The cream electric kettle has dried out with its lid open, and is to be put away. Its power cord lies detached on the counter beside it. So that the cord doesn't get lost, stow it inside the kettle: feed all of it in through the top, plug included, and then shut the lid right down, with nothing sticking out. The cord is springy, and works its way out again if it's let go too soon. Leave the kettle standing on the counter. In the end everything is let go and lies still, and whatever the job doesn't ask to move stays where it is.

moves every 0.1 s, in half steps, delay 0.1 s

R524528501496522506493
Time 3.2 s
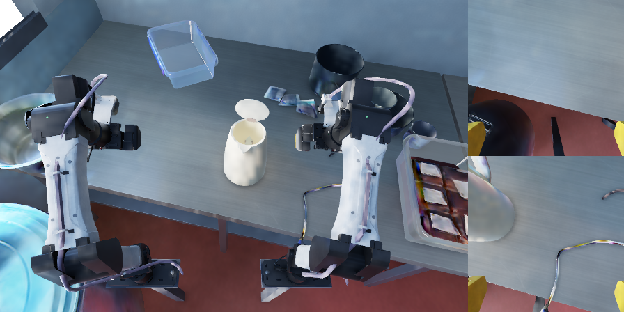C558 R565649356498589545600501501094 L426648355500588548600500501094

R546556503491542510493
R564580506487560515489
R572580510489568515493
R575576516491570514489
R577578519491572514493
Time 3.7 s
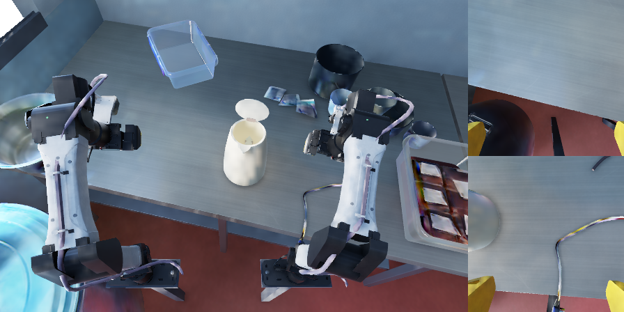C558 R571660354501593537597507478081 L426648355500588548600500501094

R577580517491574514489
R577582515489574511493
R577582515489574511489
R577582513489574511493
R578584511489574511489
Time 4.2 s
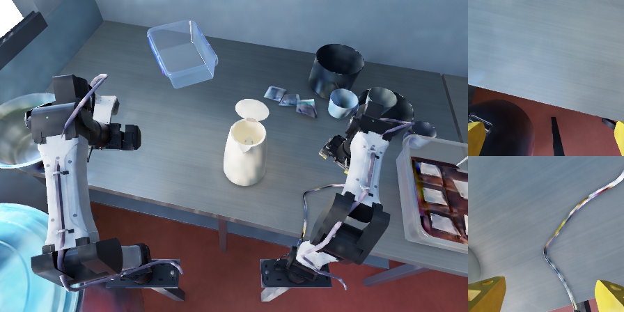C558 R586679356506597524574511434063 L426648355500588548600500501094

R576584508487574511493
R576586508487574511489
R576586506485576513493
R576582506485576511489
R578576509487576509493
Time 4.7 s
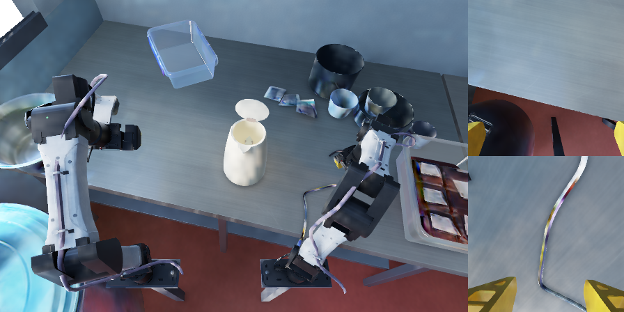C558 R599698357503600509535508407047 L426648355500588548600500501094

R580572511487574509489
R578574509487574509493
R554548505490554505500
R526524500494532502500
R506500498496516500500
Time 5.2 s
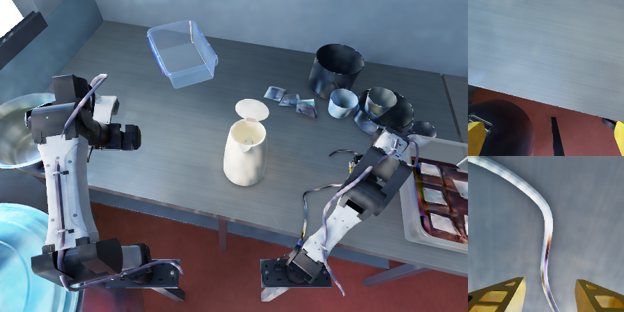C558 R613713359498600501494501400035 L426648355500588548600500501094

R504492500498508498500
R504492500
R502492500
R502494498
R500496496
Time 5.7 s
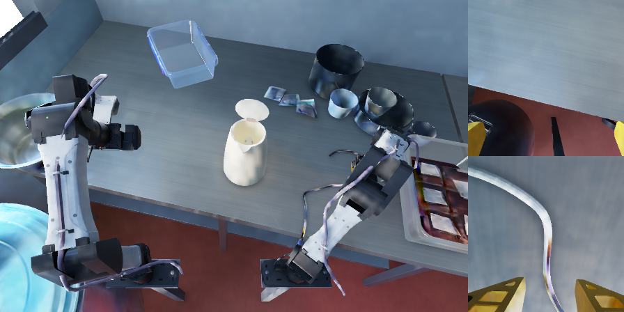C558 R614713360498600501489501401035 L426648355500588548600500501094

R496500494
R496502496
hold
hold
hold
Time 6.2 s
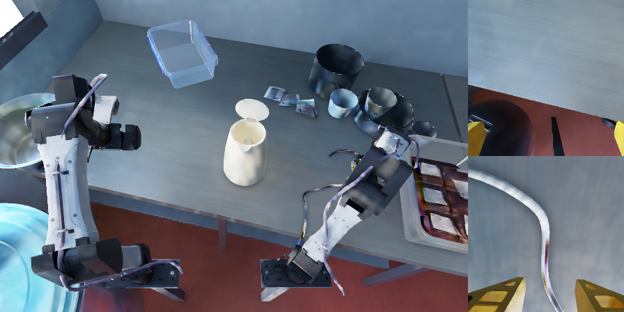C558 R614712359499600500488500401035 L426648355500588548600500501094

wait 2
R500522502500496500494
R500538504500494500493
R500542504
R498550502498494502495
R500548502
R500544502
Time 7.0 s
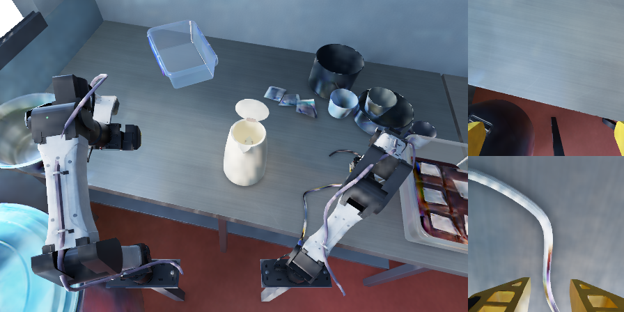C558 R614716360499600500489500401027 L426648355500588548600500501094

R498540500
R498536500
R498532500
R498534498
R496534496
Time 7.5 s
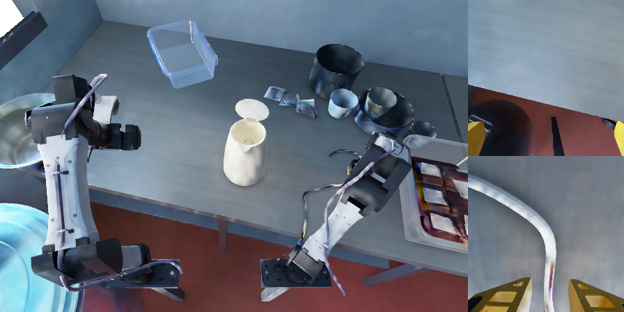C558 R614721360499600500490500401025 L426648355500588548600500501094

R496534496
R496528496
R498522498
R496518496
R496516496
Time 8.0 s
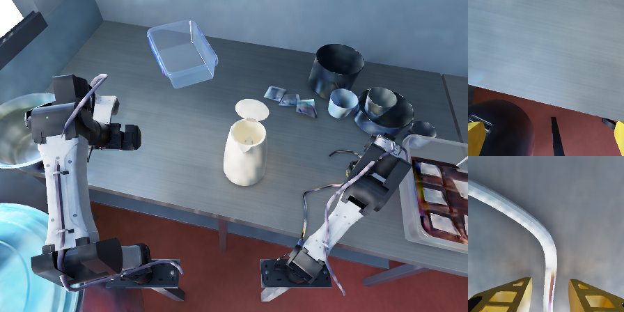C558 R614724360499600500490500401025 L426648355500588548600500501094

R496516496
R496516494
R496514496
R496510496
R498506496
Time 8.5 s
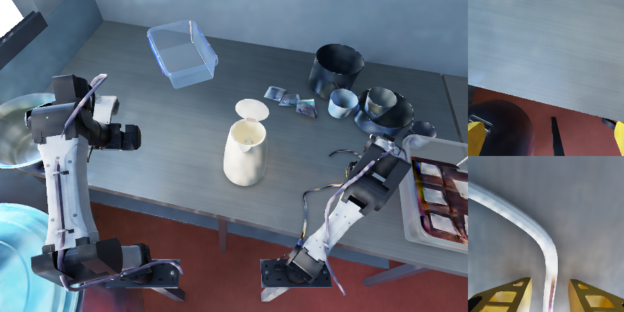C558 R614725360499600500491500400025 L426648355500588548600500501094

R496506496498498502474
R496506496498498502474
R496506494498500502491
R496506496498500502493
R496506496498500502493
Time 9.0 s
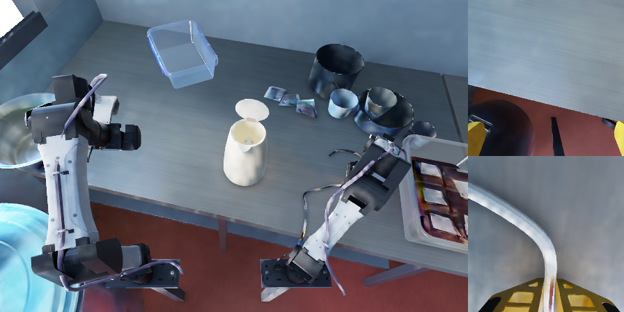C558 R614725361499600500492500400007 L426648355500588548600500501094

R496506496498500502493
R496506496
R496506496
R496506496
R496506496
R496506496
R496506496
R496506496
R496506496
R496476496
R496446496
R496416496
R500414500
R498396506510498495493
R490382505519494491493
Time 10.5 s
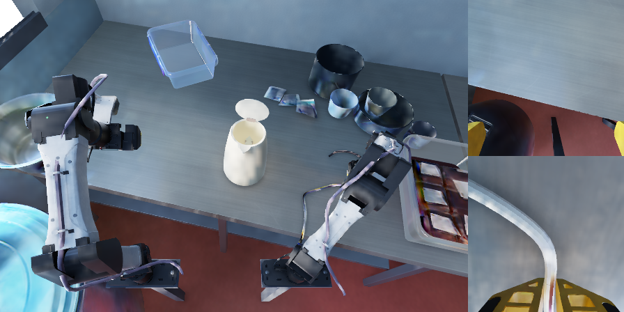C558 R613721359496600496492496400007 L426648355500588548600500501094

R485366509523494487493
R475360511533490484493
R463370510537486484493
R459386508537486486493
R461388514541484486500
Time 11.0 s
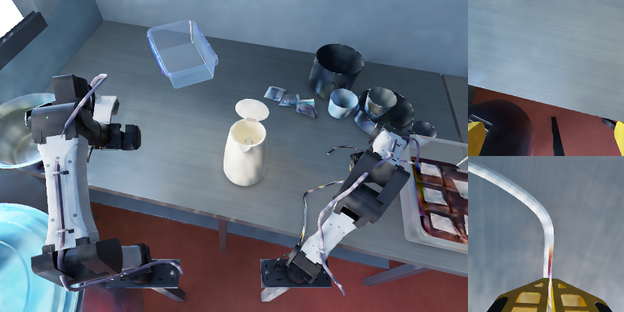C558 R608703358502600506497506400000 L426648355500588548600500501094

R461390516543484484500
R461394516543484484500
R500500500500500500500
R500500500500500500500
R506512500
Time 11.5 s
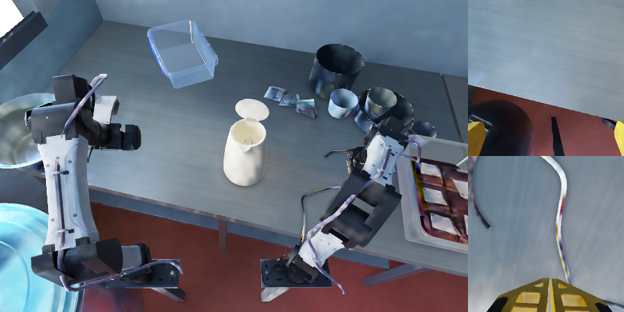C558 R602694356505598518505518402000 L426648355500588548600500501094

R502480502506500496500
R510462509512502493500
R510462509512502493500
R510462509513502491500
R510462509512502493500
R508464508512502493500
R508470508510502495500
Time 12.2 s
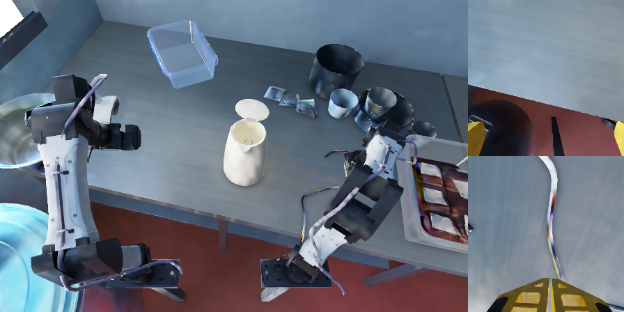C558 R601697355502599514505514401000 L426648355500588548600500501094

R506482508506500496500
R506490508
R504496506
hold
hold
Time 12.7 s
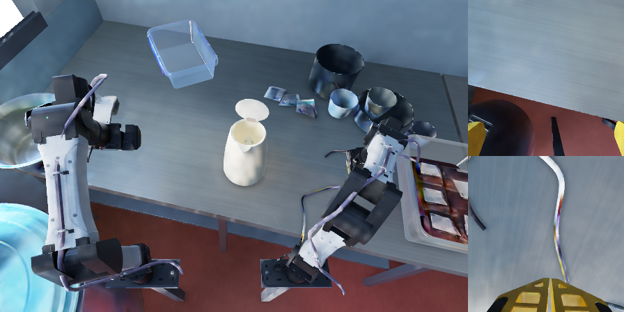C558 R602693357505598518505518402000 L426648355500588548600500501094

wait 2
R516528507494504504517
R527546514488508505517
R535562516484510507514
R525554510486508505500
R522544503486508503518
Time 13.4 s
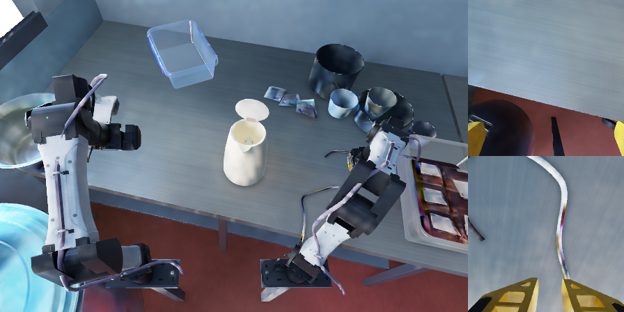C558 R605698359503599514502514401016 L426648355500588548600500501094

R522532503488508501518
R524534503488508501510
R518540497486506503500
R514538493486506503500
R512532493488506503500
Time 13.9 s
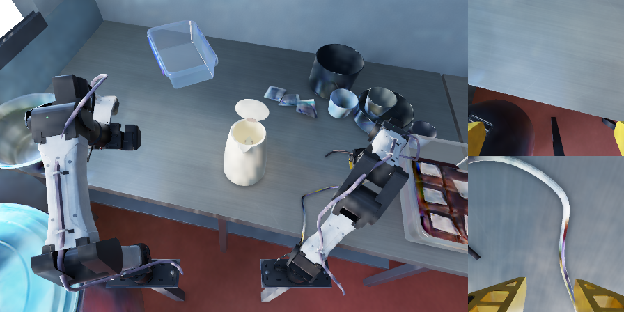C558 R609703362502599510499510401034 L426648355500588548600500501094

R512528493488506501500
R510530493488506503500
R510530493488506503500
R505528490488504503500
R501524486488504503500
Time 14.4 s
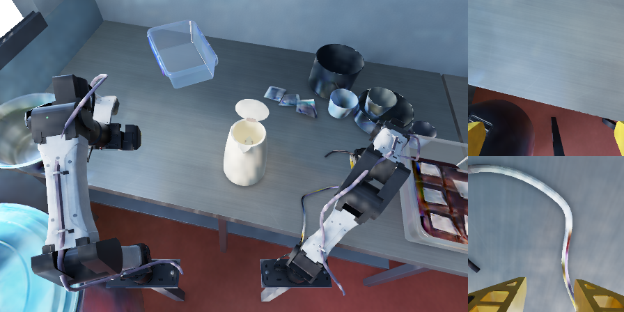C558 R611705363502600509498509400034 L426648355500588548600500501094

R499518486490502501500
R499516486490502501500
R499518488490502501500
R499518486490502501500
R499516490492502502500
R498510492494502502500
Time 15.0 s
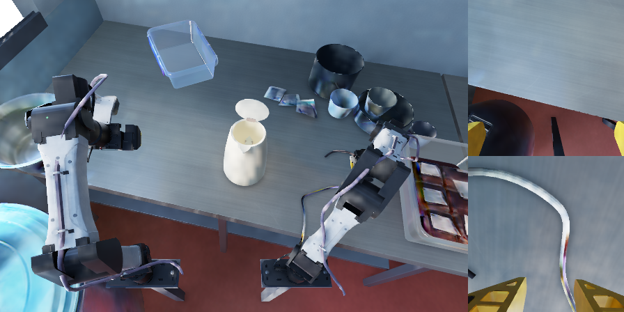C558 R612707362502600506497506400034 L426648355500588548600500501094

R498504494
R498502498
hold
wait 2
R498524496498498502496
R496548494496496504500
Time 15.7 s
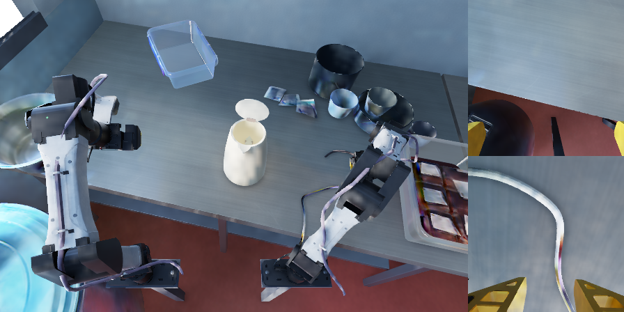C558 R612708361501600504496504400033 L426648355500588548600500501094

R496548492496496504500
R495554490496494504495
R496548492498494502495
R498544494498492502500
R498544494498494502500
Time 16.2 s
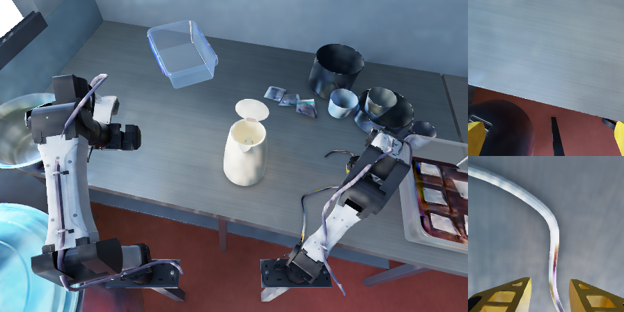C558 R611716360499600500497500400026 L426648355500588548600500501094

R498540496
R498534494
R498528494
R498526494500496500495
R498526494500496500495
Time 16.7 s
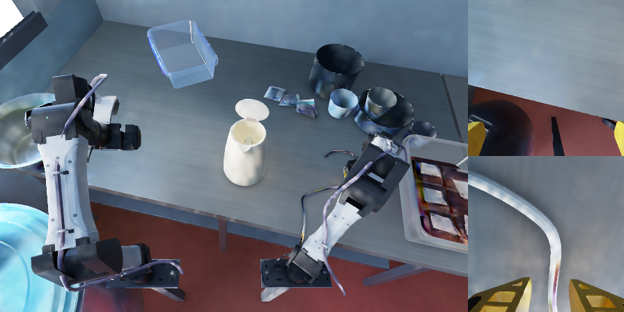C558 R611721360498600500497500400025 L426648355500588548600500501094

R498528494
R498526494
R498520494
R498514494
R496512492
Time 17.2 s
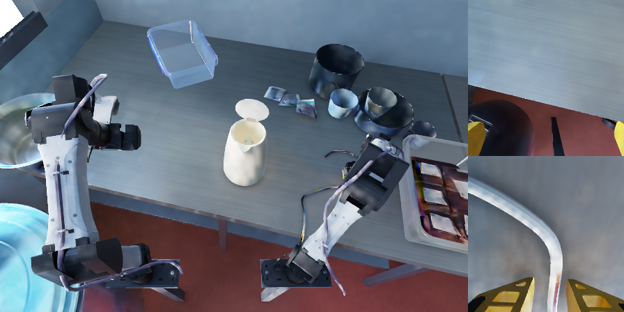C558 R611724360498600500498500400022 L426648355500588548600500501094

R496510492
R496508494
R496508492
R496508492
R496508492
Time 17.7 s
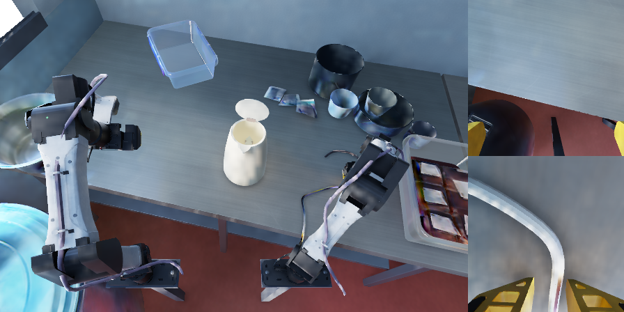C558 R611725360499600501499501400022 L426648355500588548600500501094

R496508492498498502477
R496508492498498502477
R494508492498500502492
R494506494498500502493
R494506494498500504493
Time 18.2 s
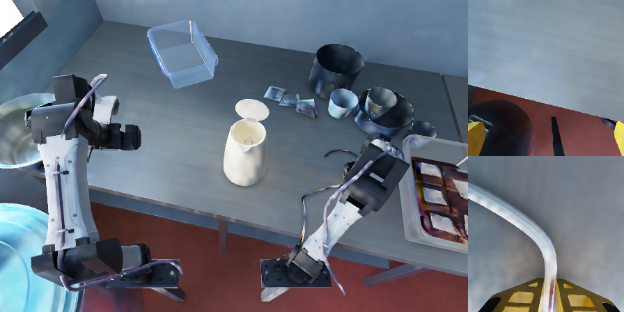C558 R611725360499600501499501400007 L426648355500588548600500501094

R494506494498500504493
R494506494
R494506494
R496506494
R496506496
R496508494
R496506496
R496506496
R496506494
R496476496
R496446496
R494418496
R498418500
R494400504510498495493
R486386503516494493493
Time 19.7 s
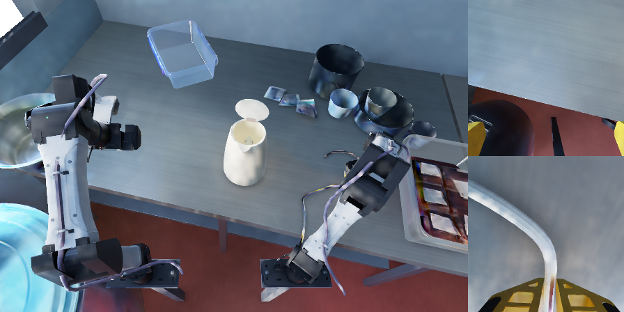C558 R611720359496600497499497400007 L426648355500588548600500501094

R482376505521494491493
R472374506527490490493
R461382508533488490493
R453394509535484490493
R447396511537482490493
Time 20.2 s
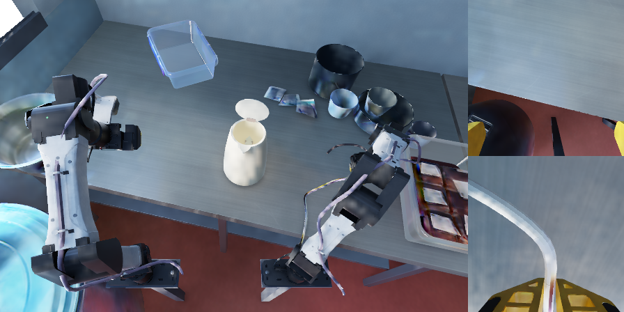C558 R608703357503600508503508400007 L426648355500588548600500501094

R447396513539482488493
R451402515539482488493
R451398517543482488493
R451394521545480487493
R453398521543482488493
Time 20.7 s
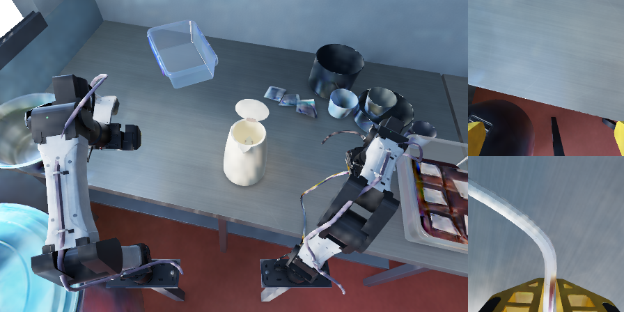C558 R600688355508597525513524404007 L426648355500588548600500501094

R453394521545480487493
R451394521545480487493
R451398519545480487493
R449394519545480487493
R449390519547480487493
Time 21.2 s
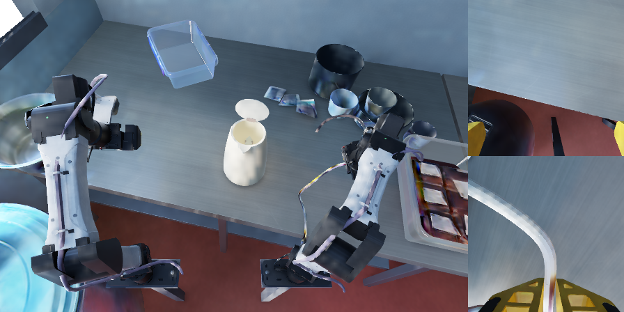C558 R592673355512589544524540412007 L426648355500588548600500501094

R451392519545480487493
R449388519547480487493
R447384519549478487493
R451384519549480487493
R449376517551480485493
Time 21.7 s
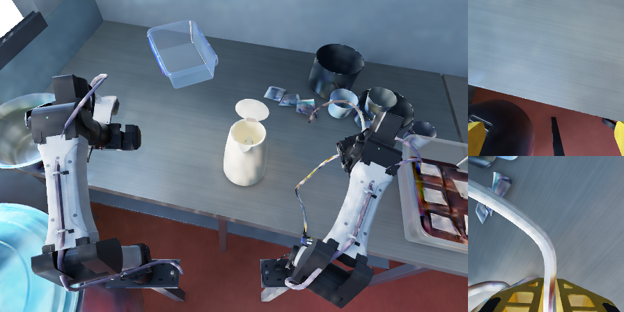C558 R585662355512580558533552421007 L426648355500588548600500501094

R447370517553478483493
R449368517553478483493
R449360515555480483493 L512500505506510500500
R447354513557480483493 L522498507512518501500
R447356511555480483493 L529498510516524501500
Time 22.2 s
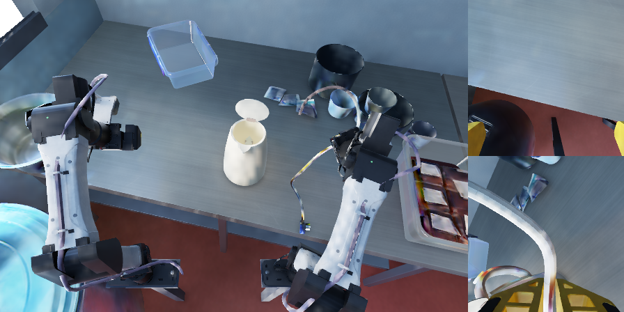C558 R577649355511568573544562435007 L426648355500588548600500501094

R447354509557480483493 L537492512520530499494
R446350507557480483493 L541488514524534499494
R448354503557480485493 L541490516524534499500
R446350501559482485493 L543490519526536500500
R446346497559482485493 L545488521526538500500
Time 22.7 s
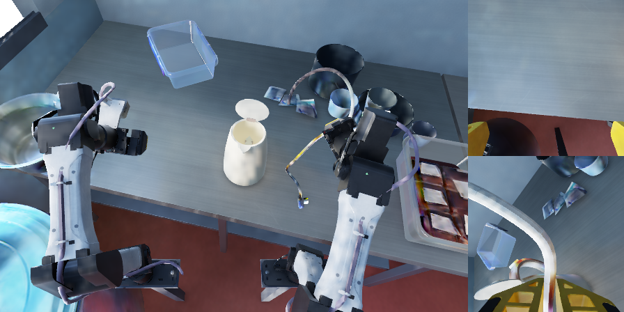C558 R568633357506550586556570456007 L432649357508583555599501484089

R448348495559482485493 L543486521526536500500
R452342491561484486493 L545486521528538500494
R453340487561486486493 L545486519528538500494
R451342485559484485493 L545486517526536500500
R451338481561484486493 L547482519528538500500
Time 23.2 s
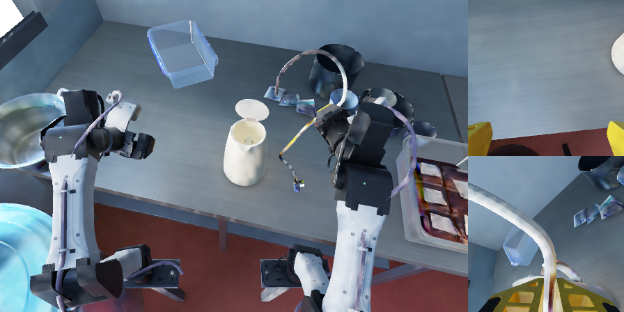C558 R559619358498532595565573476007 L438650359520576562594504465084

R453338479563486486493 L547482519528538500500
R453344475561486486493 L545484517528538500500
R453340473561486486493 L547484515528538498494
R454336471563486486493 L549482515530540498494
R468360472555490491493 L539482510524530497500
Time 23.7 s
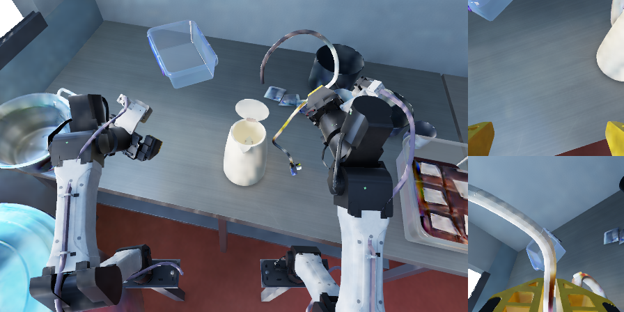C558 R550604359490513599572570498007 L445650362532568565585509448080

R472370470550490493493 L535482510522528499500
R463374474549490493493 L541482510524532499500
R445366477552484493493 L549484513528540500500
R451374475550484495493 L546486509526536498500
R451380477550486497493 L547484511528538498494
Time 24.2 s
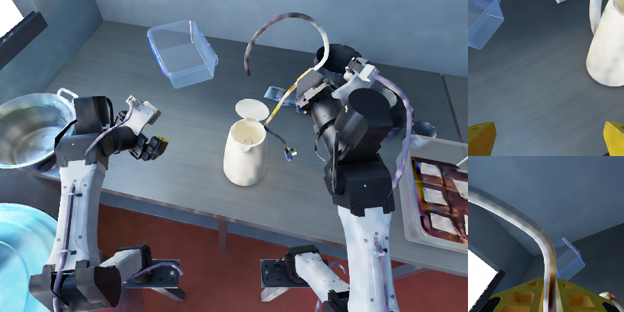C558 R541592360480498598575564516007 L451649364544561566575516436078

R443382479548484499493 L553482511530542498494
R449392475544484501493 L546482509526536498500
R449396477544486505493 L547484511526538498500
R445402481542486508493 L549490513528540498500
R449406479538484508493 L545494511522536497500
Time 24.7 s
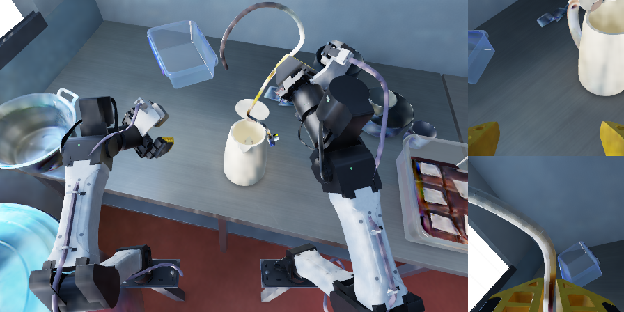C558 R529587364470490595576559530007 L458647366556552564561525425073

R449416487535484510493 L545496511522538497493
R455416485533486510493 L544490509524536497493
R451410479535484512493 L544492509524536497500
R468412472533488512493 L534494504518528497500
R492412465531492514493 L536494504518532497500
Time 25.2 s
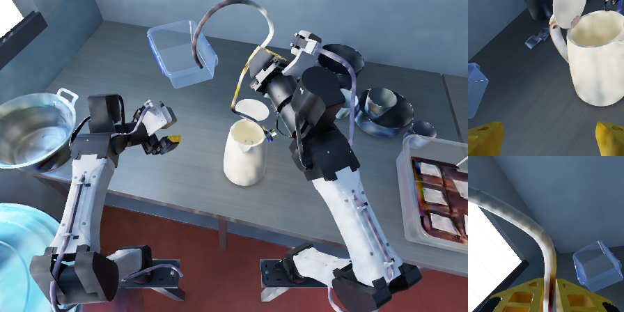C558 R515587369461487591573556539007 L464647368567546558546535419066

R508410458529496514493 L540494504520534497500
R513410457529496516493 L542496504520536497500
R513414457527496514493 L534492502516528497500
R511418457527496514493 L528490500516524497494
R510426461523496511493 L528486500516522497494
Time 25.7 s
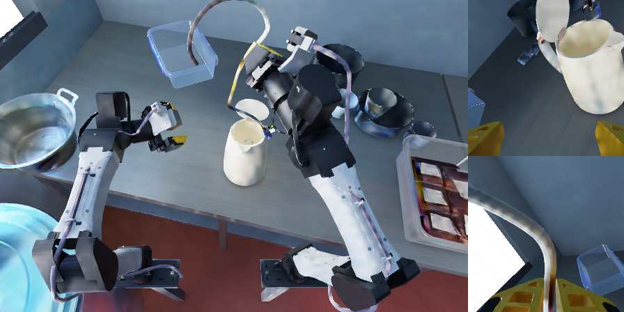C558 R514584369460483590572555542007 L469648370576541551534542416065

R508444466520496509493 L530486502516524497500
R505466478512498507493 L530488502514524497500
R501488490 L528488504514524497500
R496504502 L524482501514522497500
R496512508 L518478499512516497500
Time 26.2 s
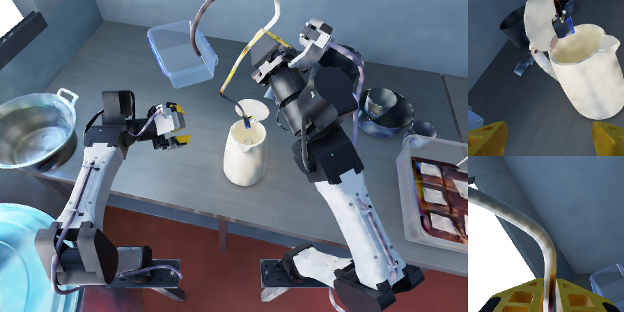C558 R516574364461470587568554549007 L473649371580539545525547415061

R496514508 L514478497510512495500
R496514508 L512482495508510494500
R496512508 L512482497506508494500
R496512508 L510484495504508496500
R496512508 L508488496504506496500
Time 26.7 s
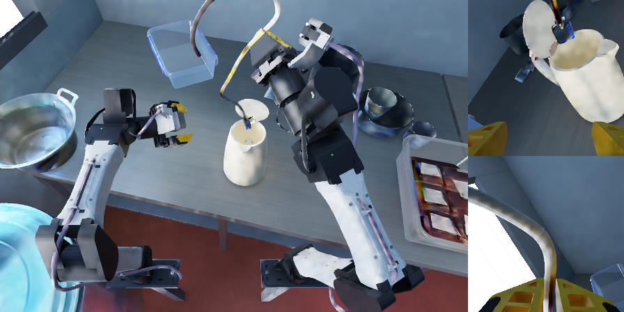C558 R516574364461470587568554549007 L474647371582537543522550416061

R496512508 L504490498
R498510506 L502498498
R498508504 L502500500
R500506502
hold
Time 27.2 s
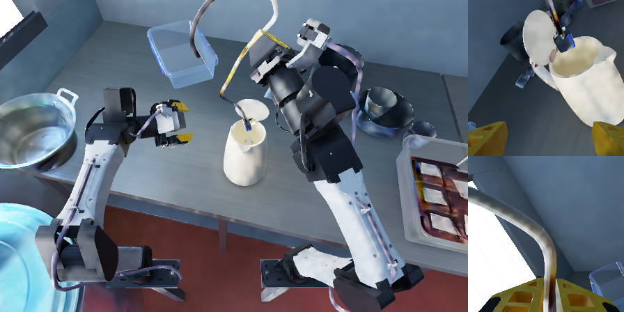C558 R515575365460472587568554549007 L475646370584535542520551416061

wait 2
R498530502
R498560502
R500578506500500496493
R506564502504500494493
R518540507509502488493
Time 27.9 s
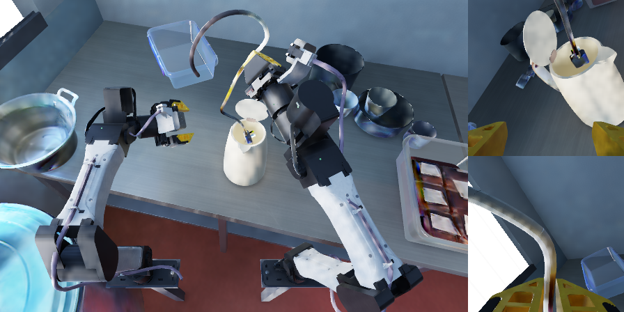C558 R513590368459480589571555544007 L475646370584535542520551417061

R525532513511502481493
R522510507513500483493
R517518515509498477493
R515524523506498468493
R513524523506498472493
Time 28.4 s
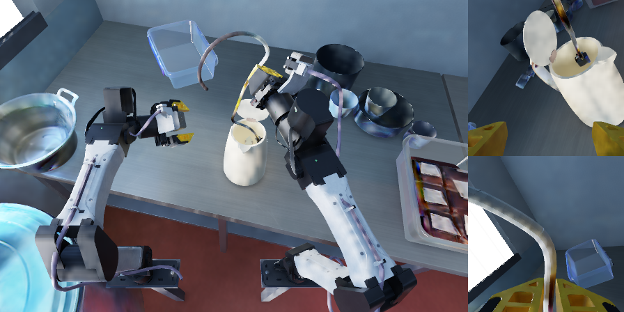C558 R517601372459486590577547542007 L475646370584535542520551416061

R512544535500498466493
R510562539496496462493
R508552533496498466493
R506558528496490468493
R505558522498484468493
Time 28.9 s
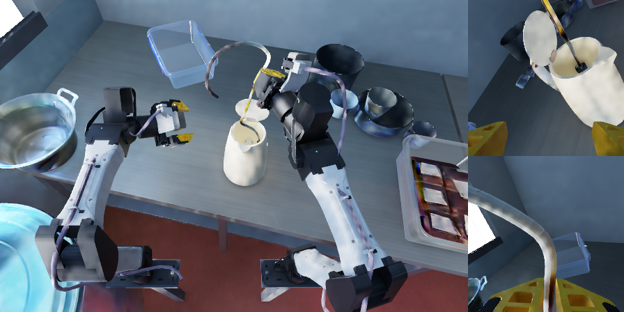C558 R521608379458495591585534541007 L475646370584535542520551416061

R501562514500470470493
R496564508500462472493
R484562497501450476493 L510500495510508501500
R477554491505444478493 L521498489522514499500
R475550487507440480493 L531496484534522498494
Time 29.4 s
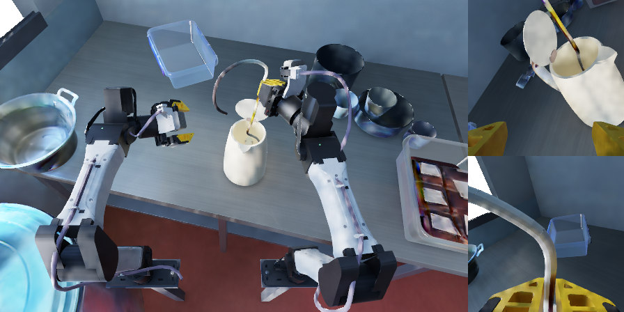C558 R523621383446506584583523551007 L475646371584535542520551417061

R475546485509440482493 L535488480542526494494
R477546481509440482493 L537472476550528493494
R479546479509440482493 L538462474554530493500
R479548477509442484493 L538458474556532493500
R481548475509446484493 L538460474556532493500
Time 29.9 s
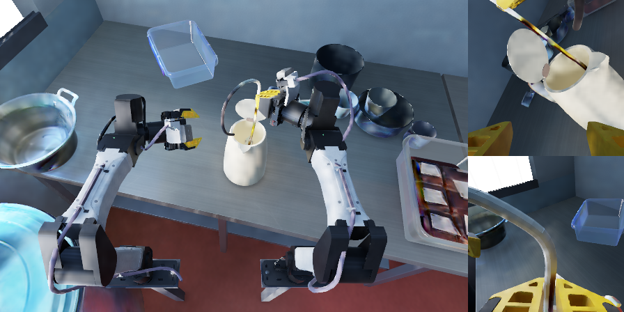C558 R521634383421514560562517577007 L482649368590526536510566426053

R482552473511452487493 L536466472554530493494
R484560471511458487493 L536470472554530493494
R482576471505462488493 L536470472554530495495
R484590473499464488493 L536470472554530495500
R489574477494474492493 L523476479540522496500
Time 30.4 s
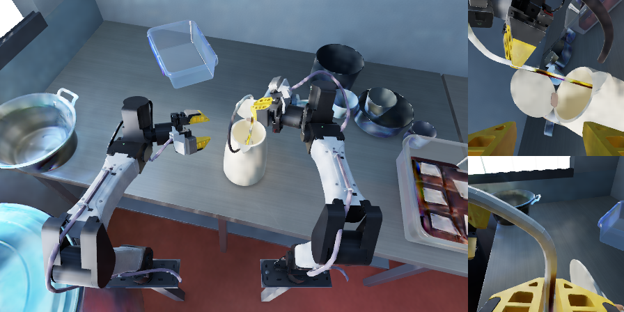C558 R517642380410517540541503591007 L489646365596514525502584446047

R493574480492478494493 L521486483534520496500
R493568480492482494493 L519492485530518496500
R493570482492482494493 L521496485530520498500
R497564488488488493493 L515496487522514497500
R497560488488490493493 L511494489520512497494
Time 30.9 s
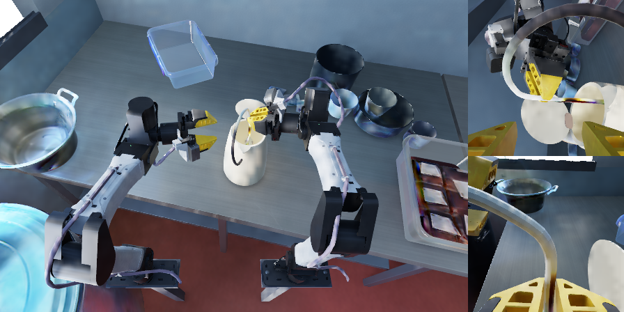C558 R516650378406519529529498596007 L494644362598508517499593463046

R497552488488490495493 L511494489518512499494
R495550488488490495493 L511496491516512499500
R495550490486492495493 L510498493516510499500
R495550490486492495493 L508496492516510499500
R497548490486494495493 L509494490516508499500
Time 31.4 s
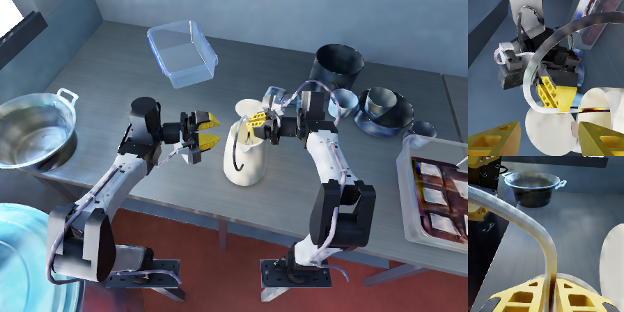C558 R515655377405521523523496597007 L496643361599506512498596471041

R497548490486494493493 L509496490514508499500
R498544492486496495493 L506498494510508499500
R498540492484498495493 L504502496506506500500
R500536494484500497493 L500504498
R500534494482500497493
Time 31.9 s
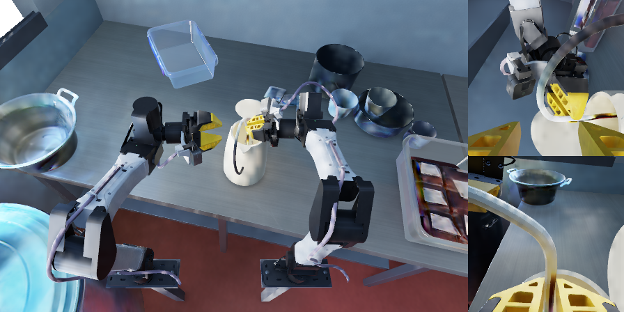C558 R514657376405521521520494598007 L497643360599505509497597478041

R500534496482500497493
R500534496482500497493
R500530496484500497493
R500518496490500497493
R502510496494502498493
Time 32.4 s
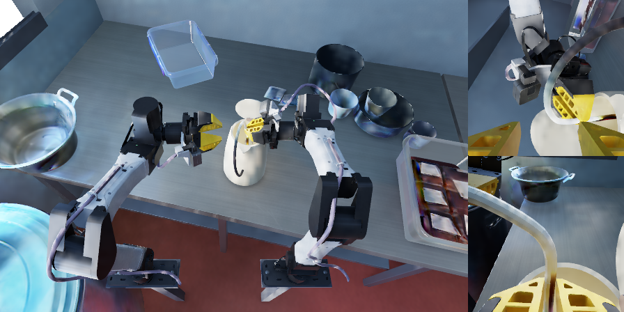C558 R514660375404523519519499598007 L497643360600505508497598479041

R502504500
L500496502
L500496502
L500494502
L500494502
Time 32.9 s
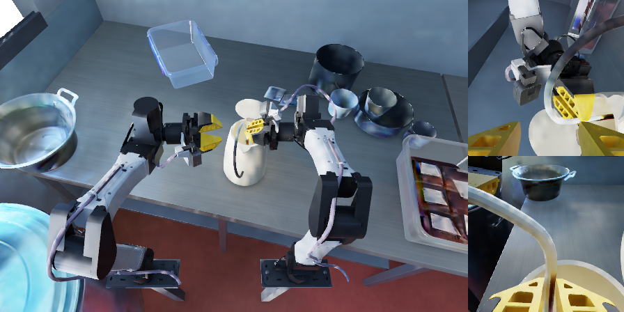C558 R514661375404523518519501598007 L497643360600505507496597478041

hold
hold
hold
hold
L520502497508500500500
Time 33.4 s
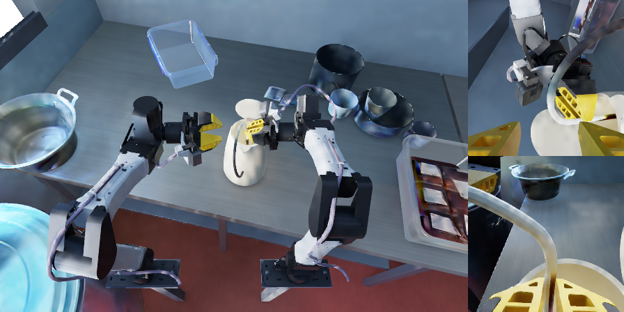C558 R514661375405524519519502598007 L497643360600505507497598478041

L536506496514500501500
L546506497520500501500
L542506500520496499500
L532506508516494499489
L525506510512492499489
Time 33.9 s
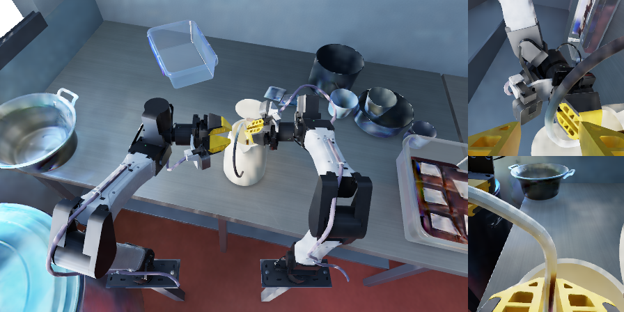C558 R514661375405524519520502598007 L503643358600505504496599484041

L520508509506494500494
L520508509504494500500
L518506507504494500500
L520504507504496500500
L516500507506496500500
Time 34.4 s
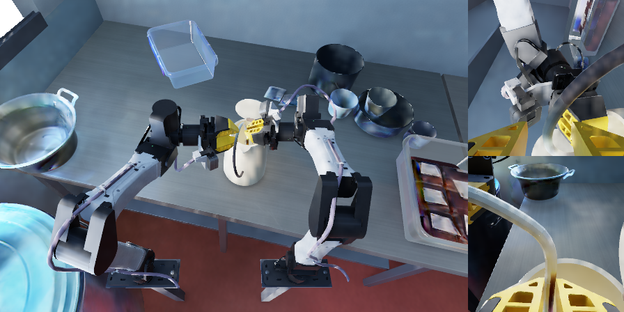C558 R514661375405524519520501598007 L508644358600505505496599487031

L510498507506496498500
L506496506506496498500
L504494504506496498500
L504496504
L502496504
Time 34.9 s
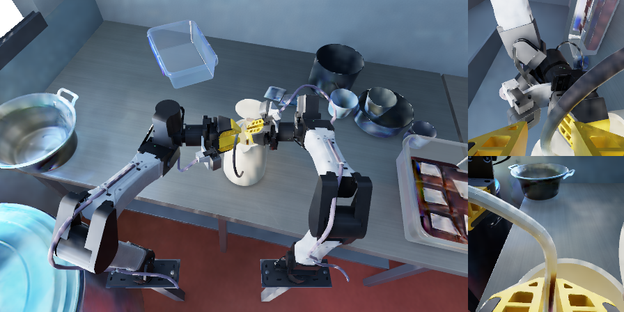C558 R514661375405524519520501598007 L509644359600505506495599488031

L502498504
hold
hold
hold
hold
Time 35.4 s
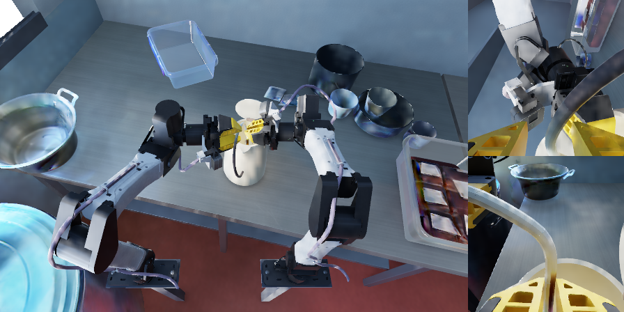C558 R514661375405524519520501598007 L510644359600504507496599490031

hold
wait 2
L500502498498500500470
L500502498498500500470
L500502498498500500488
L500502498498500500493
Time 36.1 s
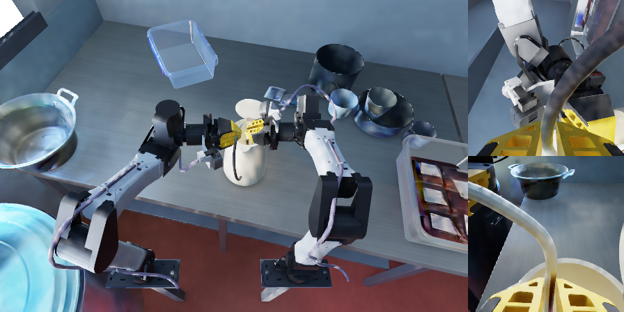C558 R514661375405524519520501598007 L510644360600504508496599490008

L500502498498500500493
L500502498498500500493
hold
hold
hold
hold
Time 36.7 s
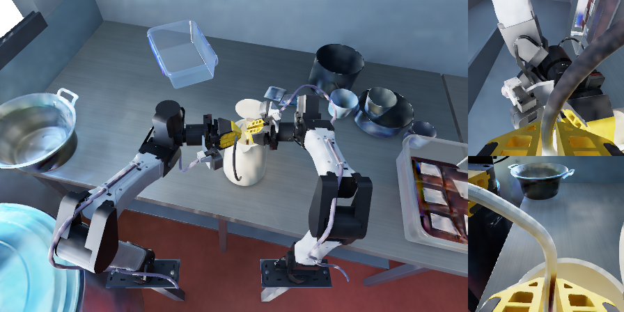C558 R514661375405524519520501598007 L510644360600504508496599490008

hold
hold
R498498498500500500516
R498498498500500500516
R498498498500500500513
R498490498
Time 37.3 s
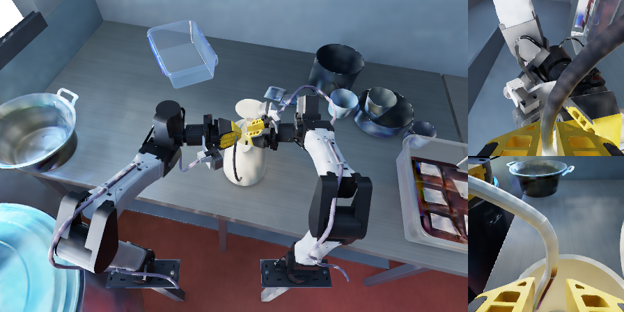C558 R515663375405526519521502598021 L510644359600504508497599489008

R527480490
R553472477
R566460472514496503500 L502504500486500501493
R560456467522494505500 L506506504474500500493
R528458464534488508507 L510510507458498500493
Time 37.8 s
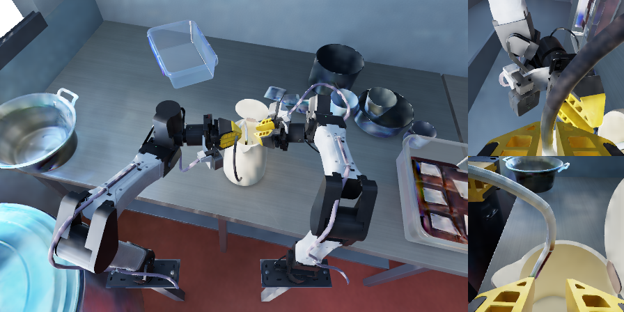C558 R522660374407528523523498597021 L510644360600504508497599489008

R506458466543486511507 L511514511448498501493
R496448474556486509507 L513516515442498501493
R494438474566488510500 L515520517438498500493
R495432476572490508505 L517524519436498502493
R497432480574490508500 L517528519432498502493
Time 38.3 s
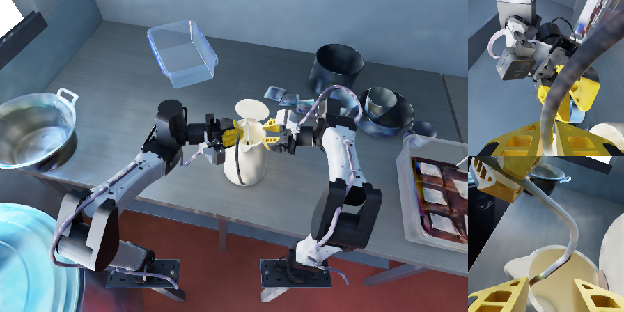C558 R525655368406523524517470594031 L511643360600504508499594465007

R499432486574490508505 L517532521430498504493
R499434486572490508500 L515538521428498504493
R499436486572490508505 L515546521426500506493
R499432484574488506500 L513552521424502506493
R499442488554488507500 L513558523422504505493
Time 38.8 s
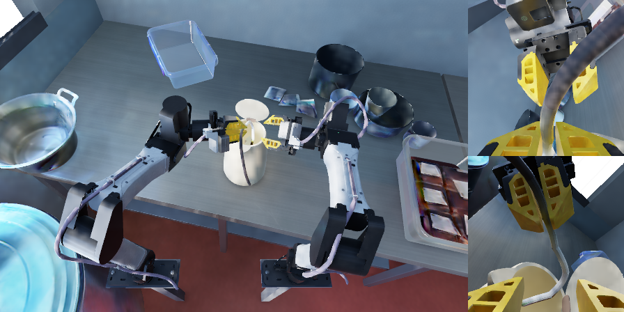C558 R525646365405512529514434574038 L514643364600504508501580440007

R500456494536490506500 L511562521420504505493
R500472496518492507500 L509564519417506507493
R500482496508494506500 L507562516418508505493
R500482494506494506500 L507560514417510507493
R500480492504494506500 L505564512417512507493
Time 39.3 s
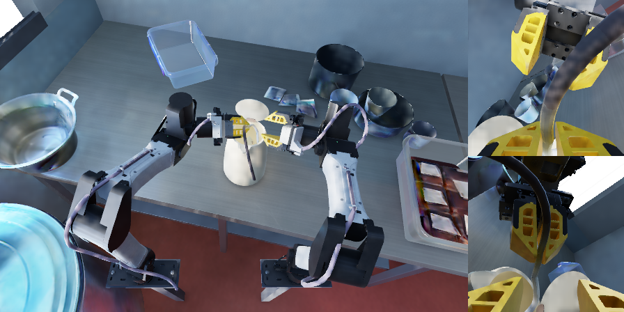C558 R525642365405507529513422562039 L516647368600506507502559419007

R500484492502494504500 L505566510417514507493
R500492494 L504568508417516509493
R500496498 L502566508417516509494
R500498500 L502560508419516507494
R500498504 L500562504419516507494
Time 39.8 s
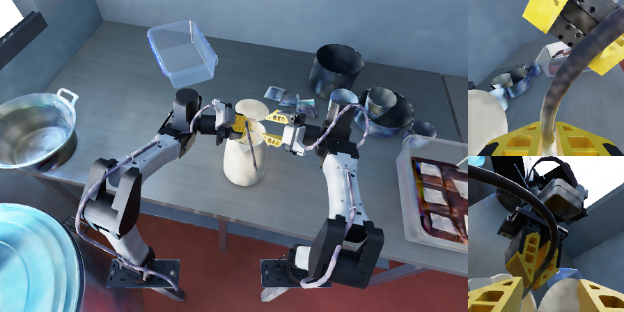C558 R525640364404504526514422561039 L518652372600507500498525403007

R500500504 L502566504417516507494
R502502504 L500558498433516508494
R502502504 L499550490448514507494
R502504504 L497542486462514506494
R500506504 L499540482468514504494
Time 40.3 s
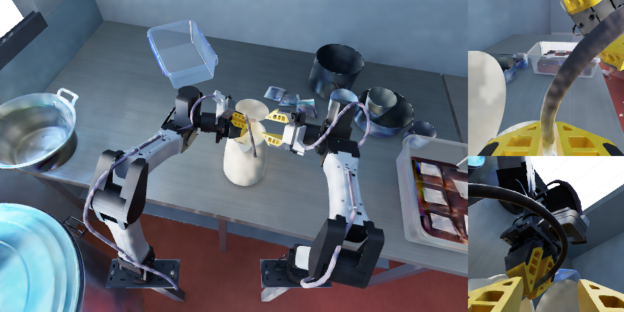C558 R525639363404504526513421560039 L517656376600508497497501400007

R500504504 L499540482470514504494
L499540484472514504494
L499538486476512505494
L499528490482508505494
L498514492490504503494
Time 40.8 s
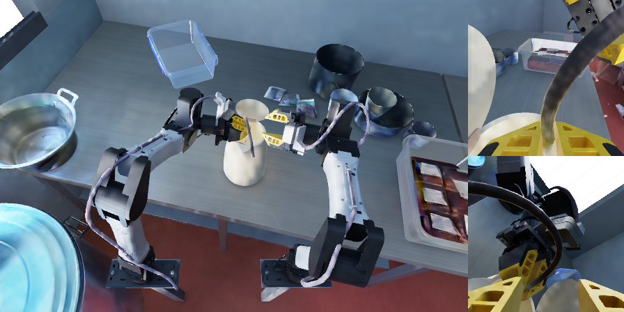C558 R525639364404504526513421560039 L517659374599508492493491401007

L500502496
hold
L500496502
L502494504506498498494
L502494504506498498494
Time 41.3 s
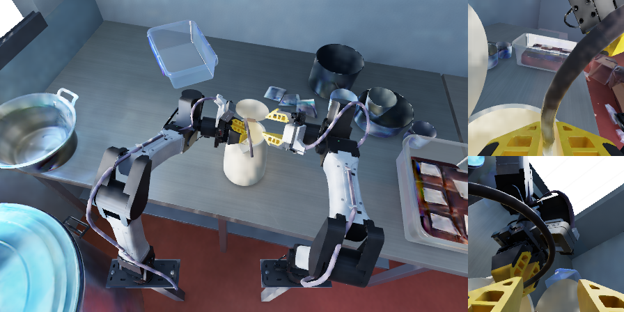C558 R525639364404504526513421560039 L517661373599509489490484402007

L502494504506498498494
L500494504
L500494502
L500496502
L500496502
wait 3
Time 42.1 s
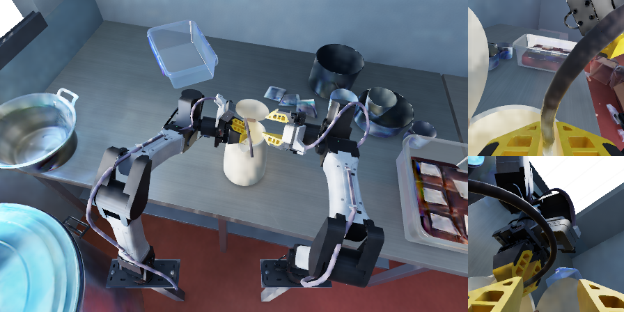C558 R525640364404504527513422561039 L517661373599509489490485402007

hold
R477502509498498502500
R461502518496496502500
R459498518
R461482520502498500500
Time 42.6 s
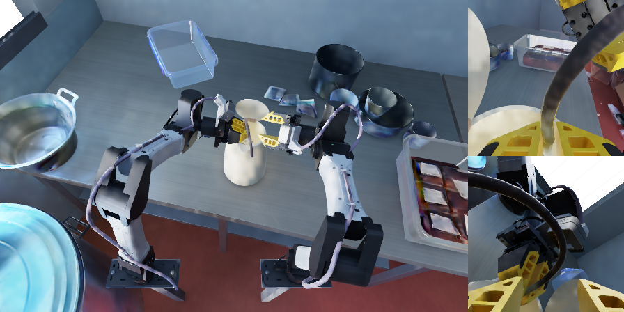C558 R523642365403504525513424564039 L517661373599509490491486401007

R467484520
R467492518500500500500
R473494516
R479494513500500500490
R481494511502500500490
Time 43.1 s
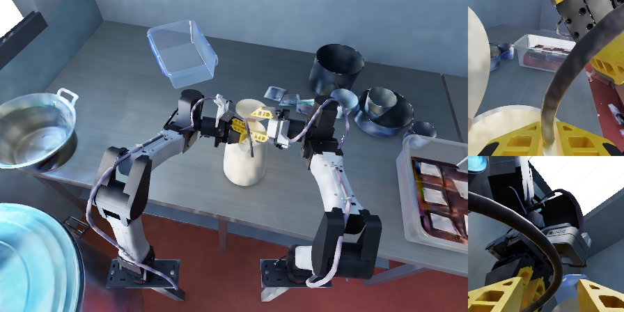C558 R516641368403505523512425565037 L517661374599509490491486401007

R480492507504500500494
R478490507
R478490507
R484494507
R490496505
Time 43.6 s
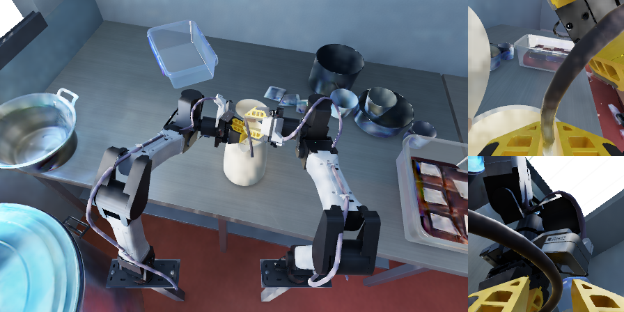C558 R512641369403504522511425565030 L517661374599509490491486401007

R496496504
R496496502
R496496502
R496496500
R496496500
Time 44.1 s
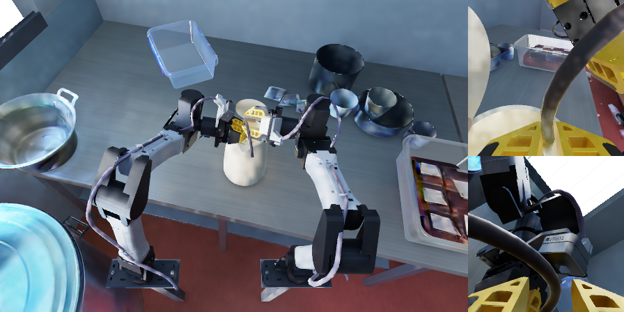C558 R511641370403504523512425565030 L517661374599509490491486401007

R496496500
hold
R500498500500500500470
R500498500500500500470
R500498500500500500488
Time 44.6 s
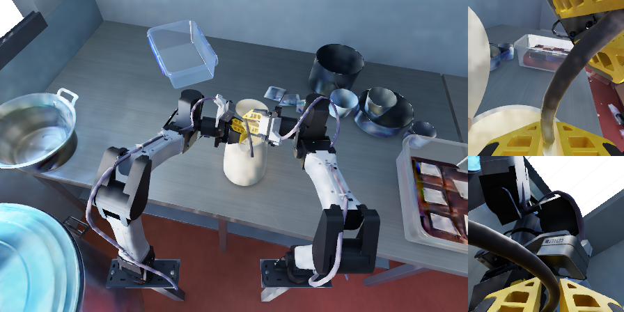C558 R511641370403504523512424564012 L517661374599509490491486401007

R500500498500500500493
R500500498500500500493
R500500498500500500493
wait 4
L500500500500500500516
L500500502500500500516
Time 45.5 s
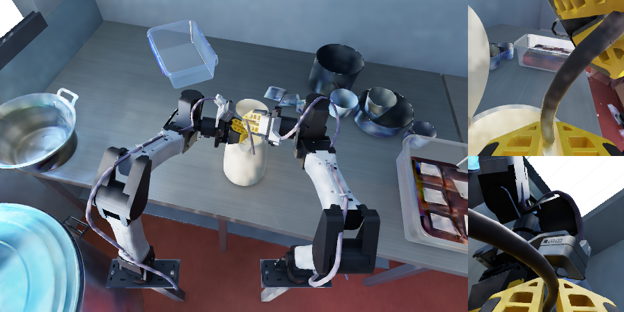C558 R511641370403504523512424564007 L517661373599509490491485401007

L500500502500500500513
hold
L470492500
L442486497
L444484493
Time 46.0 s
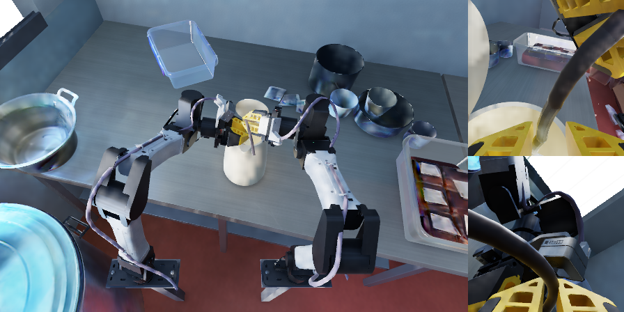C558 R511641370403504523512424564007 L516662373599510490492482402022

R502514500488502501493 L445476489516502497500
R502530500474502500493 L453470483526502496500
R502546500460504502493 L463466484540500496506
R504556500450504501493 L471462486552496497506
R504564502442506503493 L481460489560496498505
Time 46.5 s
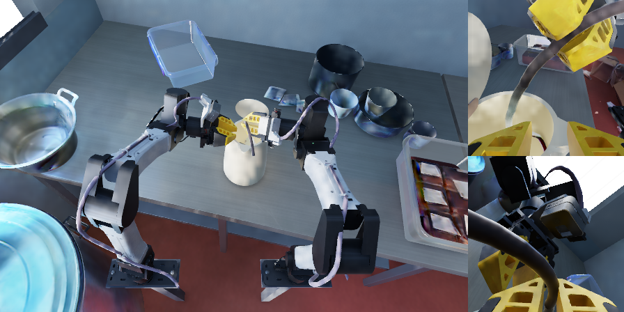C558 R511643369403505523512428568007 L507658371599509490491487401024

R504566504438508502493 L487462489562494498500
R505564510434512502493 L486464495564492498500
R505562514430514504493 L486468497564490498500
R507562516428516504493 L486464503568488496505
R507560518428518504493 L486462505570486496505
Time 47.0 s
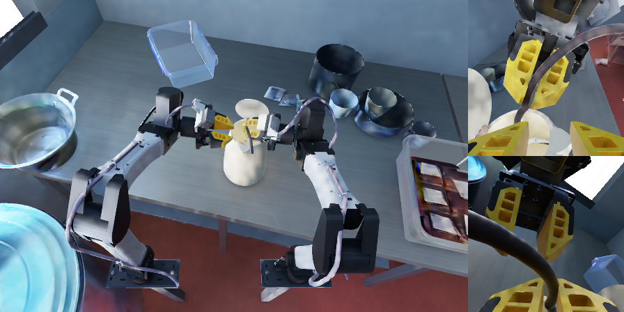C558 R512650370404512527518450585007 L504651365599509492491521403030

R505558518428518504493 L486458507570486496505
R505556518428518506493 L486454507570486496500
R503546514442514505493 L489464511556488497500
R501540512446512505493 L489470513552488497500
R501536510450512505493 L489474513548488499500
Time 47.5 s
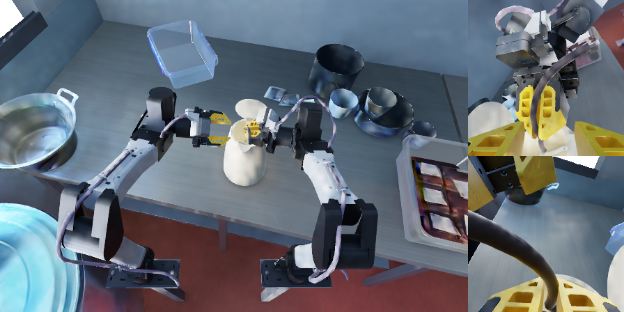C558 R513657372407518532527475593007 L503645363600508497494549413035

R499536510450510505493 L489476513546486499500
R500534506458508504493 L489476513538488498500
R498530504466504502493 L489476513536488498505
R496526500472502502493 L489478515536488498505
R494524498476500503493 L489476513538488498500
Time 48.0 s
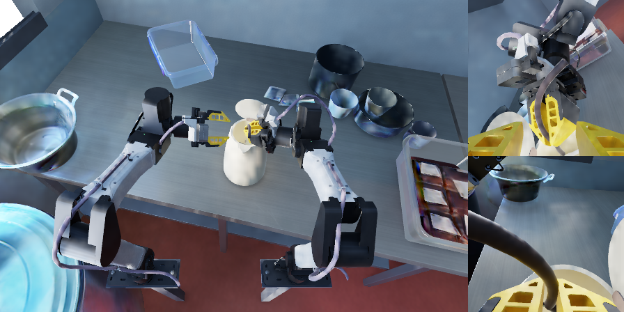C558 R514659374409522535533490594007 L502642361600506500496565424038

R494524498478498503493 L489474511538488498500
R494522498478498503493 L491476514534488498500
R496520498482498503493 L491482516526488498500
R496512496488498503493 L493488520518488499500
R496504494494498502493 L493492520514490499500
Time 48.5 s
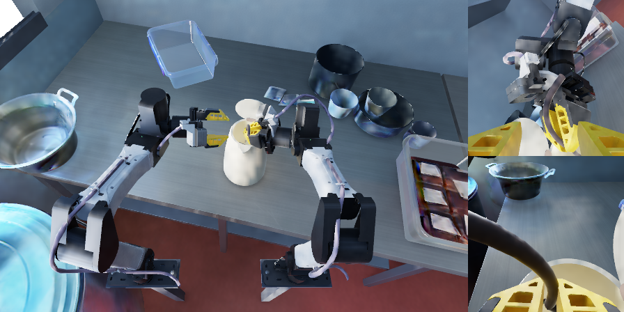C558 R513662374409525533534498594007 L501639360600505502497574433040

R498502496 L493490520514490499500
R498500496 L493490520514490499500
L495492516510490501500
L497494510506494500500
L500496506
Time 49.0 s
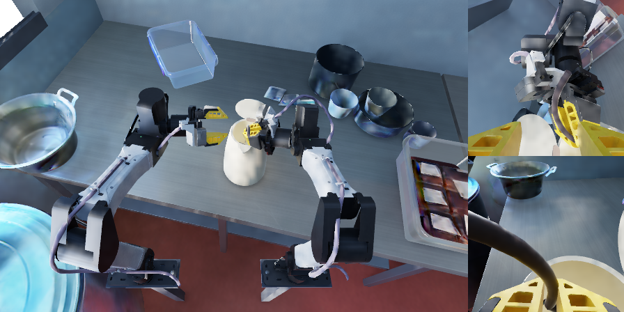C558 R513662374409525533534501594007 L501638362600505505499578437040

L500496502
L500496500
L500496500
L500496500
L500496500
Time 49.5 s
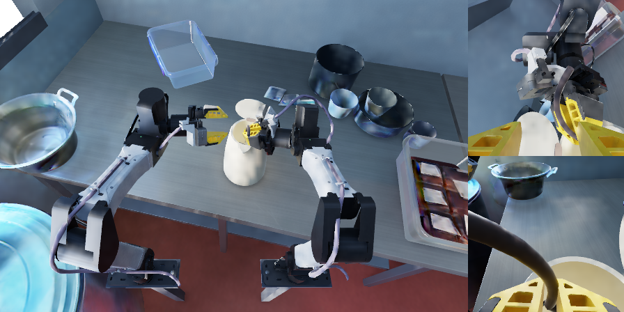C558 R513662374409525532533501594007 L501639363600505506500578437040

L500496500
L500496500
L500496500
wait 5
L516504495512500501500
L533510490526500502500
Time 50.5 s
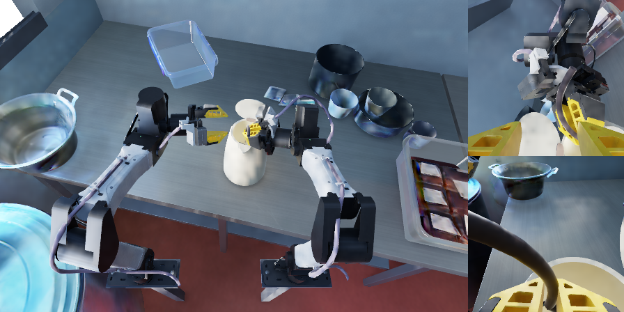C558 R513662374409525532533500594007 L501638363600505506500578438040

L547514485538502502500
L555520481542502502500
L537522488532500504500
L532522494526498504500
L530522496522498503500
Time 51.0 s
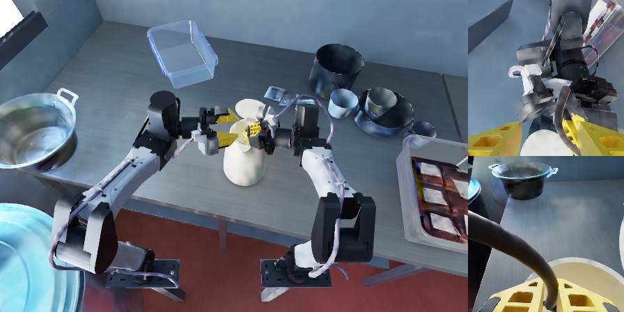C558 R513662374409525532533500594007 L508638360600504506499589455040

L534522494520500501500
L528524496514500501500
L522526501506500502490
L522528505502498502490
L524530503498500502494
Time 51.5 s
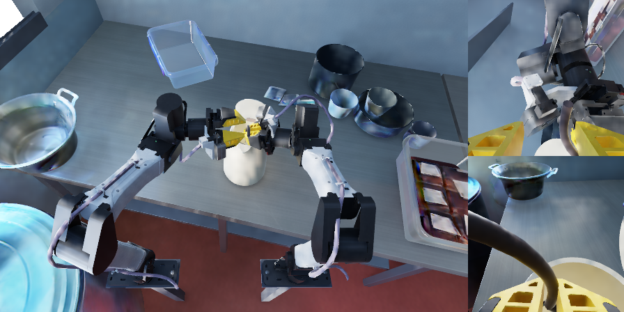C558 R513662374409525532533500594007 L512637359600504507499594465034

L528530504
L526530506
L524528507
L518524507
L514520505
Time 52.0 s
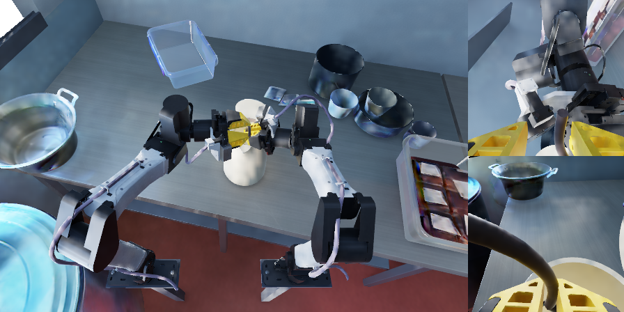C558 R513662374409525532533500594007 L515639359600504507499594465031

L512518503
L512516503
L510516503
L510516503
L508516502
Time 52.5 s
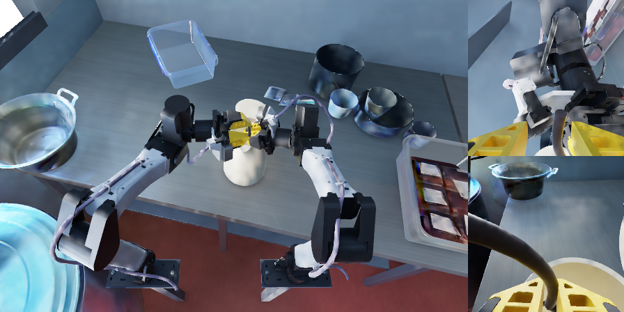C558 R513662374409525532533500594007 L516639360600504507499594465031

L506512500
L502508500
L500506500
L500506500
L500508500
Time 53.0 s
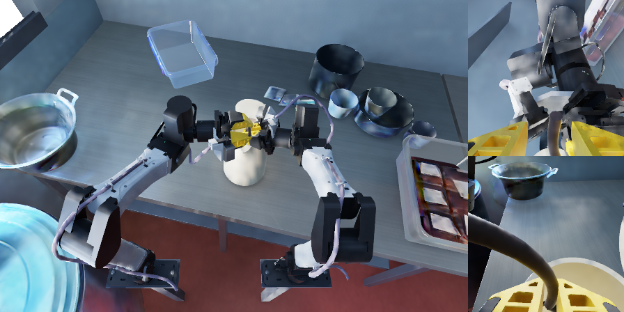C558 R513662374409525532533500594007 L517640360600504507499594465031

L500508500
L500506498
L500504498
hold
L500500500500500502470
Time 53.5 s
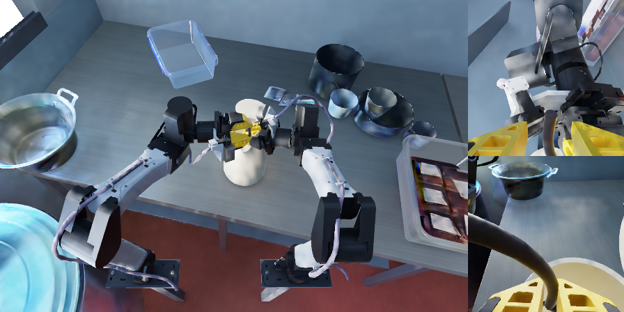C558 R513662374409525532533500594007 L517641360600504507498593464031

L500500500500500502470
L500500500500500500488
L500500500500500500494
L500500500500500500494
L500500500500500500494
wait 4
R500500500500500500516
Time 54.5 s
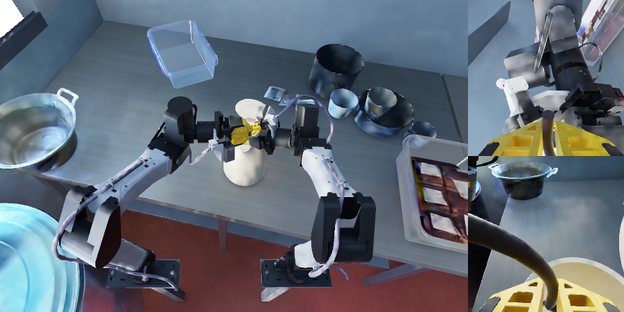C558 R513662374409525532533500594007 L517641360600505507498593464007

R498498498500500500516
R498498498500498500513
R498496498 L498498504
R498496498 L498498504
R498496498 L498496504
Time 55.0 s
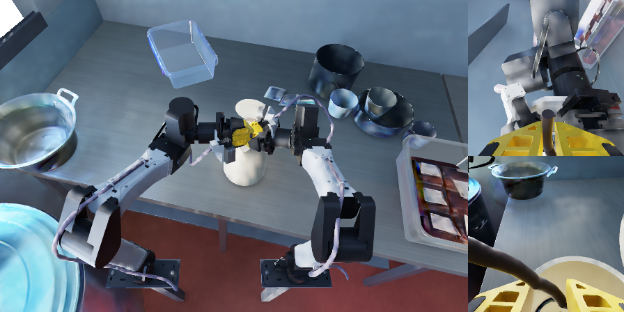C558 R513662374409525532533502594022 L518642359600505505497593464007

R498496498 L498496504
R525488485 L498496504
R550480471 L498496504
R552476469 L498496504
R561480478508498504507 L497504510486498499494
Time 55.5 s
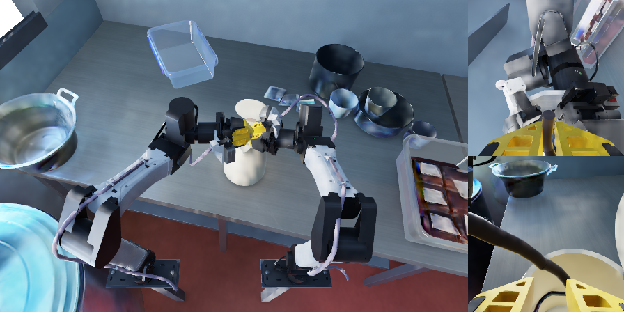C558 R517663373409526532534504594022 L518642359600505506498593464007

R565476490516498505507 L497510512470500500494
R565484520520500507515 L499512514460500500494
R563500546520502507511 L499514514456500499494
R553516557518502507506 L499514512456502499494
R544522565518500507509 L499516512454502499494
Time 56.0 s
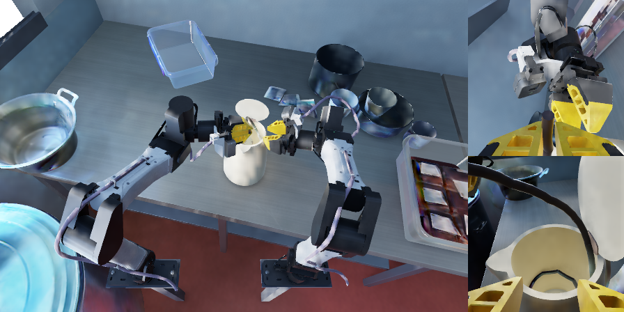C558 R530664375409522534537508593039 L517643363599506509500587451007

R538516572524500505509 L501518512452502499494
R535514580526500504505 L501524514450502499494
R523518583526498502500 L501528516448502501494
R513520585524496499500 L499532520448500503494
R507524587522496499500 L499536520446498503494
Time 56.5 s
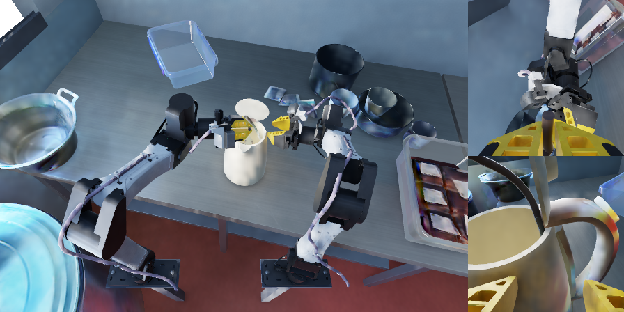C558 R536673388408517534536510593047 L517643364600505507501576435007

R504512562522496499500 L499536516454498505494
R489512559520494499500 L499542516451498507494
R478514561520492497500 L499544516448496507494
R476514565518492497500 L501542514448496507494
R467516558516492497500 L501550516443494509494
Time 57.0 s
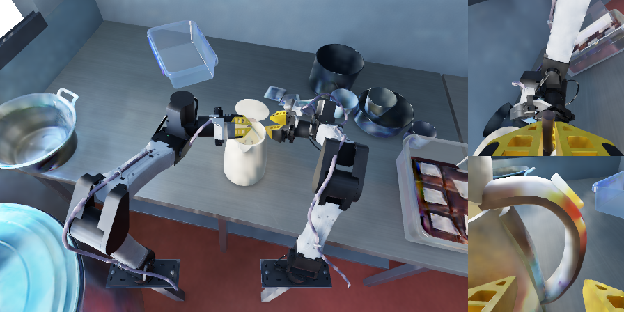C558 R535680399407516533534508594047 L517644367600506507502564423007

R463510546514494499500 L501550516443494511494
R462502540516496497500 L501552516445492511494
R474494533516498497500 L501550514453492511494
R480490531516500495500 L499552516455492511494
R486490531516502495500 L499550516459492512494
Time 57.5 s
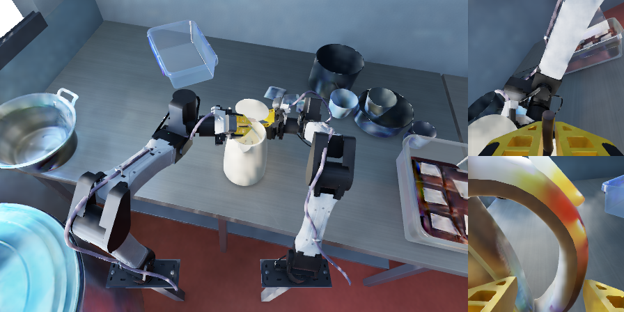C558 R527685405405514526528508596047 L517647368599509507502547412007

R484494529516502495500 L501550516461492510494
R480496527514502495500 L499548514463492510494
R479498523514502495500 L499548514465492510494
R481496523514502495500 L499548516465492510494
R481498521512502497500 L499548516467492510494
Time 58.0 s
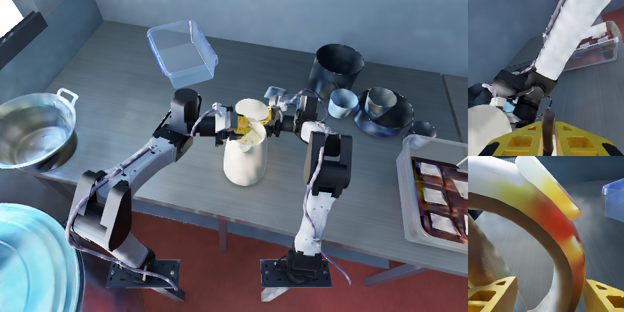C558 R524685407404514526527506596047 L517648369599512507502537407007

R479500519510500497500 L499550516467492512494
R485502517510502497500 L499548516471492510494
R491500516510502497500 L499546514475492511494
R493500514510502497500 L497544514477492509494
R495500512510502497500 L497542514479492509494
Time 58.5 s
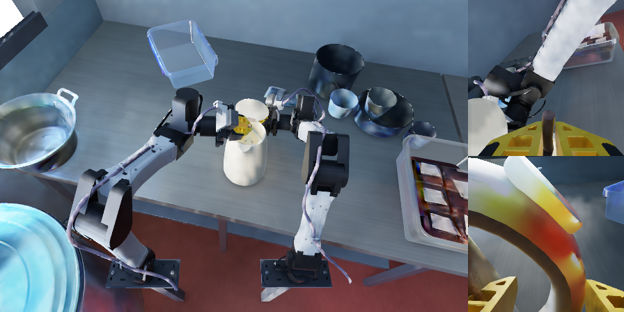C558 R521685408404514525526506596047 L517649369599513507502532405007

R495500512510502497500 L499542514479492509494
R495500512510502497500 L499538512484494507494
R497500512510502497500 L497528510488494505494
R500500508506502496500 L498516508494494504494
R502498506 L498506504
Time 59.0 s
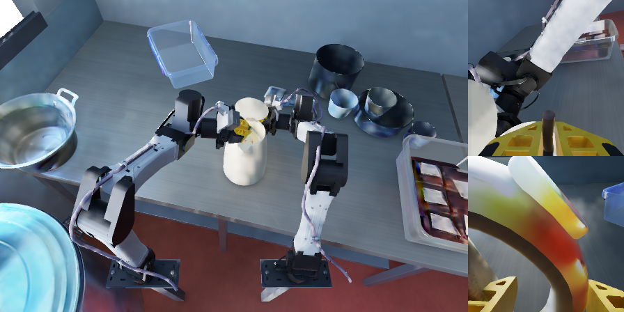C558 R520685409404514526526503596047 L517654370598517507503523403007

R504496504 L498504502
R504496504
R504496502
R502496502
hold
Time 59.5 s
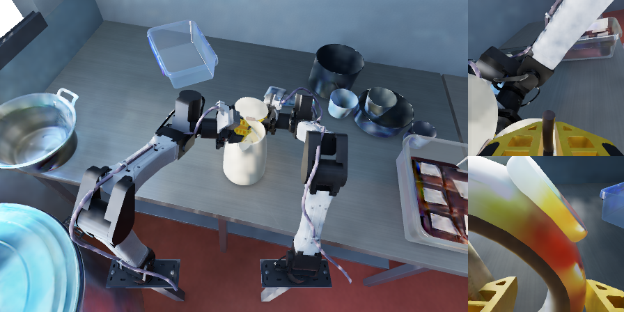C558 R520685410405514527527501596047 L517655371598518509505522403007

hold
L500494500
L500492500
L500492500
L500492500
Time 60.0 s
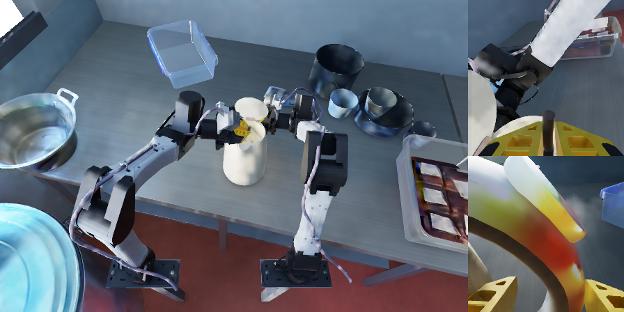C558 R521685410405515527527501596047 L517656371598519509505522403007

L500492500
L500492500
L500494500
L500492496
L505492490502506498494
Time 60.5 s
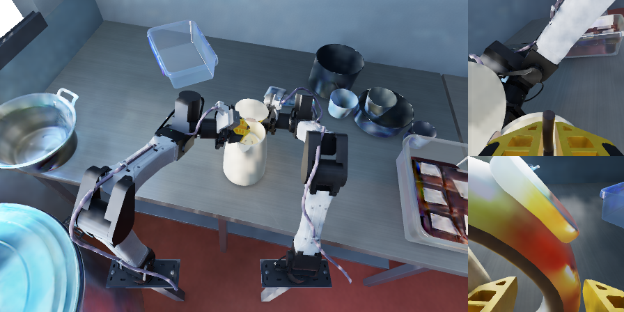C558 R521685410405515526527502596047 L517656372597519512508522403007

L505492490502506498494
L505492490502506498494
L505492490502506498494
R500498500500500500460 L505492490502506498494
R500500500500500500460 L504492492
R500500500500500500471 L502492494
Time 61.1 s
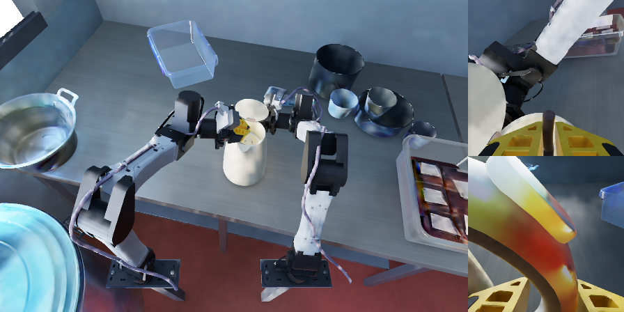C558 R521685410405515527528501596024 L517656372598519511507523403007

R496500496502498502480 L502494496
R498500496502498502480 L502494498
R498500496502498502480 L500494498
R498500496 L500494500
R498500496 L500496500
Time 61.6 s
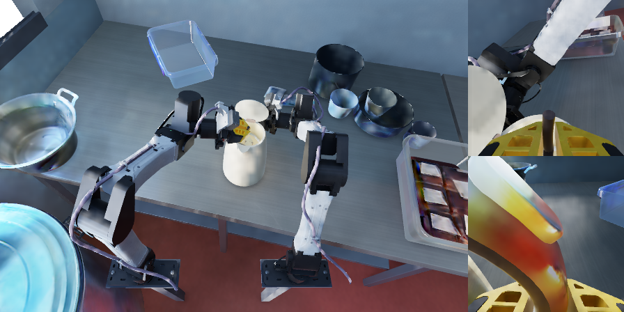C558 R521685410405515528528502596020 L517655371598518510506523403007

R498500496
R496500496
R496500496
R496500496
R496500496
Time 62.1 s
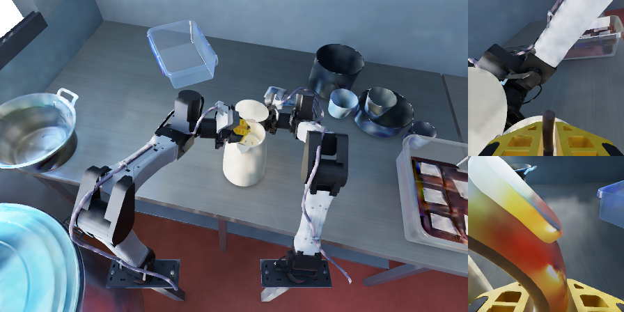C558 R521685410405514528528502596020 L517655371598518510505523403007

R498500496
R496500496
R498500496
R498500496
R498500496 L500508504499490520494
L500516506498480538494
L499524512499472556494
L496540508498468566494
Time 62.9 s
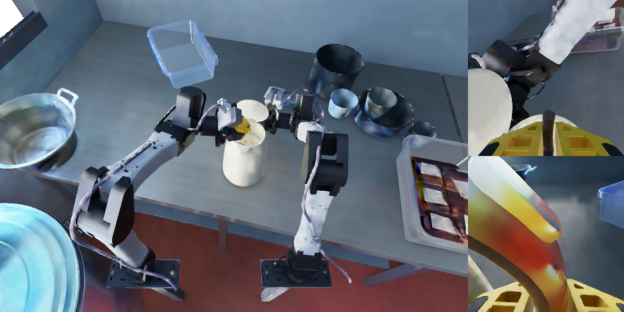C558 R521685410405514528528502596020 L517654373596526514508525403007

L490552507496464572494
L481564509492462574494
L477572513487462577494
L475578519485460577494
L471584522483460579494
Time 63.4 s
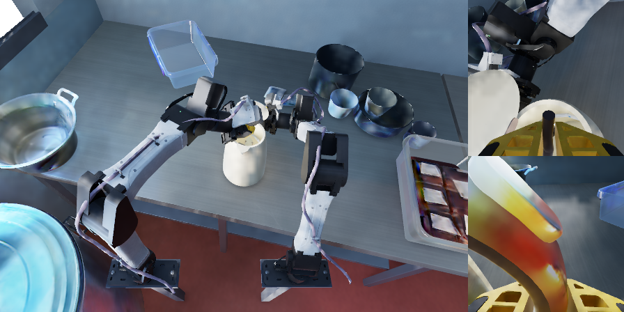C558 R521685410405514528528502596020 L520654374576557530515531406007

L463586520481458581494
L455588521479460579494
L451590519480462575494
L445594515480468565494
L441596513483474557494
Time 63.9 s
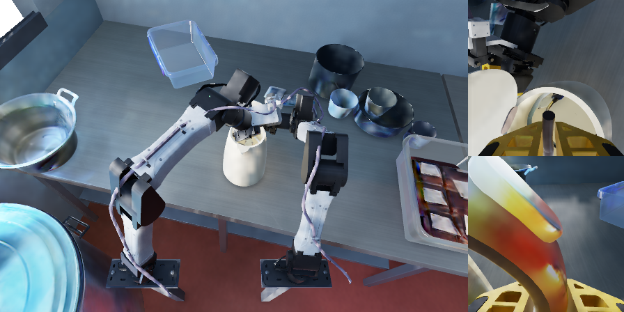C558 R521685410405514528528502596020 L522660377546581536518532407007

L441596511485482547494
L447592515488488539494
L455590517488494533494
L455594517488498531494
L457584516488498527494
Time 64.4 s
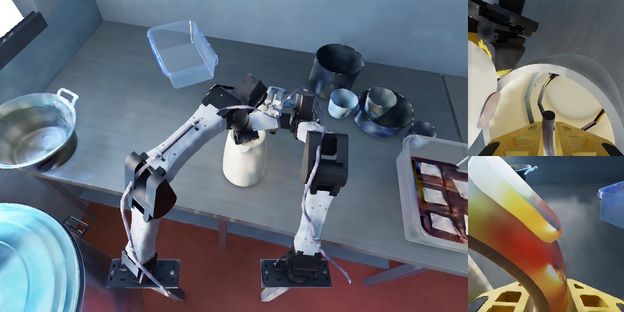C558 R521685410405514528528502596020 L518668378530589534518530406007

L459570512491496523494
L467554512495494520494
L469546510495494518494
L469546508495496518494
L471546508495496518494
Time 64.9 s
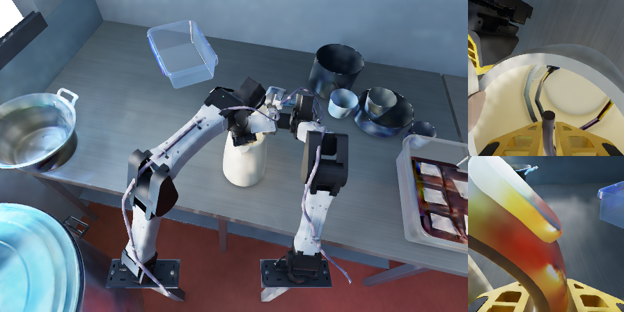C558 R521685410405514528528502596020 L517673379526591532516528405007

L474542506495496516494
L478536501493496514494
L480530493491498512494
L480528491491498512494
L484534491489498513494
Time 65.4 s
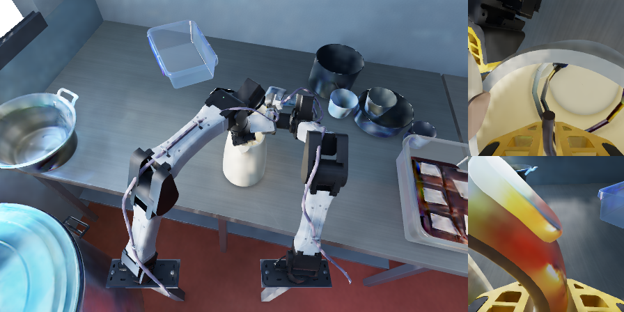C558 R521685410405514527528502596020 L516675381524591534517531406007

L487540489489498513494
L489544487487498513494
L489546483485498513494
L491550479485500513494
L493554478483500515494
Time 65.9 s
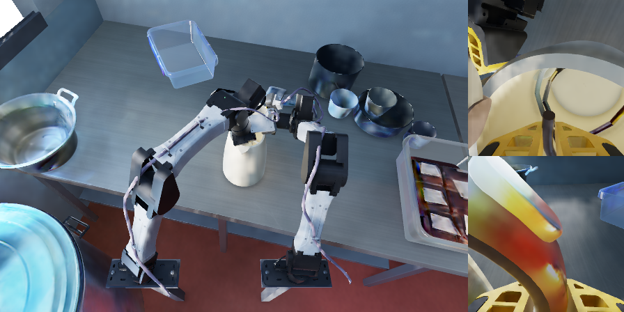C558 R521685410405514527528502596020 L516676382524591535517532407007

L491552475483500515494
L491550475483500515494
L488546473481500513494
L486536473483498513494
L484530473485498511494
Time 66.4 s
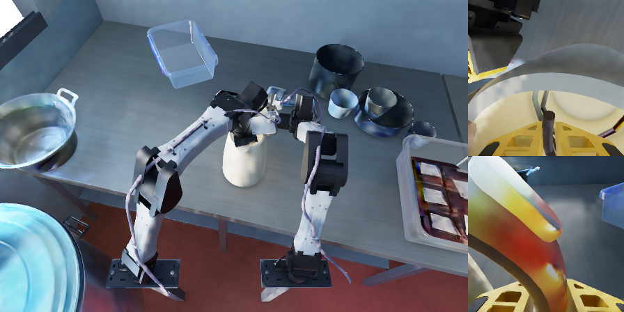C558 R521685410405514527527502596020 L517679383522591534516531406007

L484528473485498511494
L484528473485498511494
L484528473485498511494
L486528473485498511494
L489520477485498511514
L493512482485498511506
L497504486492500506510
R504500504 L498494492502498496500
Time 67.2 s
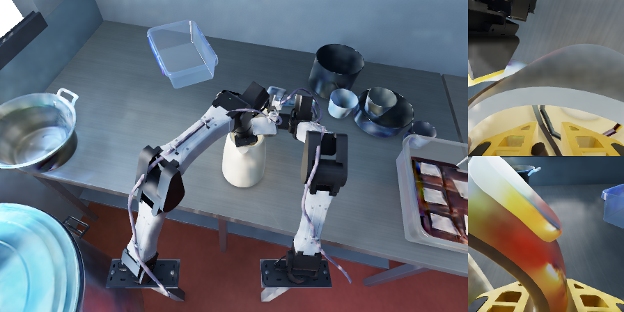C558 R520685409404513526526502596020 L517681383520593532515529406015

R506500504 L498484494506498494500
R506500506 L496482492504498494500
R506502506 L496482492
R508502506 L496482492
R508502506 L496482492
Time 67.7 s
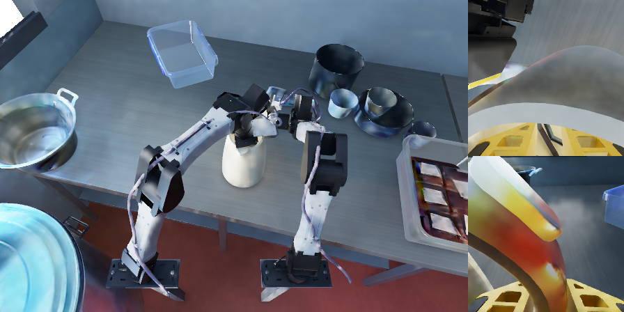C558 R520685409404513525526502597020 L518682383521592533515530406017

R508502506 L496482492
R506500506 L496482492
R504502506 L496482492
R502500504 L495470490
R502500504 L495458488502500496500
R502500504 L493446484
R502500504 L491434481502500494500
R502500504 L491422477502500492500
R504500506 L491418475504500492500
R504500506 L492412473505498490500
R504500504 L492408471507498488500
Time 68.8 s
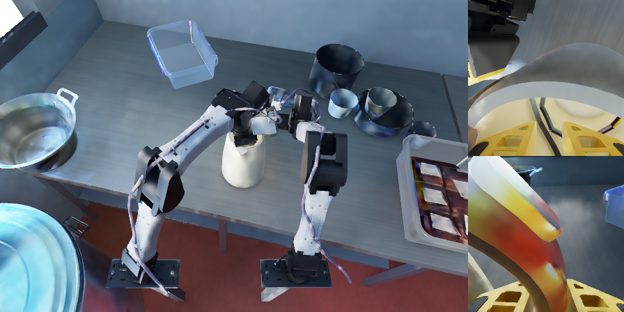C558 R520685409404513525525502597020 L517678382520592532515530406017

R502500504 L496414474505498488500
R502500504 L499424478507500486500
R502500504 L503428480507500486500
R502500504 L507434484509502484500
R502500504 L507434484509502484500
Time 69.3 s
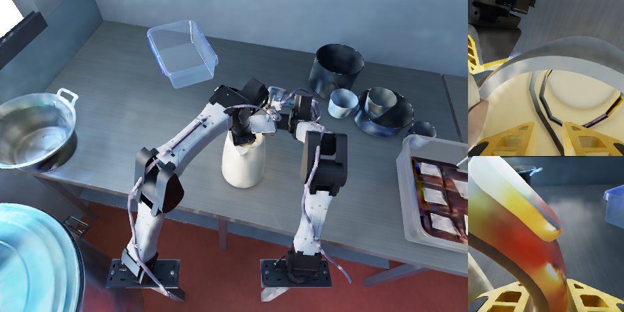C558 R520685409404513525525502597020 L515675380518593531516529406017

R502500504 L507434484509502484500
R502500504 L507438488509502486500
R502500504 L512452497509502488500
R502498504 L516472505507500490500
R502498504 L516492509504500492500
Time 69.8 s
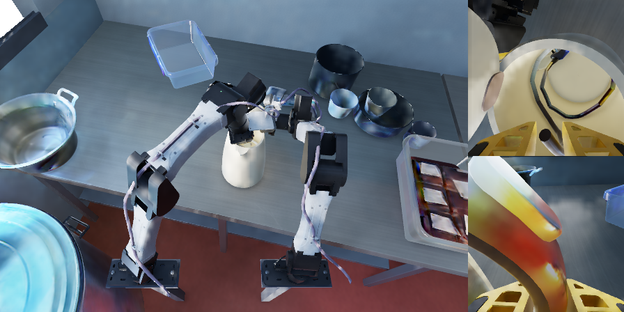C558 R520685409404513525525502597020 L513668377521592533517530406018

R502500504 L511502511
R502498504 L509502511
R502500504 L508502508
R502500504 L506504508
L504506504
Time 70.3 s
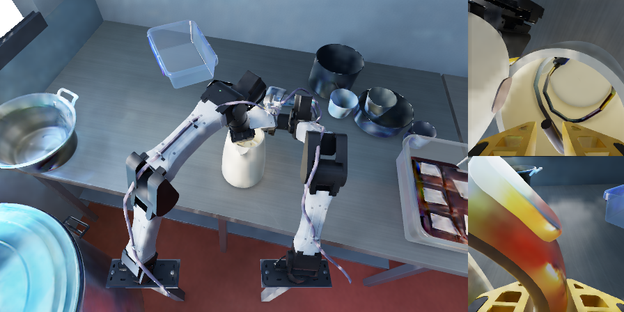C558 R520685409404513525526502597020 L515666378524591534518531406018

L502506502
L500508500
L498508500
L498508500
L498506498
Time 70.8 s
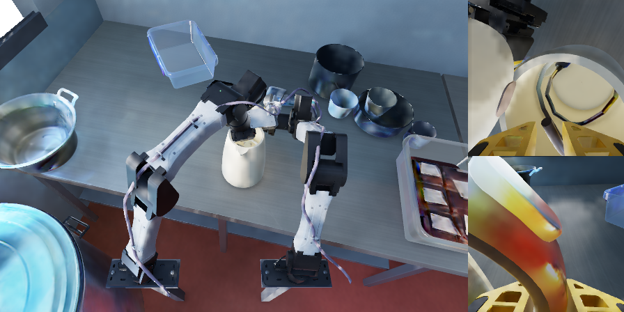C558 R520685409404513525526502597020 L515666379525590535518531407018

L498506498
L498506498
L498506498
L498506498
L498504498
L498504498
L498504498500500502524
L498504500500500502524
L498502500500500502513
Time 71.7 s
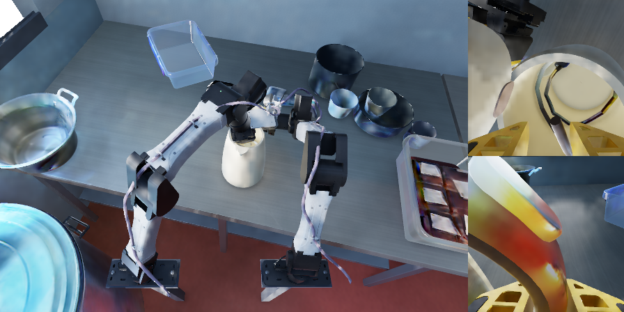C558 R520685409404514525526502597020 L515667379524590535518531407028

hold
hold
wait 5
L503494490
L503490482
L500482472502500498500
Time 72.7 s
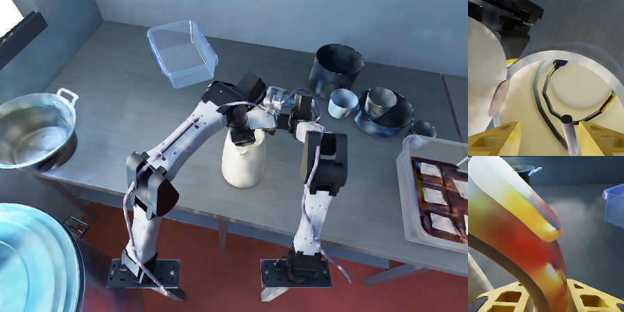C558 R520685409404514525526502597020 L515667378524591534518530406041

L496472466504498494500
L482450465511492485500
L472428466515488477500
L461416474518486463500
L457412483519484451500
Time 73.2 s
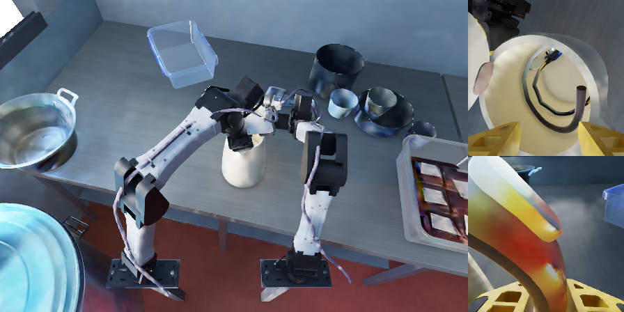C558 R520685409404514525526502597020 L512664371526590536520531407041

L447422489515484441500
L440426497510484432500
L444428499508486426500
L450426497508490424500
L480442497509498442500
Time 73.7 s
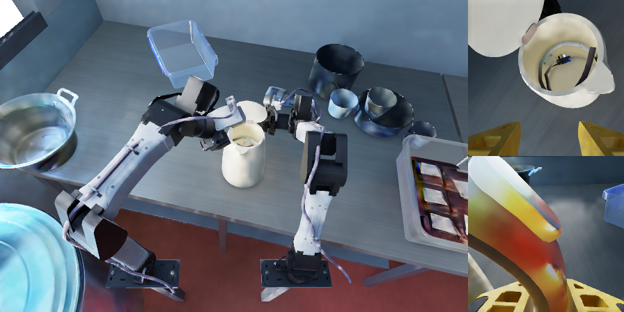C558 R520685409404514525526502597020 L496653368546576546543526413041

L506454496508504460500
L524468499507508476500
L522484499505506484500
L516490499503504488500
L512492499503504490500
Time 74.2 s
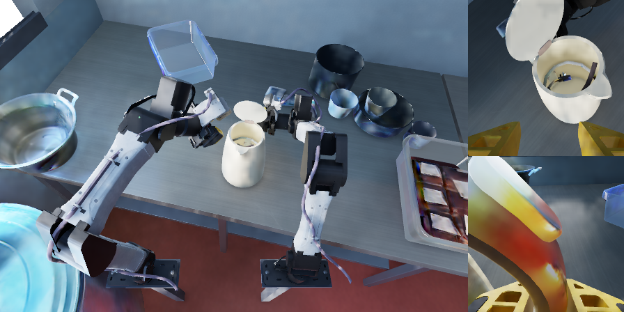C558 R520685409404514525526502597020 L493647368557566549549520415041

L508490496502504492500
L504490498504502496500
L500492498
L498494498
hold
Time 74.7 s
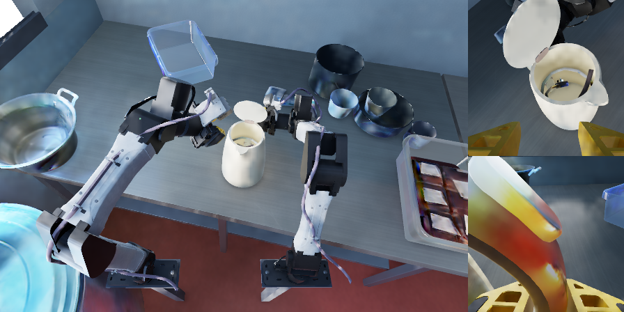C558 R520685409404514526526502597020 L495647368561563548548519414041

hold
hold
hold
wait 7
R500498500500500500529
R500498500500500500529
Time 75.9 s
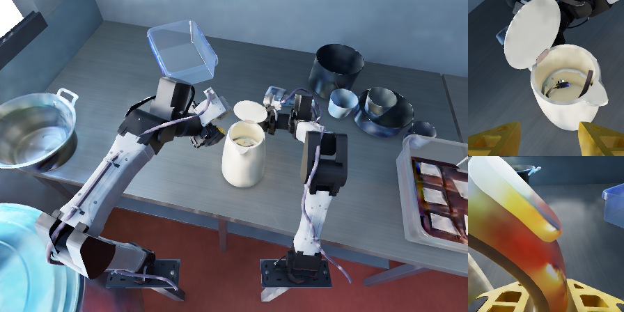C558 R520685409404514526526501596021 L494646368561562549548520415041

R498500496496498502524
R489508477477492509500
R488508473475492511500
R487508475473492510500
R487508475475492509500
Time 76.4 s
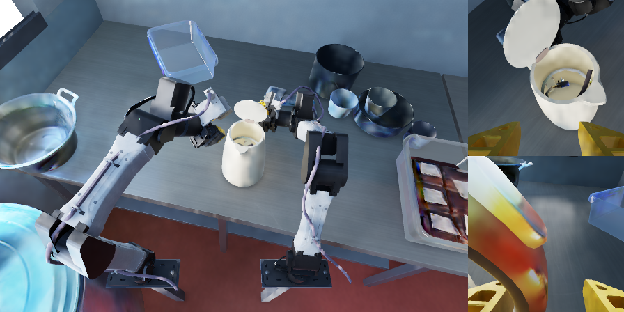C558 R522684413406515531530491595047 L494646368561563549548520415041

R489508477479492509500
R493504484488494507500
R497502490494496504500
R498502494
R498504496
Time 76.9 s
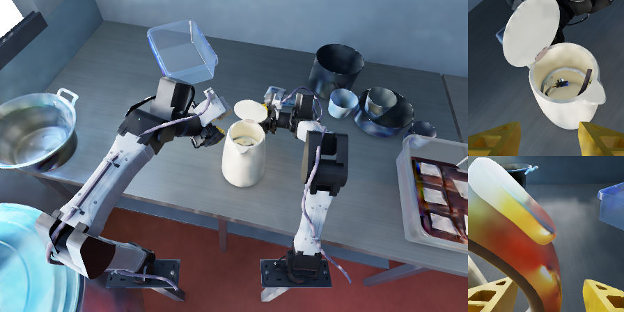C558 R521684410405514527528501596047 L494646368561563549548520415041

hold
hold
hold
R527498492502502500500
R553492485502506500500
R569480478502508500500
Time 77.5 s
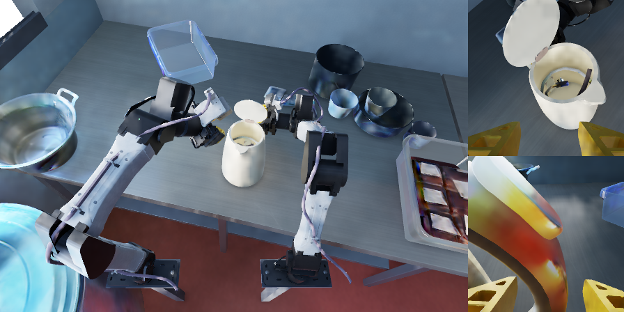C558 R522685409405515526527503596047 L494646368561563549548520415041

R578464476504510500500
R558426473508508498486
R536396468510506499486
R510364467510506501475
R496346468508508502482
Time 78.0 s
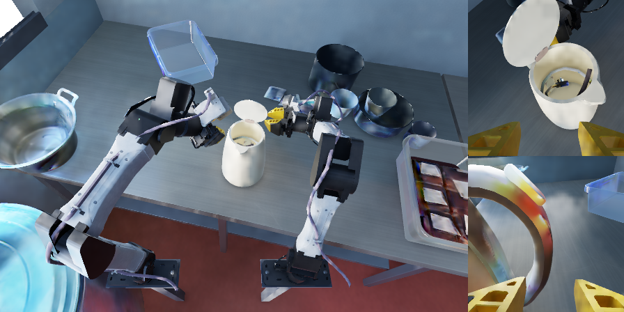C558 R535680406407515534535504594030 L494646368561563549548520415041

R474352466504508500481
R454364469502506498490
R436396468498504494493
R430422468494502492500
R445444475495504490500
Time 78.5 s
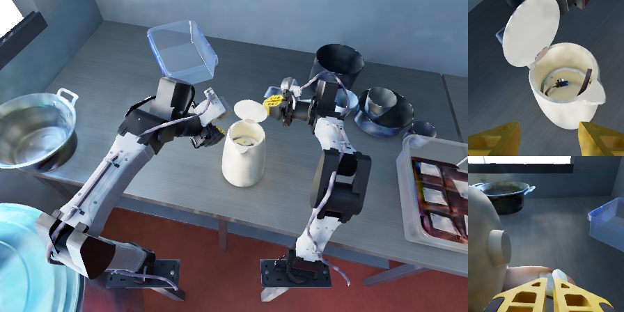C558 R527657399407514534534500594002 L494646368561563549548520415041

R460458462493500482500
R469464446493496476500
R468472422494492470500
R466484404494488468500
R470502402492492465500
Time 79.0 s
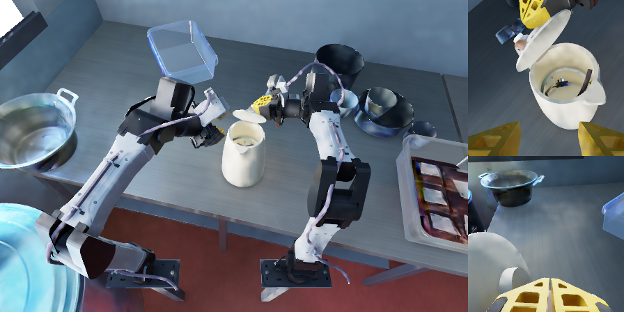C558 R520653392408526530532503595000 L494646368561563549548520415041

R475516408492496465500
R482530423494500468500
R490540437496502472500
R496540458495502478500
R500536472497504482500
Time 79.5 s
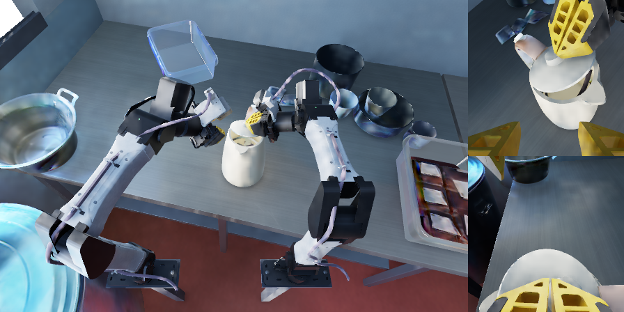C558 R514657377412541524527503596000 L494646368561563549548520415041

R501528478501504484500
R501522480503504486500
R501508488507502488500
R501508490507502488500
R500512492505502488500
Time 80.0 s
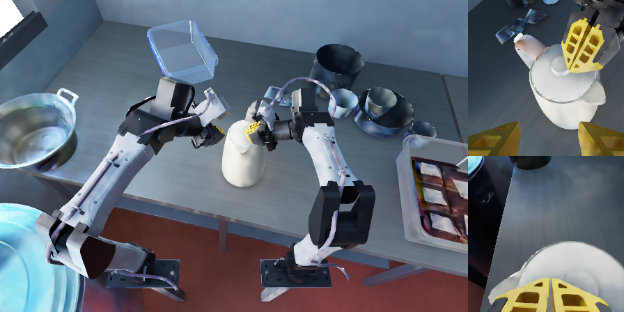C558 R514662373414546523528504596000 L494646368561563549548520415041

R500514492505502488500
R500510492507502490500
R502508494507502490500
R502506496507502490500
R502506496505502490500
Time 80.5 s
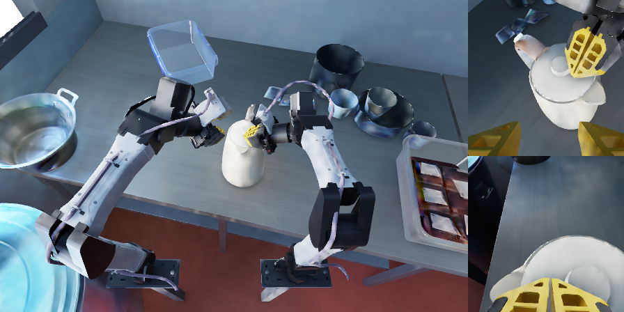C558 R514665372415548523528504596000 L494646368561563549548520415041

R502506496502502492500
R502506496502502492500
R502506496502502492500
R502506496500502492500
R502506498500502494500
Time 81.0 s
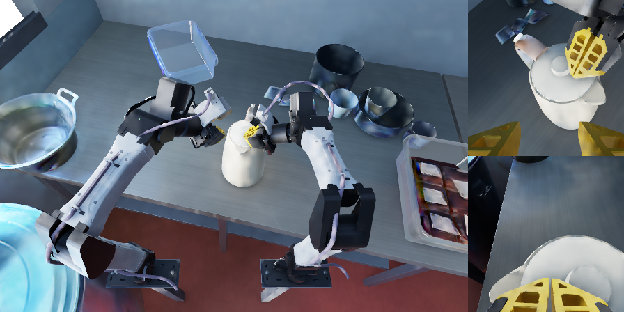C558 R514665372416548524528502596000 L494646368561563549548520415041

R502506498
R502504498
R502504498
R502504498
R502504498
R502504498
R502504498
R502504498
R502504498
R502504498
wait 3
R530468496500510506507
R561436492501518510507
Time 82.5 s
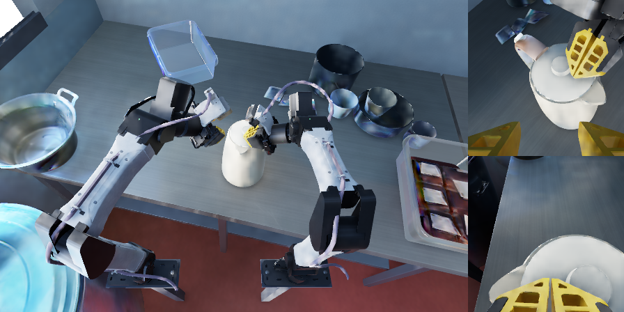C558 R514665372417550525528500596000 L494646368561563549548520415041

R583430491505524512521
R586426497513522515518
R572426498519516517510
R546434499521508517500
R536434500523504517518
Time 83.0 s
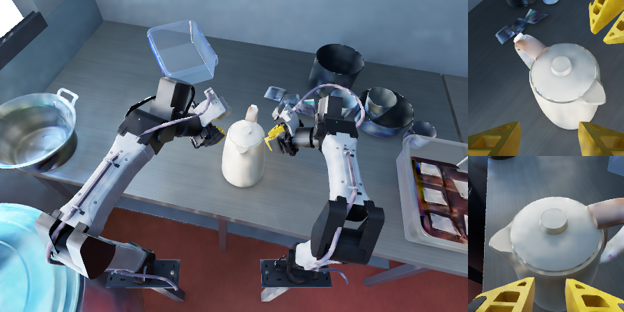C558 R532662370423551538547507588021 L494646368561563549548520415041

R528434502525502515518
R526434502525500515510
R524436503525500513500
R518436503525498513500
R512436505525496511500
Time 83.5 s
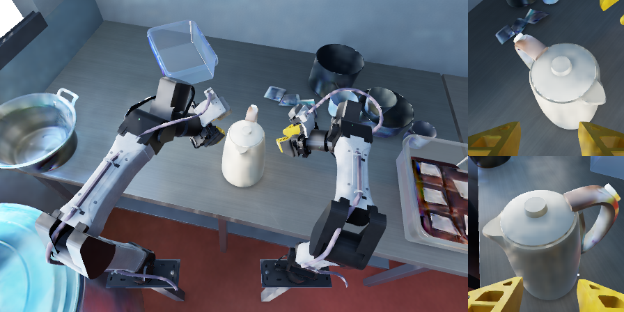C558 R541660369424548544554508584039 L494646368561563549548520415041

R508436506527496510500
R508436508527496510500
R507436510527496510500
R510436509525498510500
R503438510526496508500
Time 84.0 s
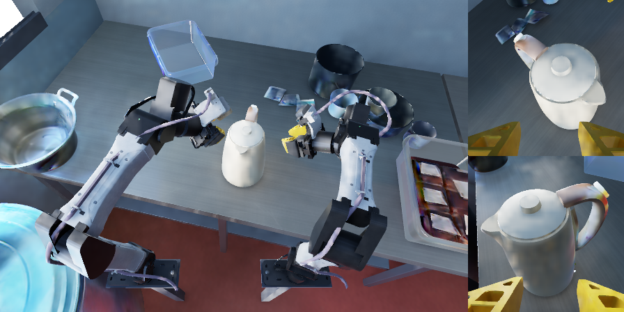C558 R544659368425546547556508582039 L494646368561563549548520415041

R499440510526494508500
R493440510526494508500
R493442512526494508500
R493442512526494508500
R493442512526494508500
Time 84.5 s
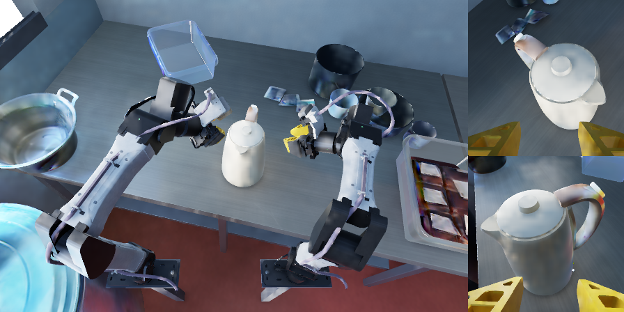C558 R545658368425546547557508582039 L494646368561563549548520415041

R495448510524494505500
R496460506518496505500
R496478504510496505500
R498492502
hold
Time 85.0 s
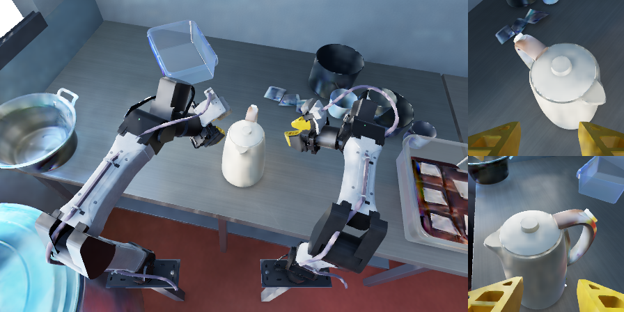C558 R545651369422538550555501584039 L494646368561563549548520415041

R500504502
R502506502
R502506502
R502506502
R502508502
R502508500
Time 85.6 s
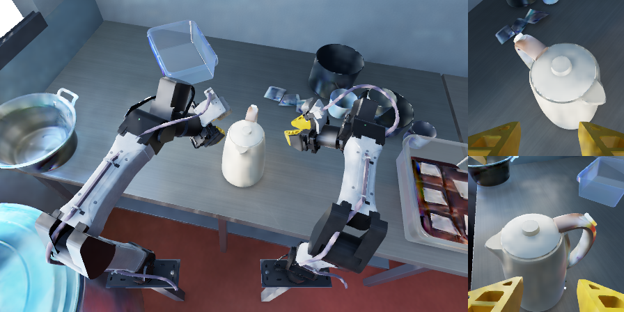C558 R544650369422537550554500584039 L494646368561563549548520415041

R502508500
R502506500
R500506500
hold
hold
hold
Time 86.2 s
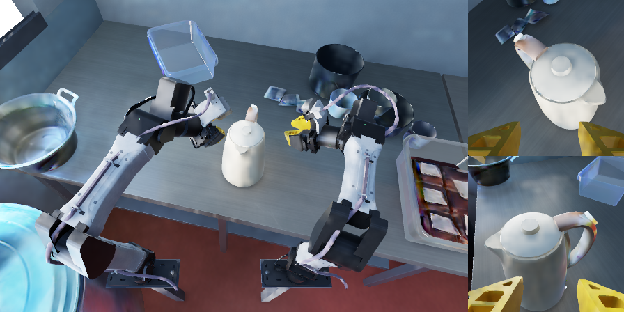C558 R544651370422537550554501584039 L494646368561563549548520415041

hold
hold
hold
hold
hold
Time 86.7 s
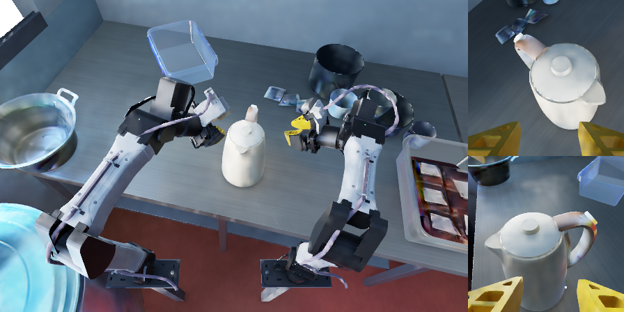C558 R544651370422537550554501584039 L494646368561563549548520415041

hold
hold
hold
hold
hold
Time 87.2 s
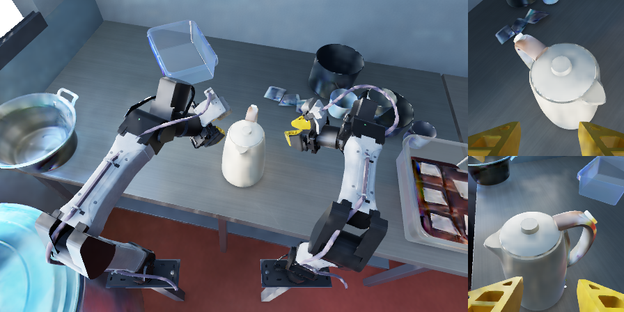C558 R545651370422538550554501584039 L494646368561563549548520415041

done
